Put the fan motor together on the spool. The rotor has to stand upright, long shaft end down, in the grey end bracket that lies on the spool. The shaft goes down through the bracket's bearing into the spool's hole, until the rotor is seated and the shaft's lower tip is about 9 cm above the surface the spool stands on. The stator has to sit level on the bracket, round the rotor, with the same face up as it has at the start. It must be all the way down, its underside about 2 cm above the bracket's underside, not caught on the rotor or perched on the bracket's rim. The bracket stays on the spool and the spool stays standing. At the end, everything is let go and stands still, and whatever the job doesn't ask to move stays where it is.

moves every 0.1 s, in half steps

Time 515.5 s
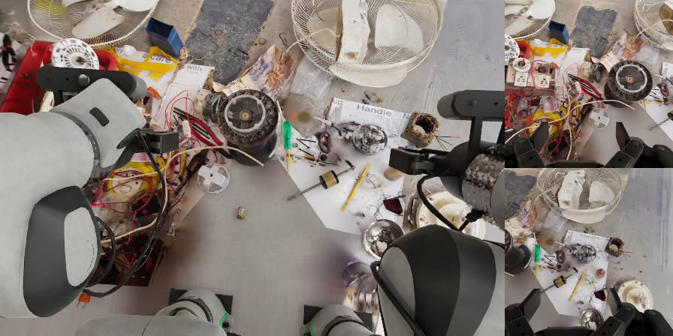C573 R563621291507587548600498490090e529579143 L446621303503588548599502490090e445580151

R497502504500490500500
R491504509502480502500
R484516516502462504500
R479528525505448507500
R472548536505434511500
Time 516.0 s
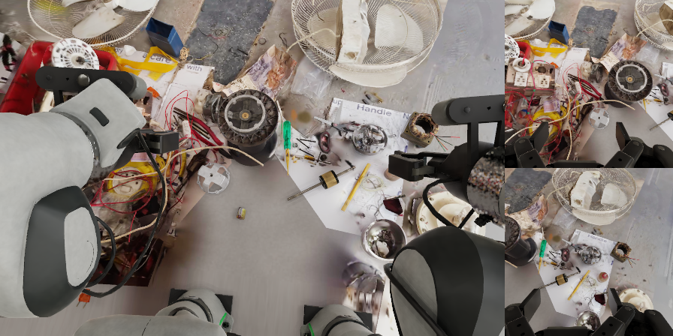C573 R562624292498587549600498508090e535579144 L446621303503588548599502490090e445580151

R469564540506426513500
R467578542504422514500
R467584544504420514500
R469590544502420514500
R471592544501420512500
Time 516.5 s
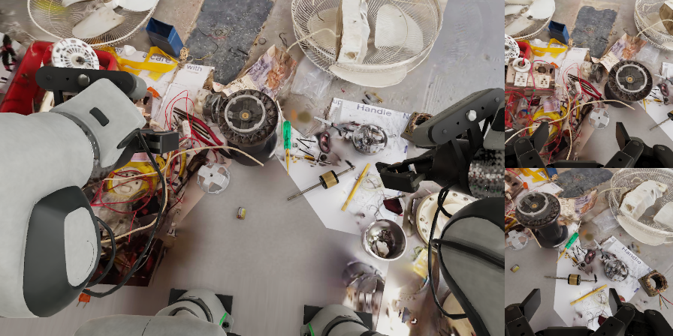C573 R556640297468585542583504555090e557573152 L446621303503588548599502490090e445580151

R475594543499422512500
R479594545499422512500
R481600545497422510500
R483604542495422509500
R485610538493422507500
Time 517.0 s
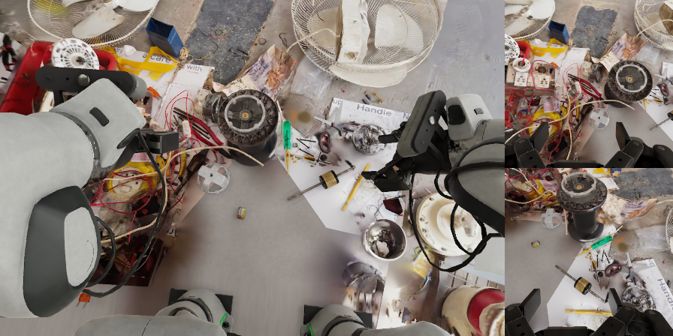C573 R551660302446581520545509589090e575566176 L446621303503588548599502490089e445580151

R486612536493422505500
R490612531492424503500
R497578527494444501500
R499568524494450499500
R500546518496462500500
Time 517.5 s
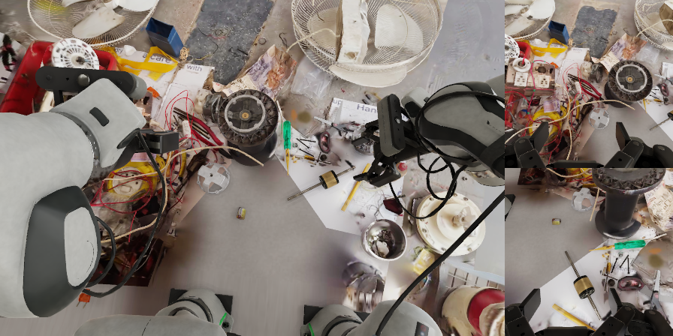C573 R548680306441581493506513599090e579562208 L446621303503588548599502490089e445580151

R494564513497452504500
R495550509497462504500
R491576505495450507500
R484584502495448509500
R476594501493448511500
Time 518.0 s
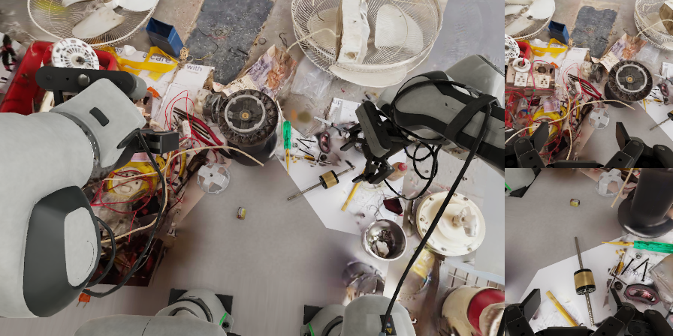C573 R547693306449582474478517596090e583568224 L446621303503588548599502490089e445580151

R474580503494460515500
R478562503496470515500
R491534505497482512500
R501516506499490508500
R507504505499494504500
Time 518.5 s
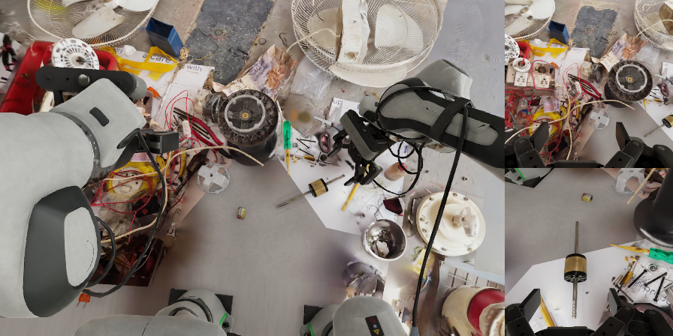C573 R543702306448578465464517592090e591577233 L446621303503588548599502490089e445580151

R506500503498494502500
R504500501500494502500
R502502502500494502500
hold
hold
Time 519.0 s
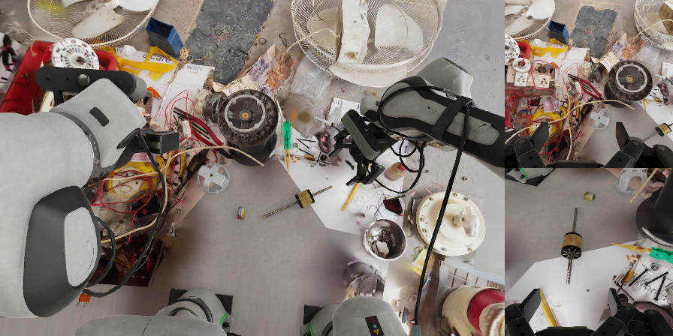C573 R544702306449578464462518591090e592578233 L446621303503588548599502490089e445580151

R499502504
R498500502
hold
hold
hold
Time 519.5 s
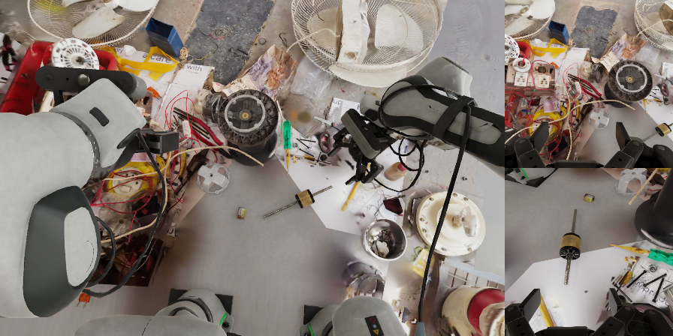C573 R543703306448577464462517591090e593579233 L446621303503588548599502490089e445580151

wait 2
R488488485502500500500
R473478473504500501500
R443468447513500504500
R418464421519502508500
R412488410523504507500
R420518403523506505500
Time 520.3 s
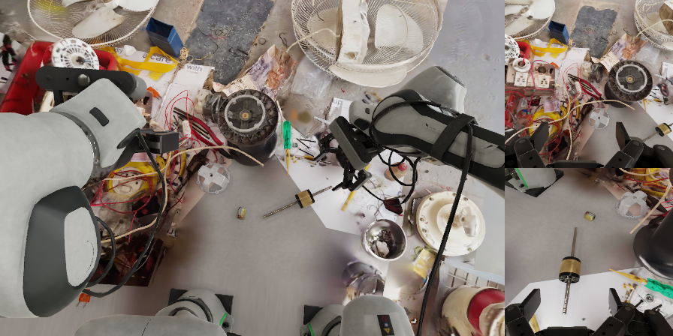C573 R532697300445578470459506591090e594576225 L446621303503588548599502490089e445580151

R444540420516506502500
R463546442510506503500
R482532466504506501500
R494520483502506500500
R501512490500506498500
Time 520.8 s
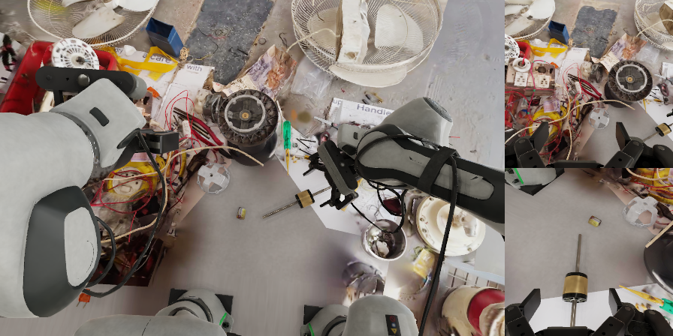C573 R526702293443578475459500591090e593574220 L446621303503588548599502490089e445580151

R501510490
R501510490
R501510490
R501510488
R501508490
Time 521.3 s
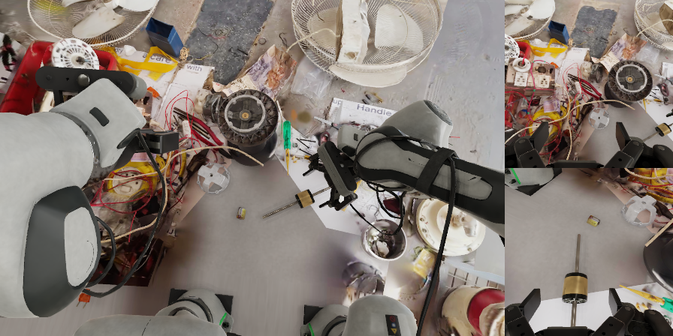C573 R525702292443578476461500592090e593574220 L446621303503588548599502490089e445580151

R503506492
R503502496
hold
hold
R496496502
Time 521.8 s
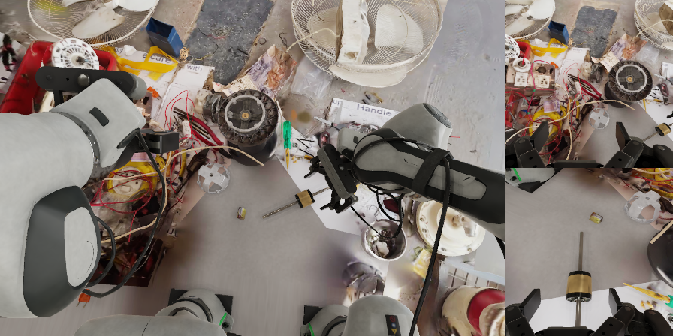C573 R526703291444579476461501592090e590572220 L446621303503588548599502490089e445580151

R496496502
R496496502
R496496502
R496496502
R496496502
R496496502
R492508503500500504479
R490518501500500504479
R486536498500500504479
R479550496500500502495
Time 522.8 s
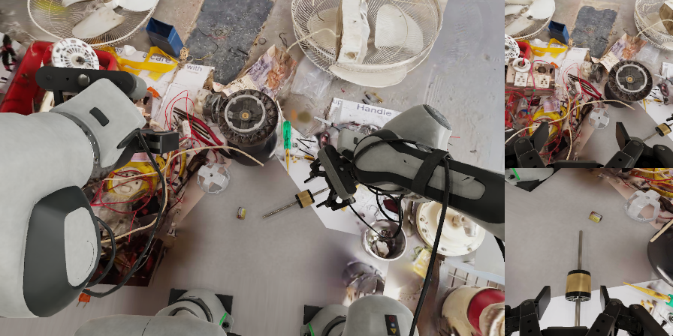C573 R526705291444579476462500593069e591573221 L446621303503588548599502490089e445580151

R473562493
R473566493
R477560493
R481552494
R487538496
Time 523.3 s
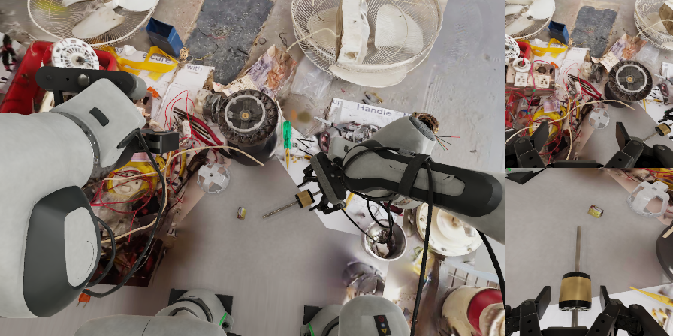C573 R522713290443579477462500593069e593576228 L446621303503588548599502490089e445580151

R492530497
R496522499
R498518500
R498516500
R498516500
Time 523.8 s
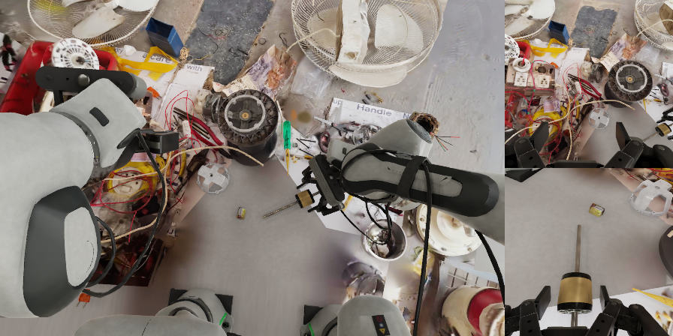C573 R522715289443579477462500592069e594578229 L446621303503588548599502490089e445580151

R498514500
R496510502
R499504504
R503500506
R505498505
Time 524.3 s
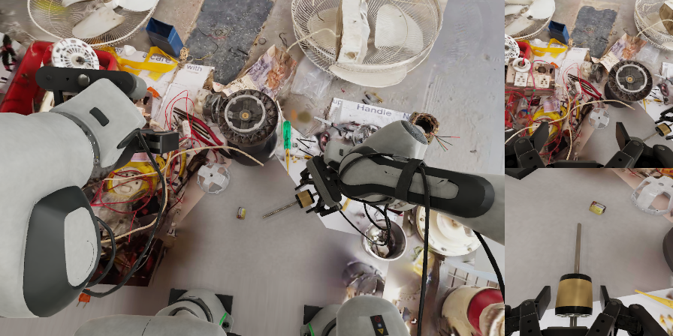C573 R521717289443579476461500592069e595580230 L446621303503588548599502490089e445580151

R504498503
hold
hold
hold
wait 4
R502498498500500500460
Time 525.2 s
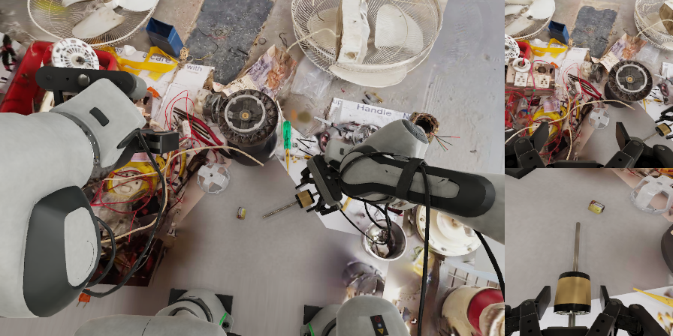C573 R521717290443579476462500592068e595580230 L446621303503588548599502490089e445580151

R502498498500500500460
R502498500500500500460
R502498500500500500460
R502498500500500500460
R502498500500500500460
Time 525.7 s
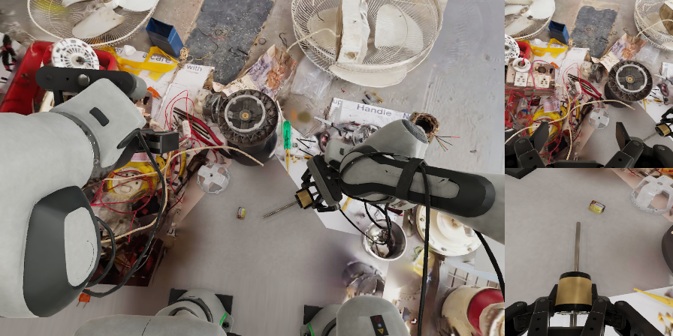C573 R521717290443579476461500592045e595579229 L446621303503588548599502490089e445580151

R507478495502506498460
R513458488501510496490
R520418479503522490490
R526388465504530483490
R529360454503544475490
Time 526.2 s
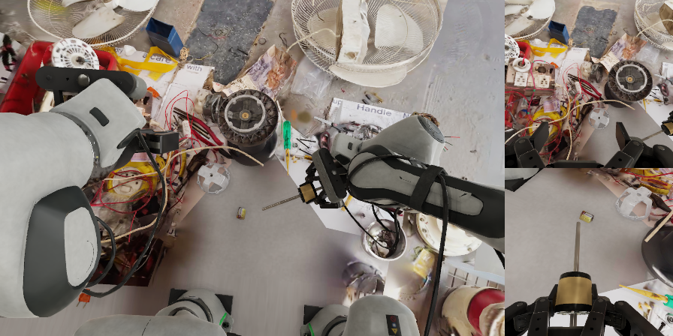C573 R523704292443581485471498596045e593575216 L446621303503588548599502490089e445580151

R531352444502554468490
R522350449497564462490e400450260
R510340463497574462490e407484264
R496330482497580462490e416504291
R486320498499584462490e428520319
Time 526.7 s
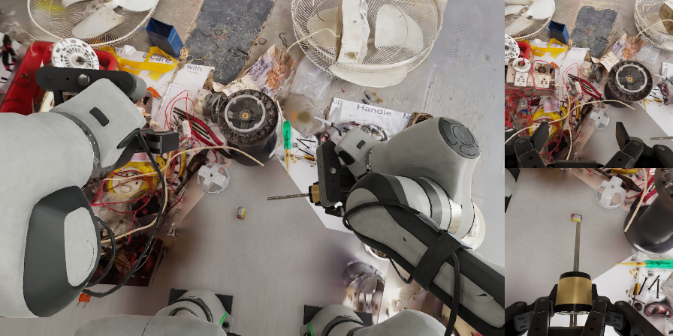C573 R527679287462592499505503600045e578564185 L446621303503588548599502490089e445580151

R477322511500584464490e437518365
R472336518498580466490
R469358526492574471490
R466376536489568473490
R461392545481566476490
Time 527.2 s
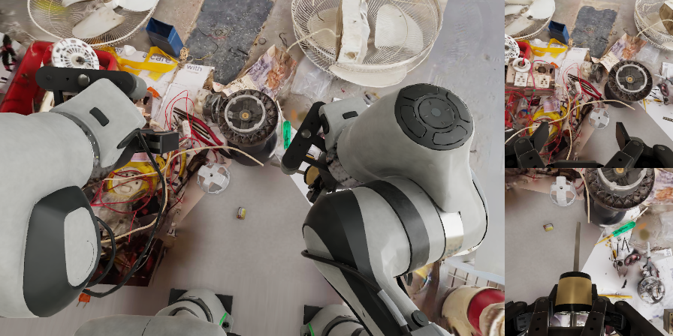C573 R523651289488599510554498584045e566564170 L446621303503588548599502490089e445580151

R454402554477566477490
R447416563471566479490
R438424570468566482490
R433432577464566486490
R429438579460566489490
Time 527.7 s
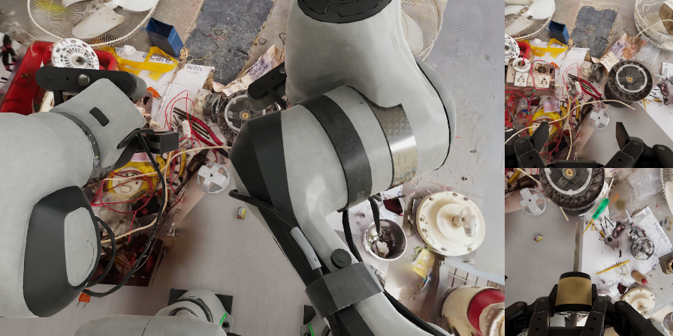C573 R517634297506600497585496552045e553555186 L446621303503588548599502490089e445580151

R425444582459568493490
R421448582459568495490
R418454585460566499490
R416460585458566501490
R415468583458566505490
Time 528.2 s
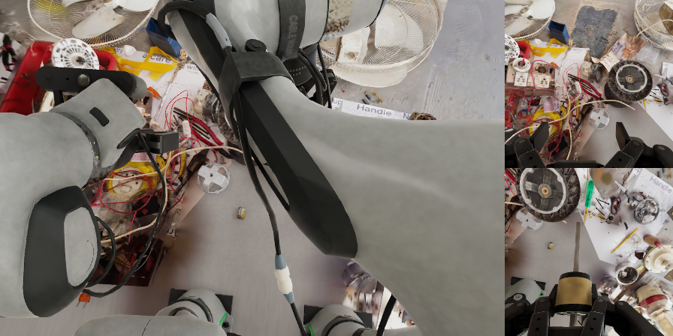C573 R508624307505596472600497509045e539553214 L446621303503588548599502490089e445580151

R416474585459566507490
R416484587459566511490
R416490587462564515490
R418502587462564519490
R420512584464564520490
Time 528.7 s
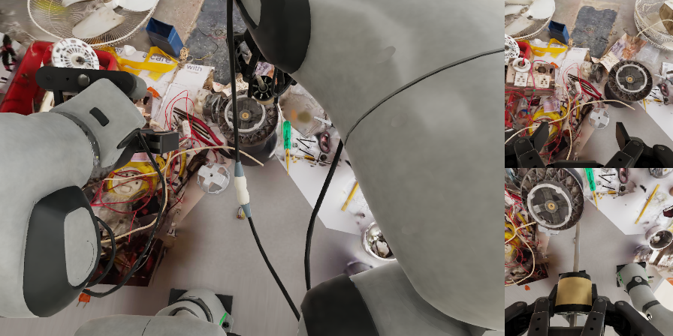C573 R496622320484587453594498465045e531560238 L446621303503588548599502490089e445580151

R421528580464564522490
R423542578467564524490
R431550565471556526490
R440556556477550525490
R451546544484538520490
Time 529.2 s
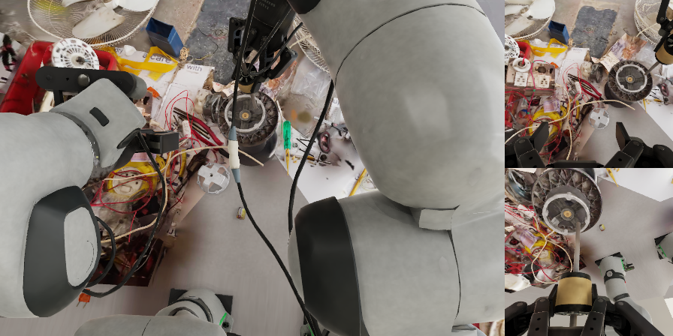C573 R487630331457575449575497434045e530568251 L446621303503588548599502490089e445580151

R457536529490528517490
R464518517494518515490
R469506510498512514490
R473500507499508512490
R475498507499508512490
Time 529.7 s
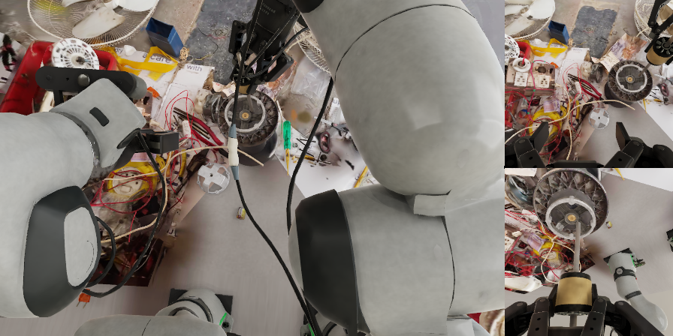C573 R485634333452572450570496428045e530569252 L446621303503588548599502490089e445580151

R475496507499506512490
R475496507499506512490
R478498505501506510490
R484502504501504506490
R490502499
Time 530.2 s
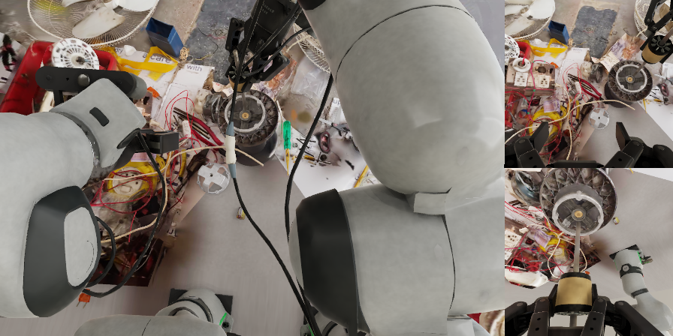C573 R483634334447570451567499426045e530569252 L446621303503588548599502490089e445580151

R496500497
R498498496
R498496498
hold
hold
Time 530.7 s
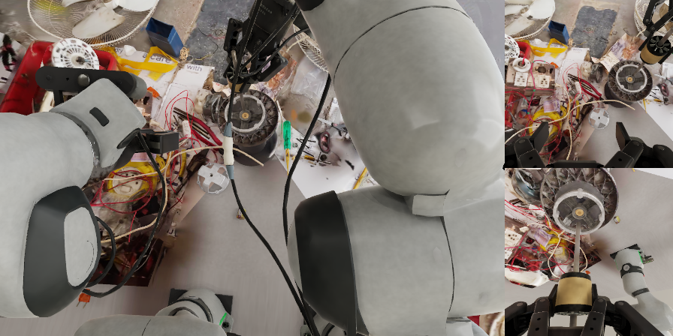C573 R482634334447570451567500426045e530569252 L446621303503588548599502490089e445580151

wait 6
R502504502
R500508502
R500516502
R500520502
R500524502498498498490
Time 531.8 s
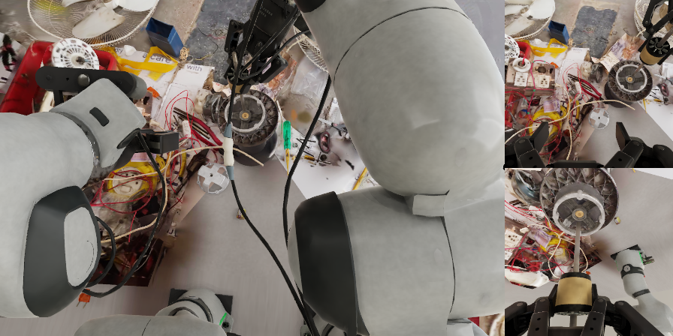C573 R482635334447569452567500426045e530569252 L446621303503588548599502490089e445580151

R500526502
R500528502
R501532506
R501530506
R501528506
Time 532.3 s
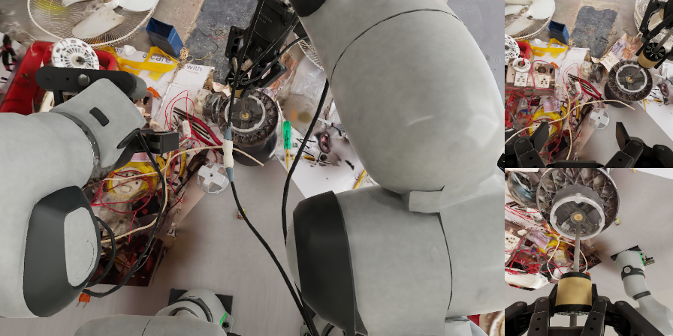C573 R482639333447569451567499426045e530569252 L446621303503588548599502490089e445580151

R503520506
R503514506
R503510506
R503510506
R503510506
R503508506
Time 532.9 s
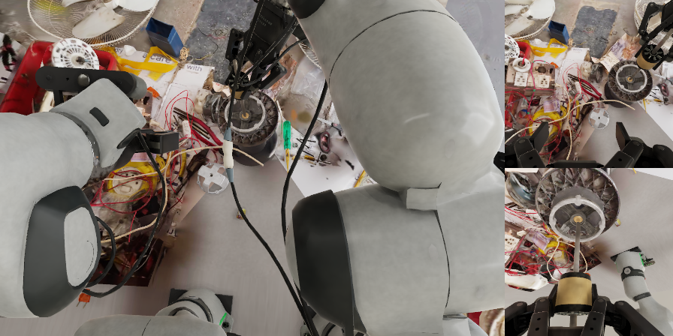C573 R482640333447569451567499426045e530569253 L446621303503588548599502490089e445580151

R503508506
R503504506
R503500506
R502498504
R502498502
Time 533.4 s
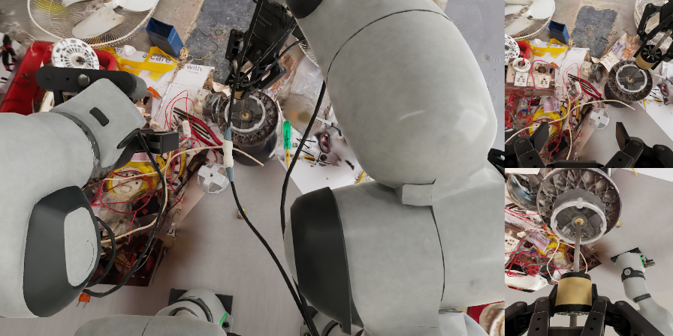C573 R482641334447569451567499426045e529570253 L446621303503588548599502490089e445580151

hold
R504500498
R504500498
R501500496
hold
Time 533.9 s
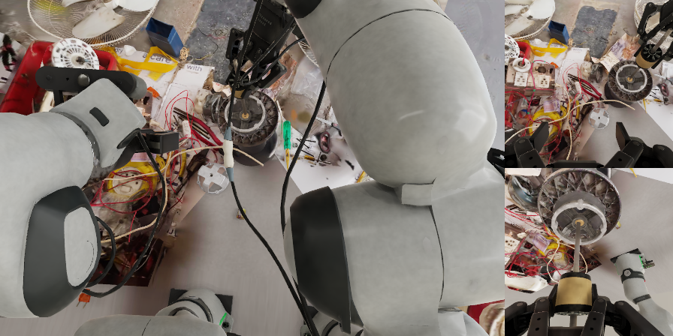C573 R482641334448570451568499426045e529570253 L446621303503588548599502490089e445580151

R501500496
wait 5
R498502500
R498506498
R498506498
R498504498
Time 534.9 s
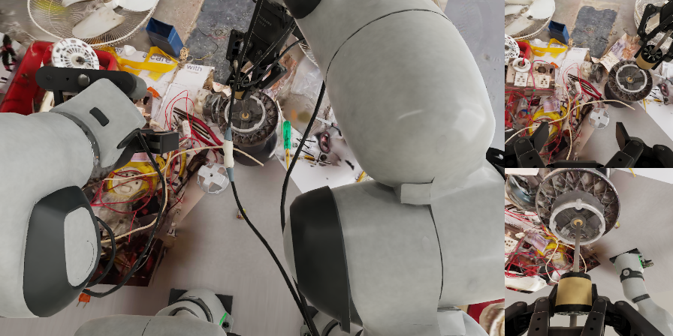C573 R482641334448569450568498427045e529570254 L446621303503588548599502490089e445580151

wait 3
R498504498
R496508499
R498508500
R498508500
R498506500
R498504500
hold
hold
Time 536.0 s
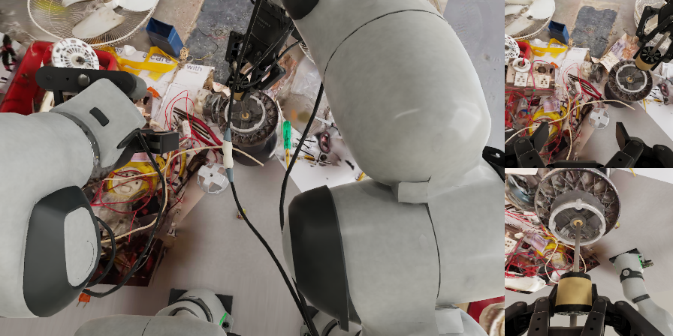C573 R482642334448569450568498427045e529570254 L446621303503588548599502490089e445580151

hold
hold
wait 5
R500500498
R500504498
R502508498
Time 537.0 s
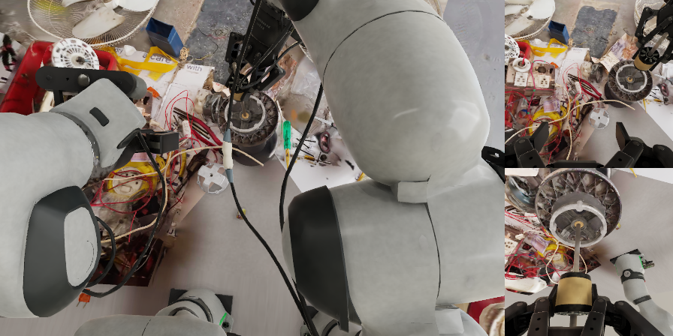C573 R482643334448570451568498426045e529570254 L446621303503588548599502490089e445580151

R502510498
R502508498
R500504498
hold
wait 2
R500506500
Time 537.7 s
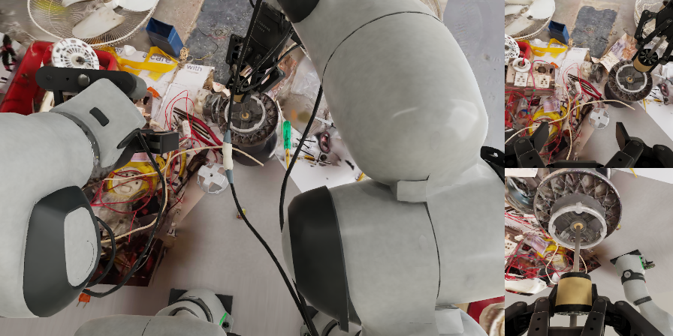C573 R482644334448570451568498426045e529570254 L446621303503588548599502490089e445580151

R500512500
R500524500
R500534498
R500548498
R500558500
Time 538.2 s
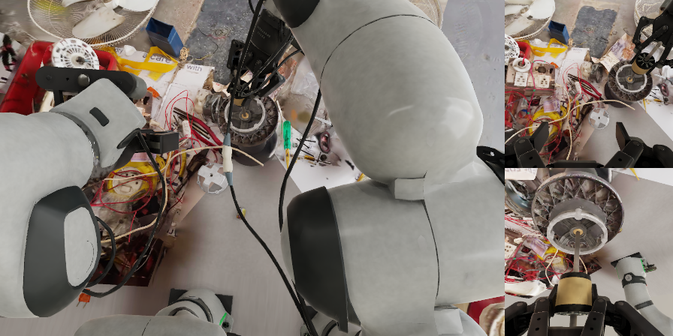C573 R481649334447570451567499426045e529570254 L446621303503588548599502490089e445580151

R500564500
R500568502
R500566504
R500562504
R499554506
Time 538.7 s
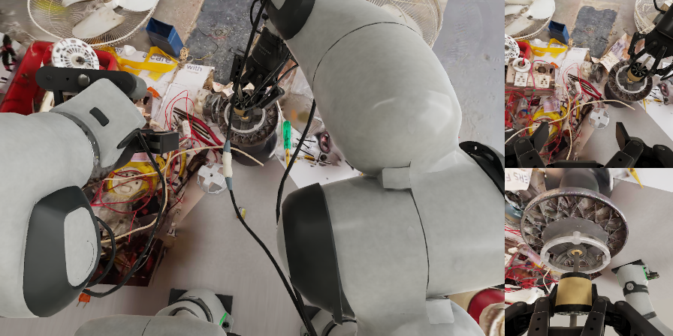C573 R482660333448570451567499426045e528572255 L446621303503588548599502490089e445580151

R499548506
R499536506
R499528506
R499520506
R497516506
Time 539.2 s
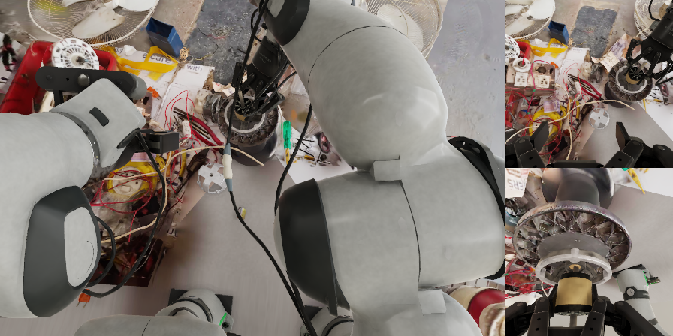C573 R482665333448570451568499426045e527573257 L446621303503588548599502490089e445580151

R497512506
R497510506
R497508506
R497508506
R497508506
R497506506
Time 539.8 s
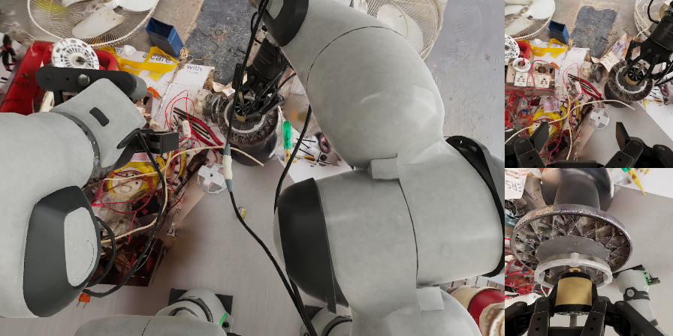C573 R482667333448570451568498427045e527573257 L446621303503588548599502490089e445580151

R497502508
R497500508
R497500508
R497500506
R499500504
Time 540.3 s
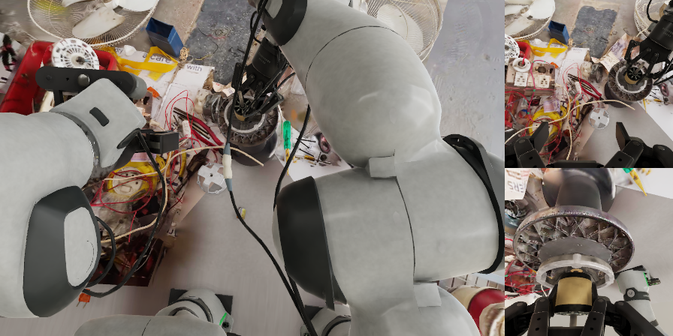C573 R482667334448570451568499427045e527574258 L446621303503588548599502490089e445580151

hold
hold
hold
hold
hold
hold
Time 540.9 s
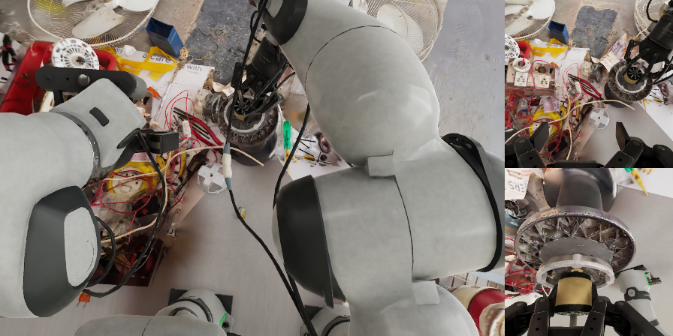C573 R481667334448569451568499426045e527574258 L446621303503588548599502490089e445580152

R502498500500500500516 L482498500498500500500
R502498500500500500516 L466494500496500500500
R502498500500500500526 L431488498490500501500
R502498500500500500522 L401484498486500504500
R513486506500500500515 L371478498481500506500
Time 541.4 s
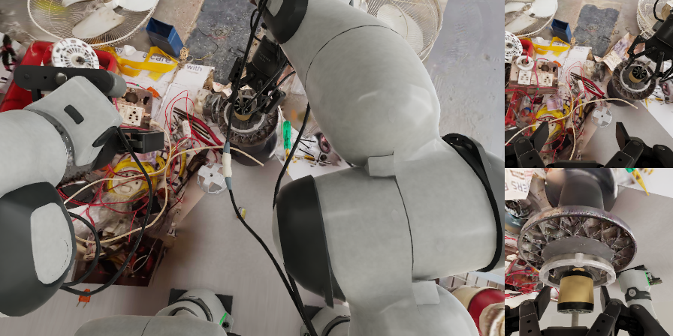C573 R481666334447570451568499426070e527574258 L438620302504588546600500490089e445579153

R524474515500500500506 L353476500477500507500
R550450532503506494505 L345476501473500507500
R574432547509512489500 L341476503473500507500
R612442545515526476515 L358480505475500507500
R643456535522538463515 L376484505477500507500
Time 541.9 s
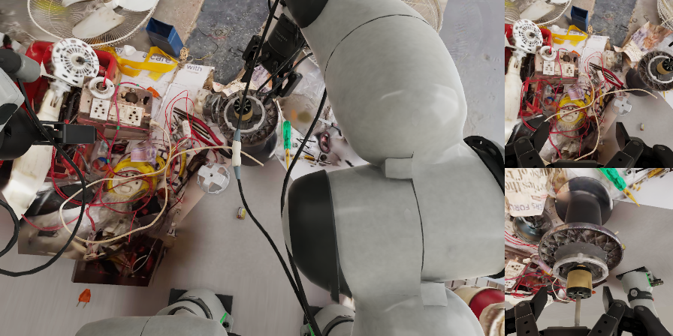C573 R493658343447574459561501421082e530573257 L413615302503593537600500491089e444570162

R667482516526546452515 L408490503481502506500
R675498497528548446500 L432492500483502506500
R672516477523550445500 L457496497487502508500
R667528467521548445500 L473496495491502507500
R663540466518548445500 L481498494493502507500
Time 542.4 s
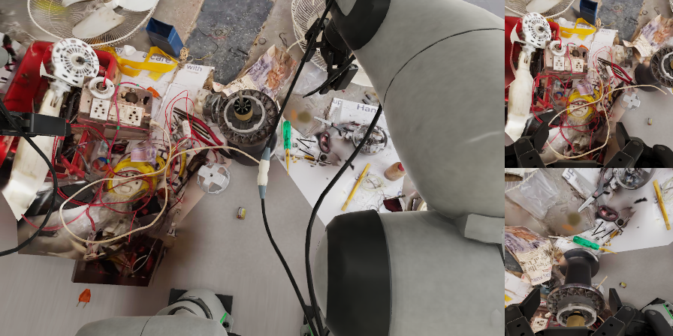C573 R527658349466593487533499406090e535563244 L405614303503595531600500491089e443565169

R661546466516546446500 L485500492495502505500
R659552468512546446500 L487500492495502505500
R658554471509546444500 L487500492495502505500
R656558473505544445500 L487500494495502505500
R654558477503544445500 L489500495
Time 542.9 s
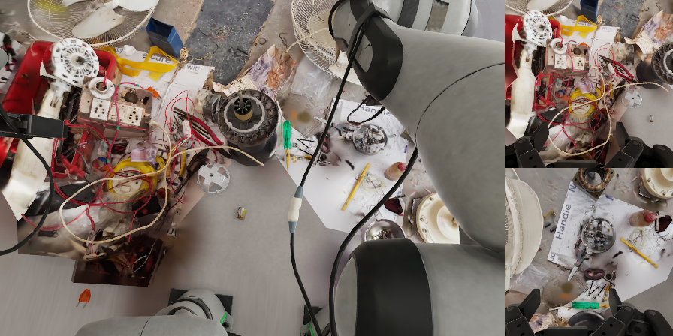C573 R560667347498600498501498400090e538560238 L403614302501595530600502490089e443565169

R651564480501542445500 L492500499
R651570486499542444500 L496500500
R650582490493540444500e488536568
R650590494491540443500e481554589
R647602496487540443500
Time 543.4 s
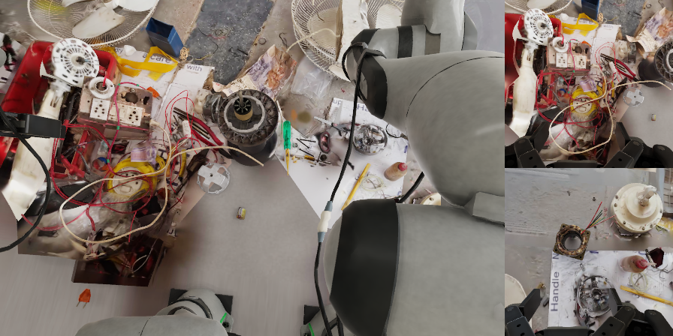C573 R589680342528595489470498405090e536565247 L402614302501596528600502490089e443564170

R645608502483540444500
R622604505484534450500
R600598508483528456500
R567574506486518465500
R543548507489510475500
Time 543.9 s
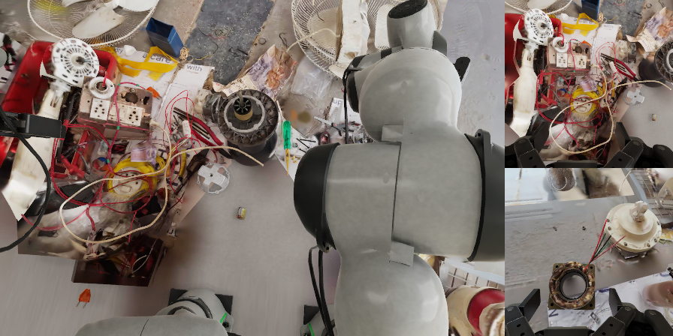C573 R608700341546584472450499414090e532581265 L402614302500596528599503490089e443564170

R525520507494504483500
R515498504497500490500
R510488501499498494500
R508486499
R505488495
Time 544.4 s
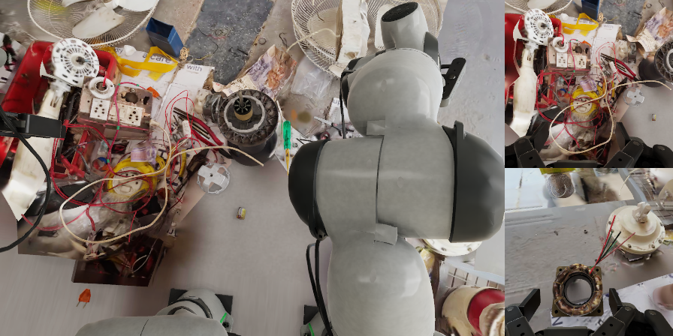C573 R610702342549582470448500415090e531586269 L402614302500596528599503490089e443564170

R503490496
R501492496
R499494494
R495496495
R493498495
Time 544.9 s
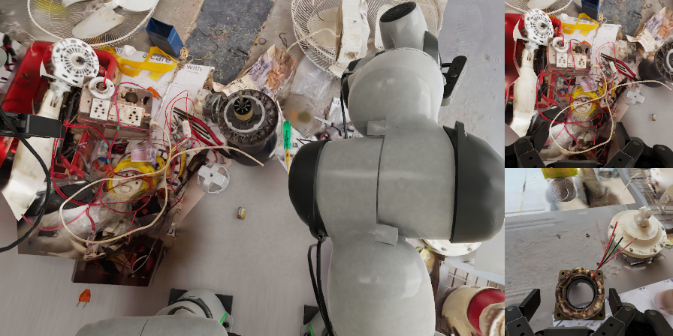C573 R611701342551581470449500414090e531586269 L402614302500596528599503490089e443564170

R493500493
R493502493
R495502495
R498502496
hold
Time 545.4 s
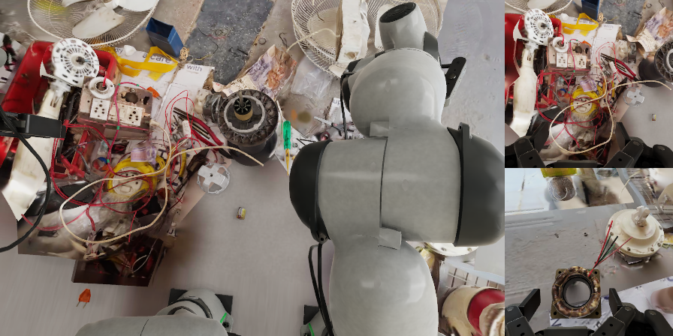C573 R610701341550581470449500414090e531585268 L402614302500596528599503490089e443564170

hold
R502502504
R502502504
R502502504
R502502504
R502502504
R502502504
R502502504
R504506501
R506510499
R508516497
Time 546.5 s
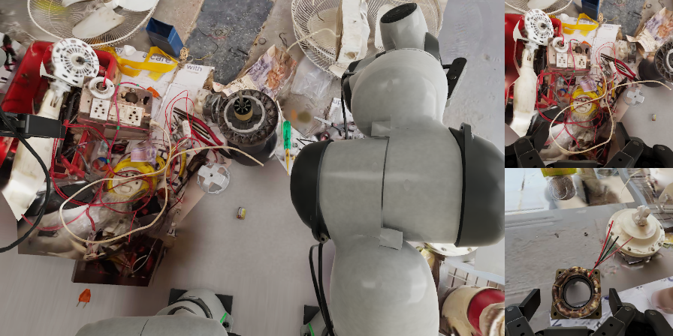C573 R610701341550581470449500414090e532585268 L402614302500596529599503490089e443564170

R507520495
R507526495
R508530497
R506532499
R506532499
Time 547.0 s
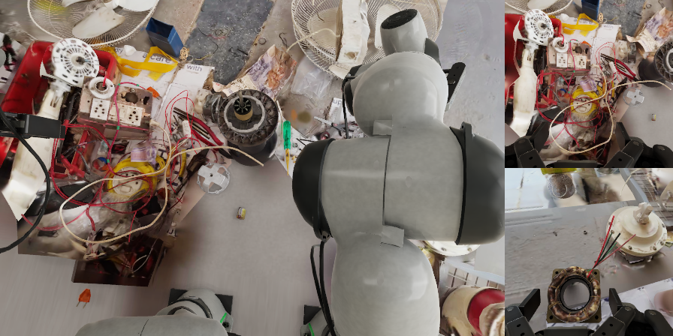C573 R611705340550582470449500414090e532585269 L403614302500596529599502490089e443564170

R506530501
R504526501
R504520501
R504514503
R504510503
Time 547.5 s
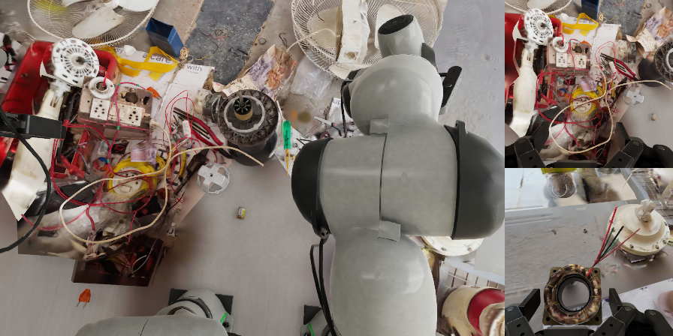C573 R611707340550581470449500414090e532587270 L403614302500596528599502490089e443564170

R504508503
R504508503
R504508503
R504508503
R504506503
R502502504
R503500506
R501498506
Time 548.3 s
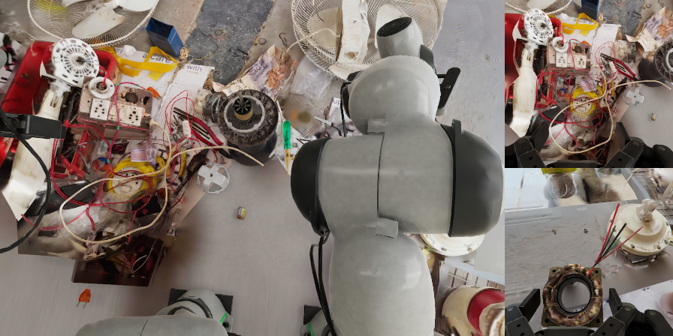C573 R611709340551581470449500414090e532588271 L403614302500596529599502490089e443564170

R500496504
hold
hold
hold
R498500496
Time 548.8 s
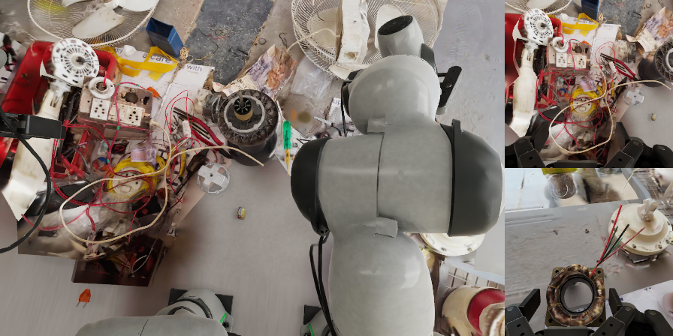C573 R612708340551581471449501414090e532588271 L403614302500596529599502490089e443564170

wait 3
R498502496
R498506496
R498506498
R498504498
hold
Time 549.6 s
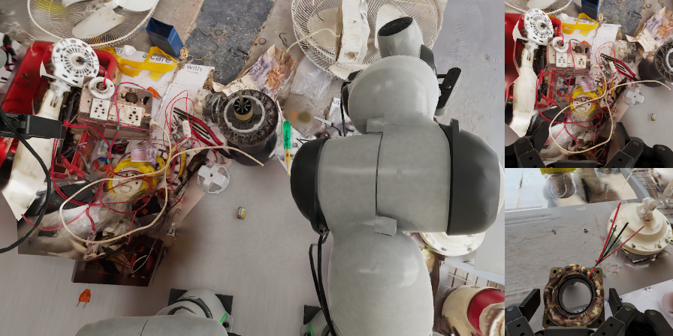C573 R612709340550581470449500414090e532589271 L403614302500596529600502490089e443564170

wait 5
R498506500
R500512498
R502520498
R502526498
R502522500
R502516504
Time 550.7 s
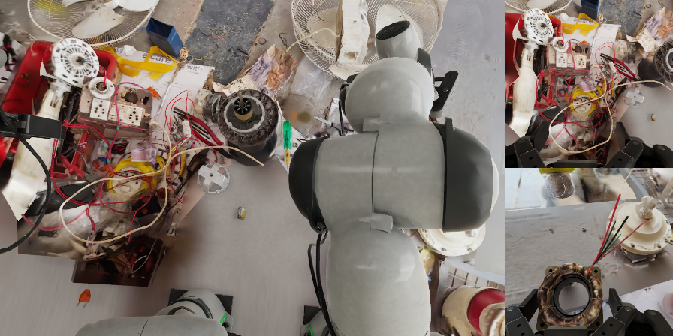C573 R611712339550580469448499414090e532590272 L403614302501596529600502490089e443564170

R501510506
R501506508
R501506508
R501506506
R500506504
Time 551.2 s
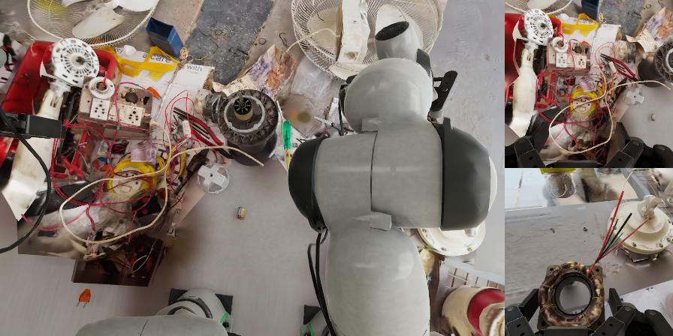C573 R612712339551581470449500414090e532590272 L403614302501596529600502490089e443564170

R500506502
R500504500
hold
hold
hold
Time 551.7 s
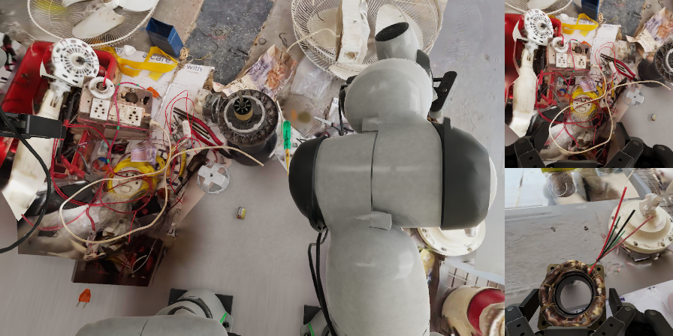C573 R612713340551581470449500414090e532590272 L403614302501596529600502490089e443564170

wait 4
R502502500
R504508498
R504512498
R506518497
R506518497
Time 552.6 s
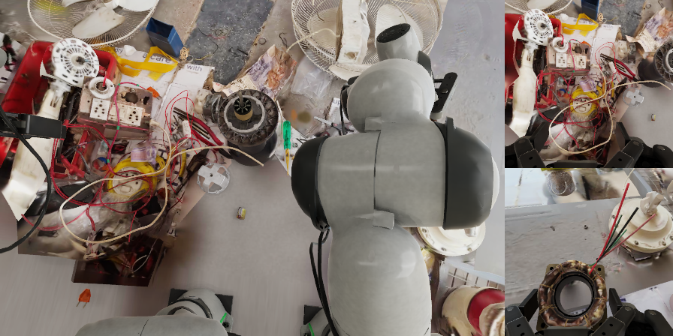C573 R612714340550581470449500414090e532591273 L403614302501596529600502490089e443564170

R506518497
R504514498
R502510498
R502506500
R500504500
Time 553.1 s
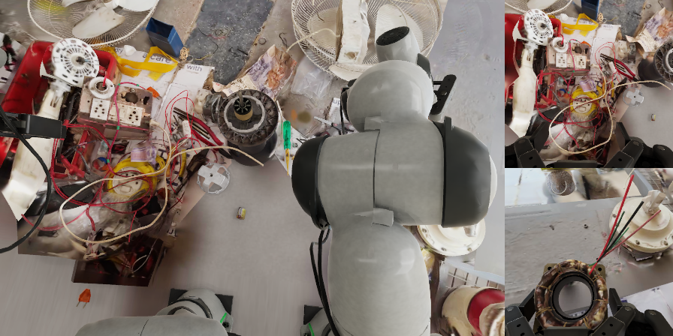C573 R612715339550581470449500414090e533592273 L403614302501596529600502490089e443564170

R502504500500502498460
R502504500500502498460
R502504500500502498460
R502504498500502498460
R500482500500502498460
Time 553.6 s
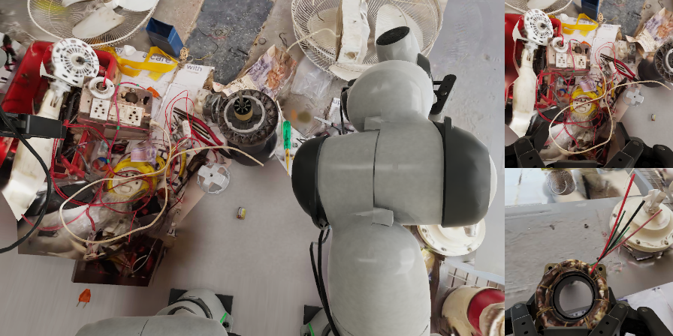C573 R612716339550581470449500414081e532591273 L403614302501596529600502490089e443564170

R496460500500502498460
R488420499
R478382499
R458336499
R439302495
R418290492
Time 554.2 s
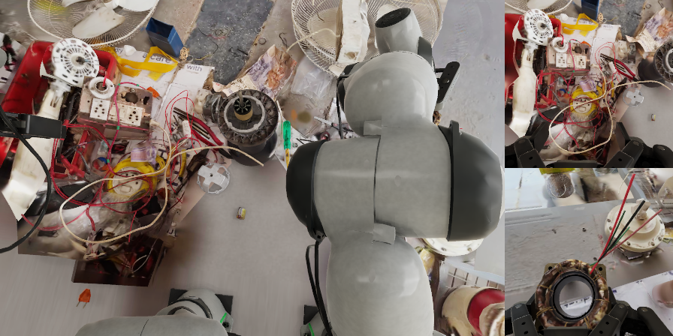C573 R606701341549582470448500415081e530585268 L403614302501596529600502490089e443564170

R409292483
R400306476
R400322470
R395334468497498494490
R394342471499498494490
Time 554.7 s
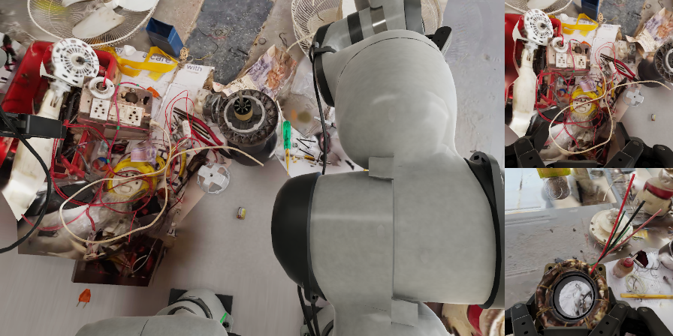C573 R584674341547583469448498415081e526571254 L403614302501596529600502490089e443564170

R390348473499498492490
R389350479501498492490
R385352482501498490490
R381356486501498490490
R378362489501498490490
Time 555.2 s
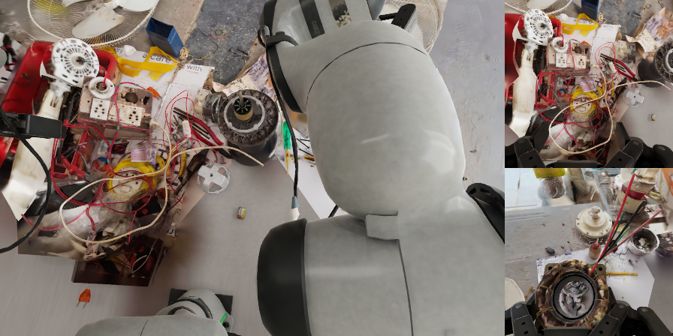C573 R558656338547583469448497415081e522565245 L403614302501596529600502490089e443564170

R374366491501498490490
R370374492503498490490
R366382490503500492490
R360392491503502494490
R356402489501502494490
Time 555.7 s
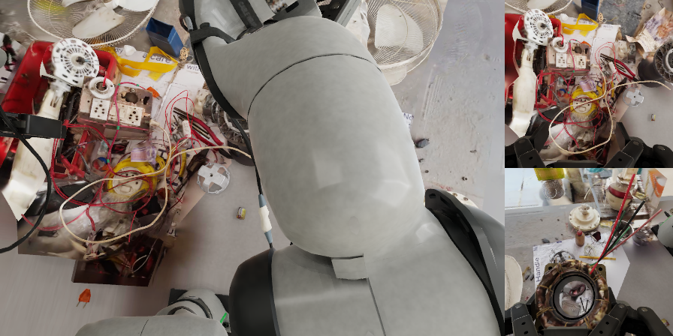C573 R530642336549582470450498414081e517566242 L403614302501596529600502490089e443564170

R352414494501502494490
R349426498501502494490
R345442501501502492490
R345454503501504492490
R366468504503504492490
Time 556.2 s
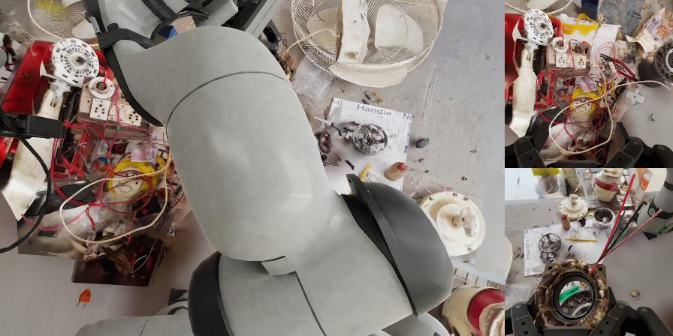C573 R499637334548582469450497414081e507573246 L403614302501596529600502490089e443564170

R386476506503502492490
R426476505503502492490
R454470502503504494490
R482462500503504496490
R498452498503504496490
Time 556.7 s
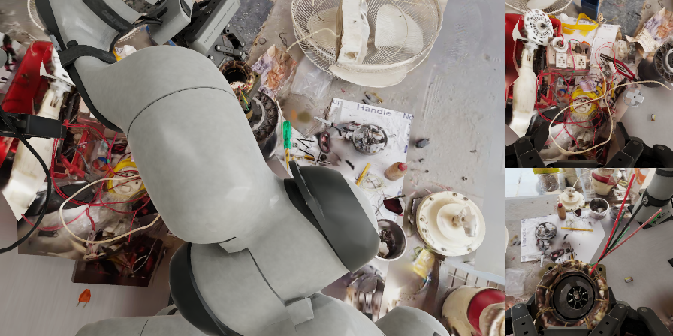C573 R484641336550581470450498413081e499582252 L403614302501596529600502490089e443564170

R507448495504504498490
R511448493502506498490
R511450493502506498490
R511450493502506498490
R509458495
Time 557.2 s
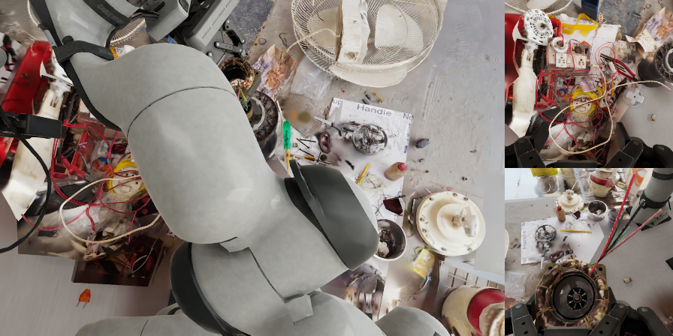C573 R485638335550581469449499414081e499582252 L403614302501596529600502490089e443564170

R506470497
R504486498
R504496498
R504502498
R504502498
R504502498
R504502498
R504502498
R504502498
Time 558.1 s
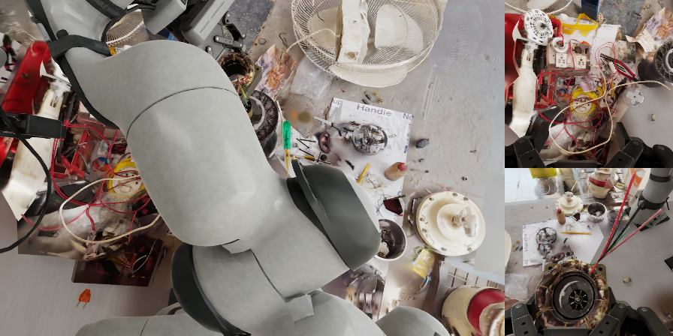C573 R485635335550581469448500415081e499582252 L403614302501596529600502490089e443564170

hold
hold
hold
hold
hold
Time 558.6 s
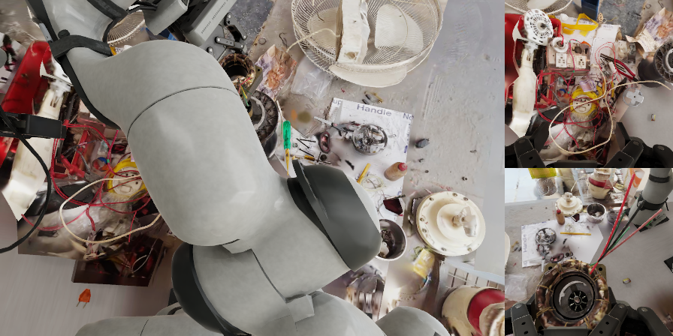C573 R485635335550581469448499415081e499582252 L403614302501596529600502490089e443564170

hold
hold
R500510502
R500518502
R502530502
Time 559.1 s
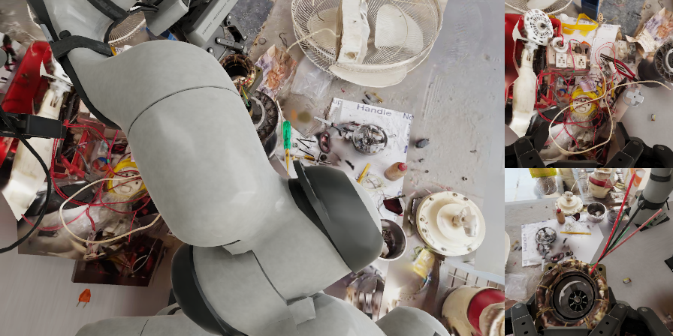C573 R486636335550581469448499415081e499582252 L403614302501596529600502490089e443564170

R502536500
R504544500
R504548498
R502550498
R501548496
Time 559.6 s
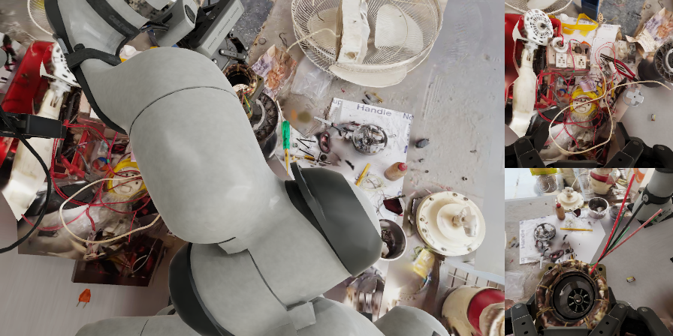C573 R486645335550581469448500414081e499581251 L403614302501596529600502490089e443564170

R500546496
R500542496
R500534496
R500528496
R498516496
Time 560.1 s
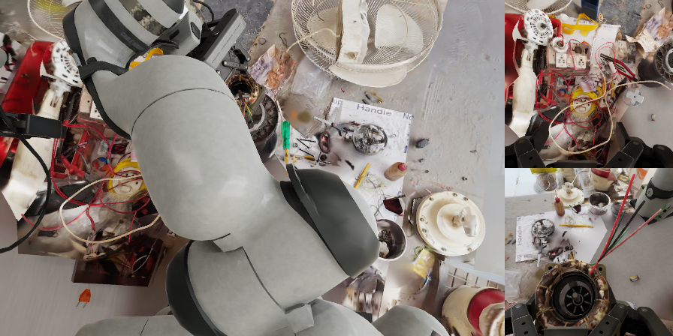C573 R486653335551581469449500414081e498581250 L403614302501596529600502490089e443564170

R498506496
R496500499
R496496499
R496496499
R498496500
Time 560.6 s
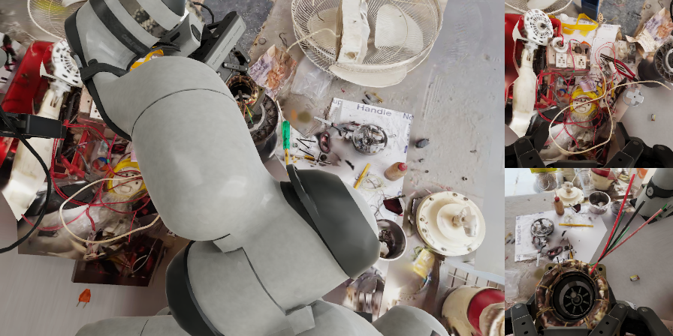C573 R486653335551581470449500414081e498581250 L403614302501596529600502490089e443564170

R498498500
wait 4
R500504500
R500508502
R500506502
R500506502
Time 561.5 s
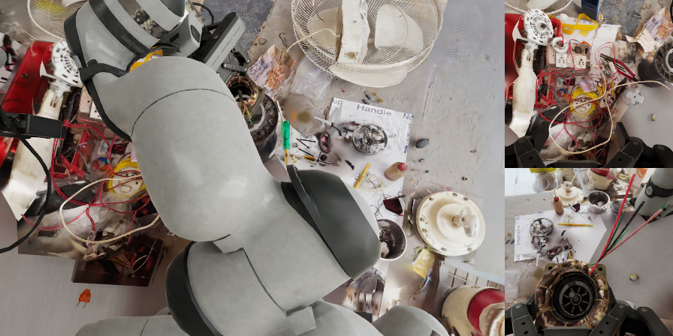C573 R486654334550581469448500414081e498581250 L403614302501596529600502490089e443564170

R500504502
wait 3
R500506502
R500508502
R500512502
R500514502
R500514500
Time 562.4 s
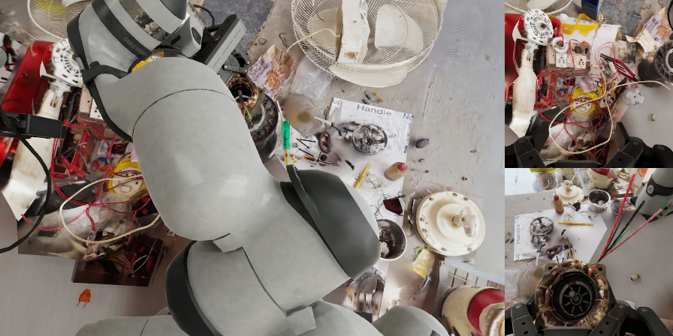C573 R486655335550581470448500414081e498581250 L403614302501596529600502490089e443564170

R500516500
R500512502
R500508502
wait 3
R498510502
R498518502
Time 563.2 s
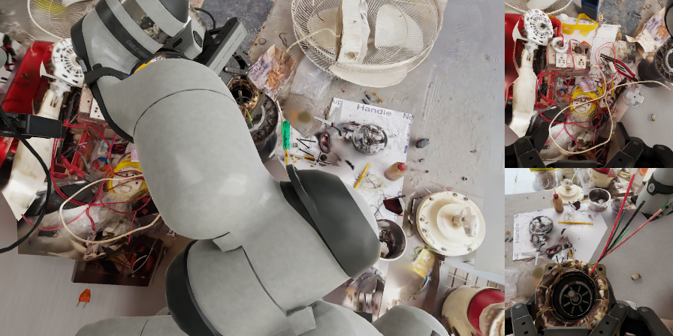C573 R486657335550581470449500414081e498581250 L403614302501596529600502490089e443564170

R498526502
R498532502
R498536502
R498538502
R498536502
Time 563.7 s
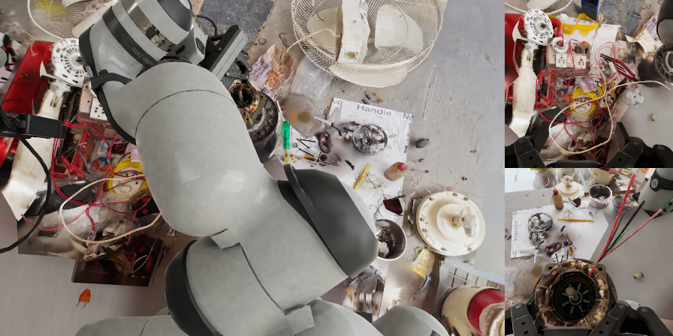C573 R486662335551581470449500414081e498581250 L403614302501596529600502490089e443564170

R498534500
R496528500
R496524500
R496518500
R496516500
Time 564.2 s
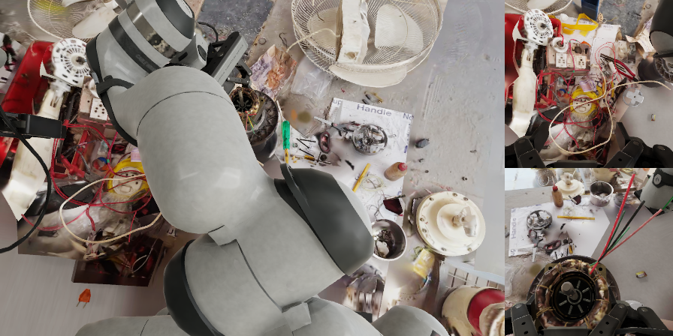C573 R486666335551581470449501414081e497582250 L403614302501596529600502490089e443564170

R496512500
R496510500
R498510500
R498508500
R498508500
R496506500
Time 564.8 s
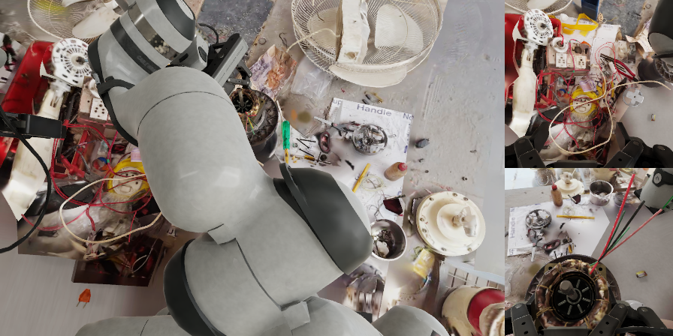C573 R486667335551581470449500414081e497582250 L403614302501596529600502490089e443564170

R496504500
R496502500
hold
hold
hold
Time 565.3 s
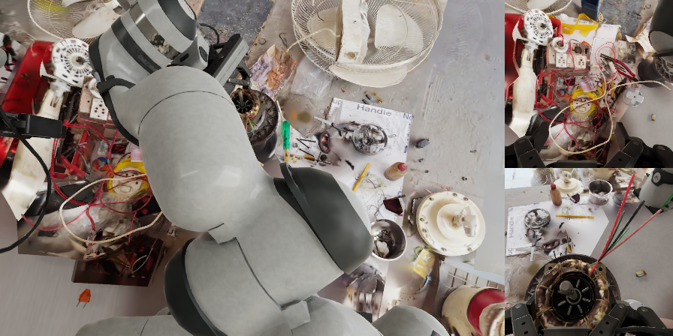C573 R486667335550581469448500414081e497582251 L403614302501596529600502490089e443564170

hold
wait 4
R498500502500498500514
R498498502500498500510
R498498500500498500510
R500498500500498500508
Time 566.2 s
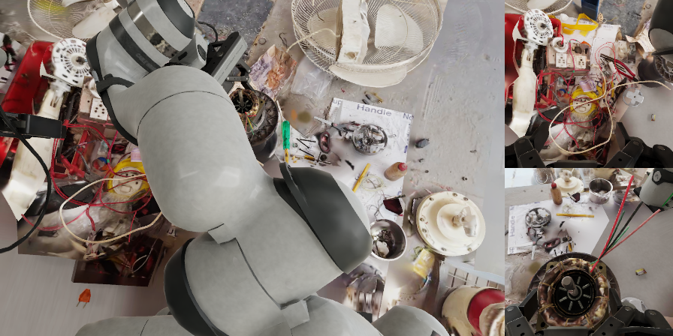C573 R485666336550582470448500414090e497582251 L403614302501596529600502490089e443564170

R502498498
R503498496
R501492496
R498486498
R494476503
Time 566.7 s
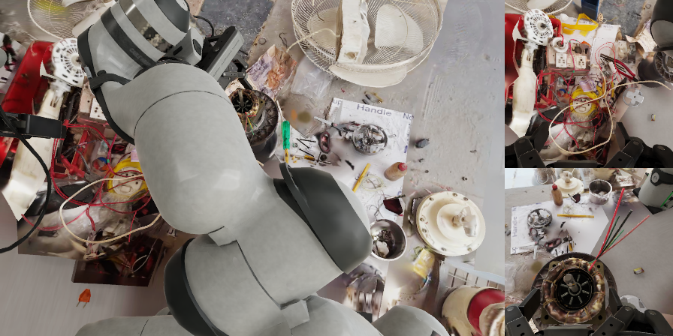C573 R484662336550582471448501414090e497583251 L403614302501596529600502490089e443564170

R491470507
R484456514
R480446521
R477436527
R476432533
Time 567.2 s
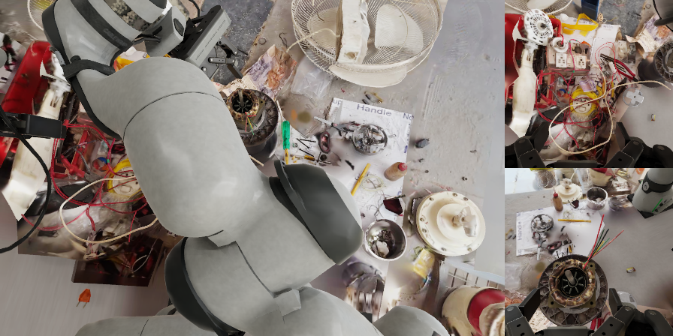C573 R479649337550582470448501415090e496587254 L403614302501596529600502490089e443564170

R478440535
R480456537
R490480533
R496498533
R501506528502496502500
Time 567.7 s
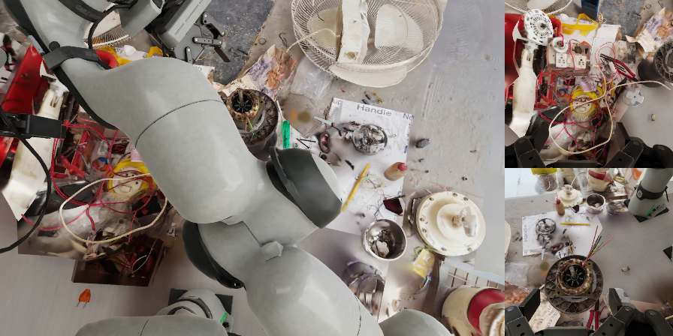C573 R474639339550581471449501414090e495601264 L403614302501596529600502490089e443564170

R507508521
R510506515
R512506513
R513508510
R515510510
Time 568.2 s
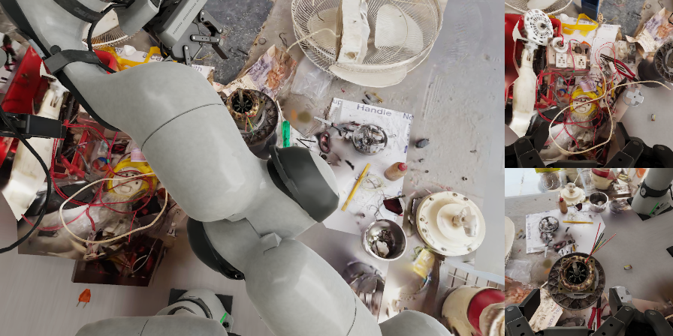C573 R474639340550582473450502414090e496605266 L403614302501596529600502490089e443564170

R513510510
R509508507
R502504504
hold
R494500501
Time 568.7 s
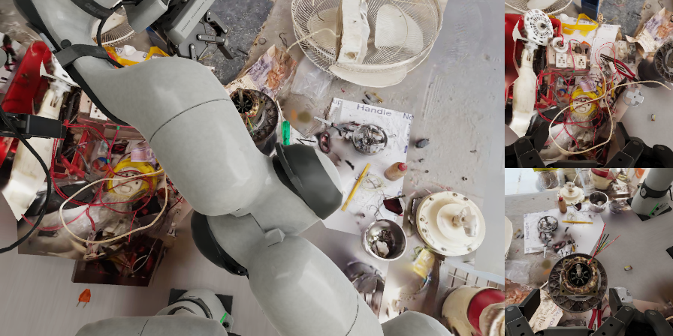C573 R475640341549582471449500414090e497605267 L403614302501596529600502490089e443564170

R496498500
hold
hold
hold
hold
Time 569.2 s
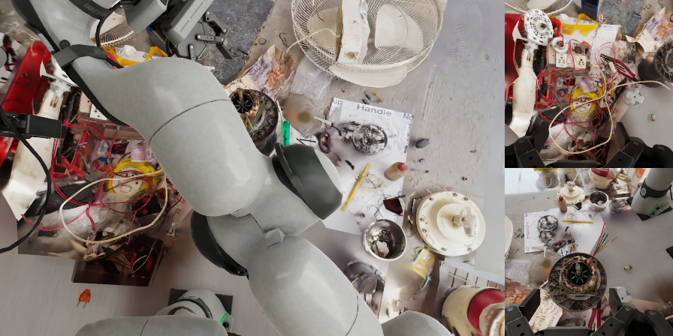C573 R475640341549582471449500414090e497605267 L403614302501596529600502490089e443564170

hold
hold
hold
hold
hold
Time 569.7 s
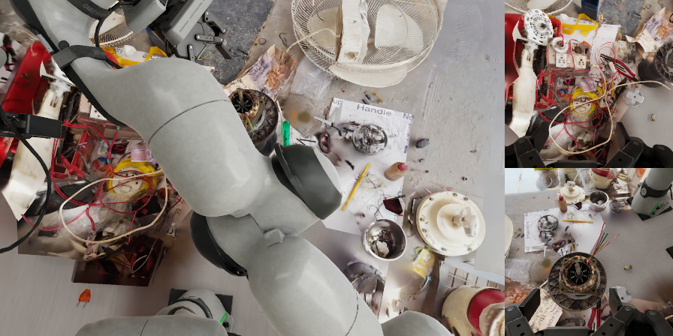C573 R475640341549582471450500414090e497605267 L403614302501596529600502490089e443564170

hold
hold
hold
hold
hold
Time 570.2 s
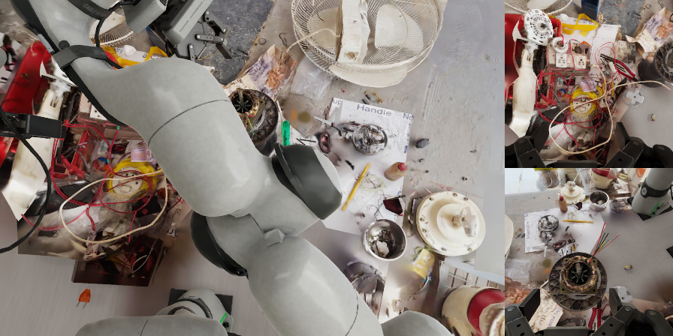C573 R475640341549582472449500414090e497605267 L403614302501596529600502490089e443564170

done
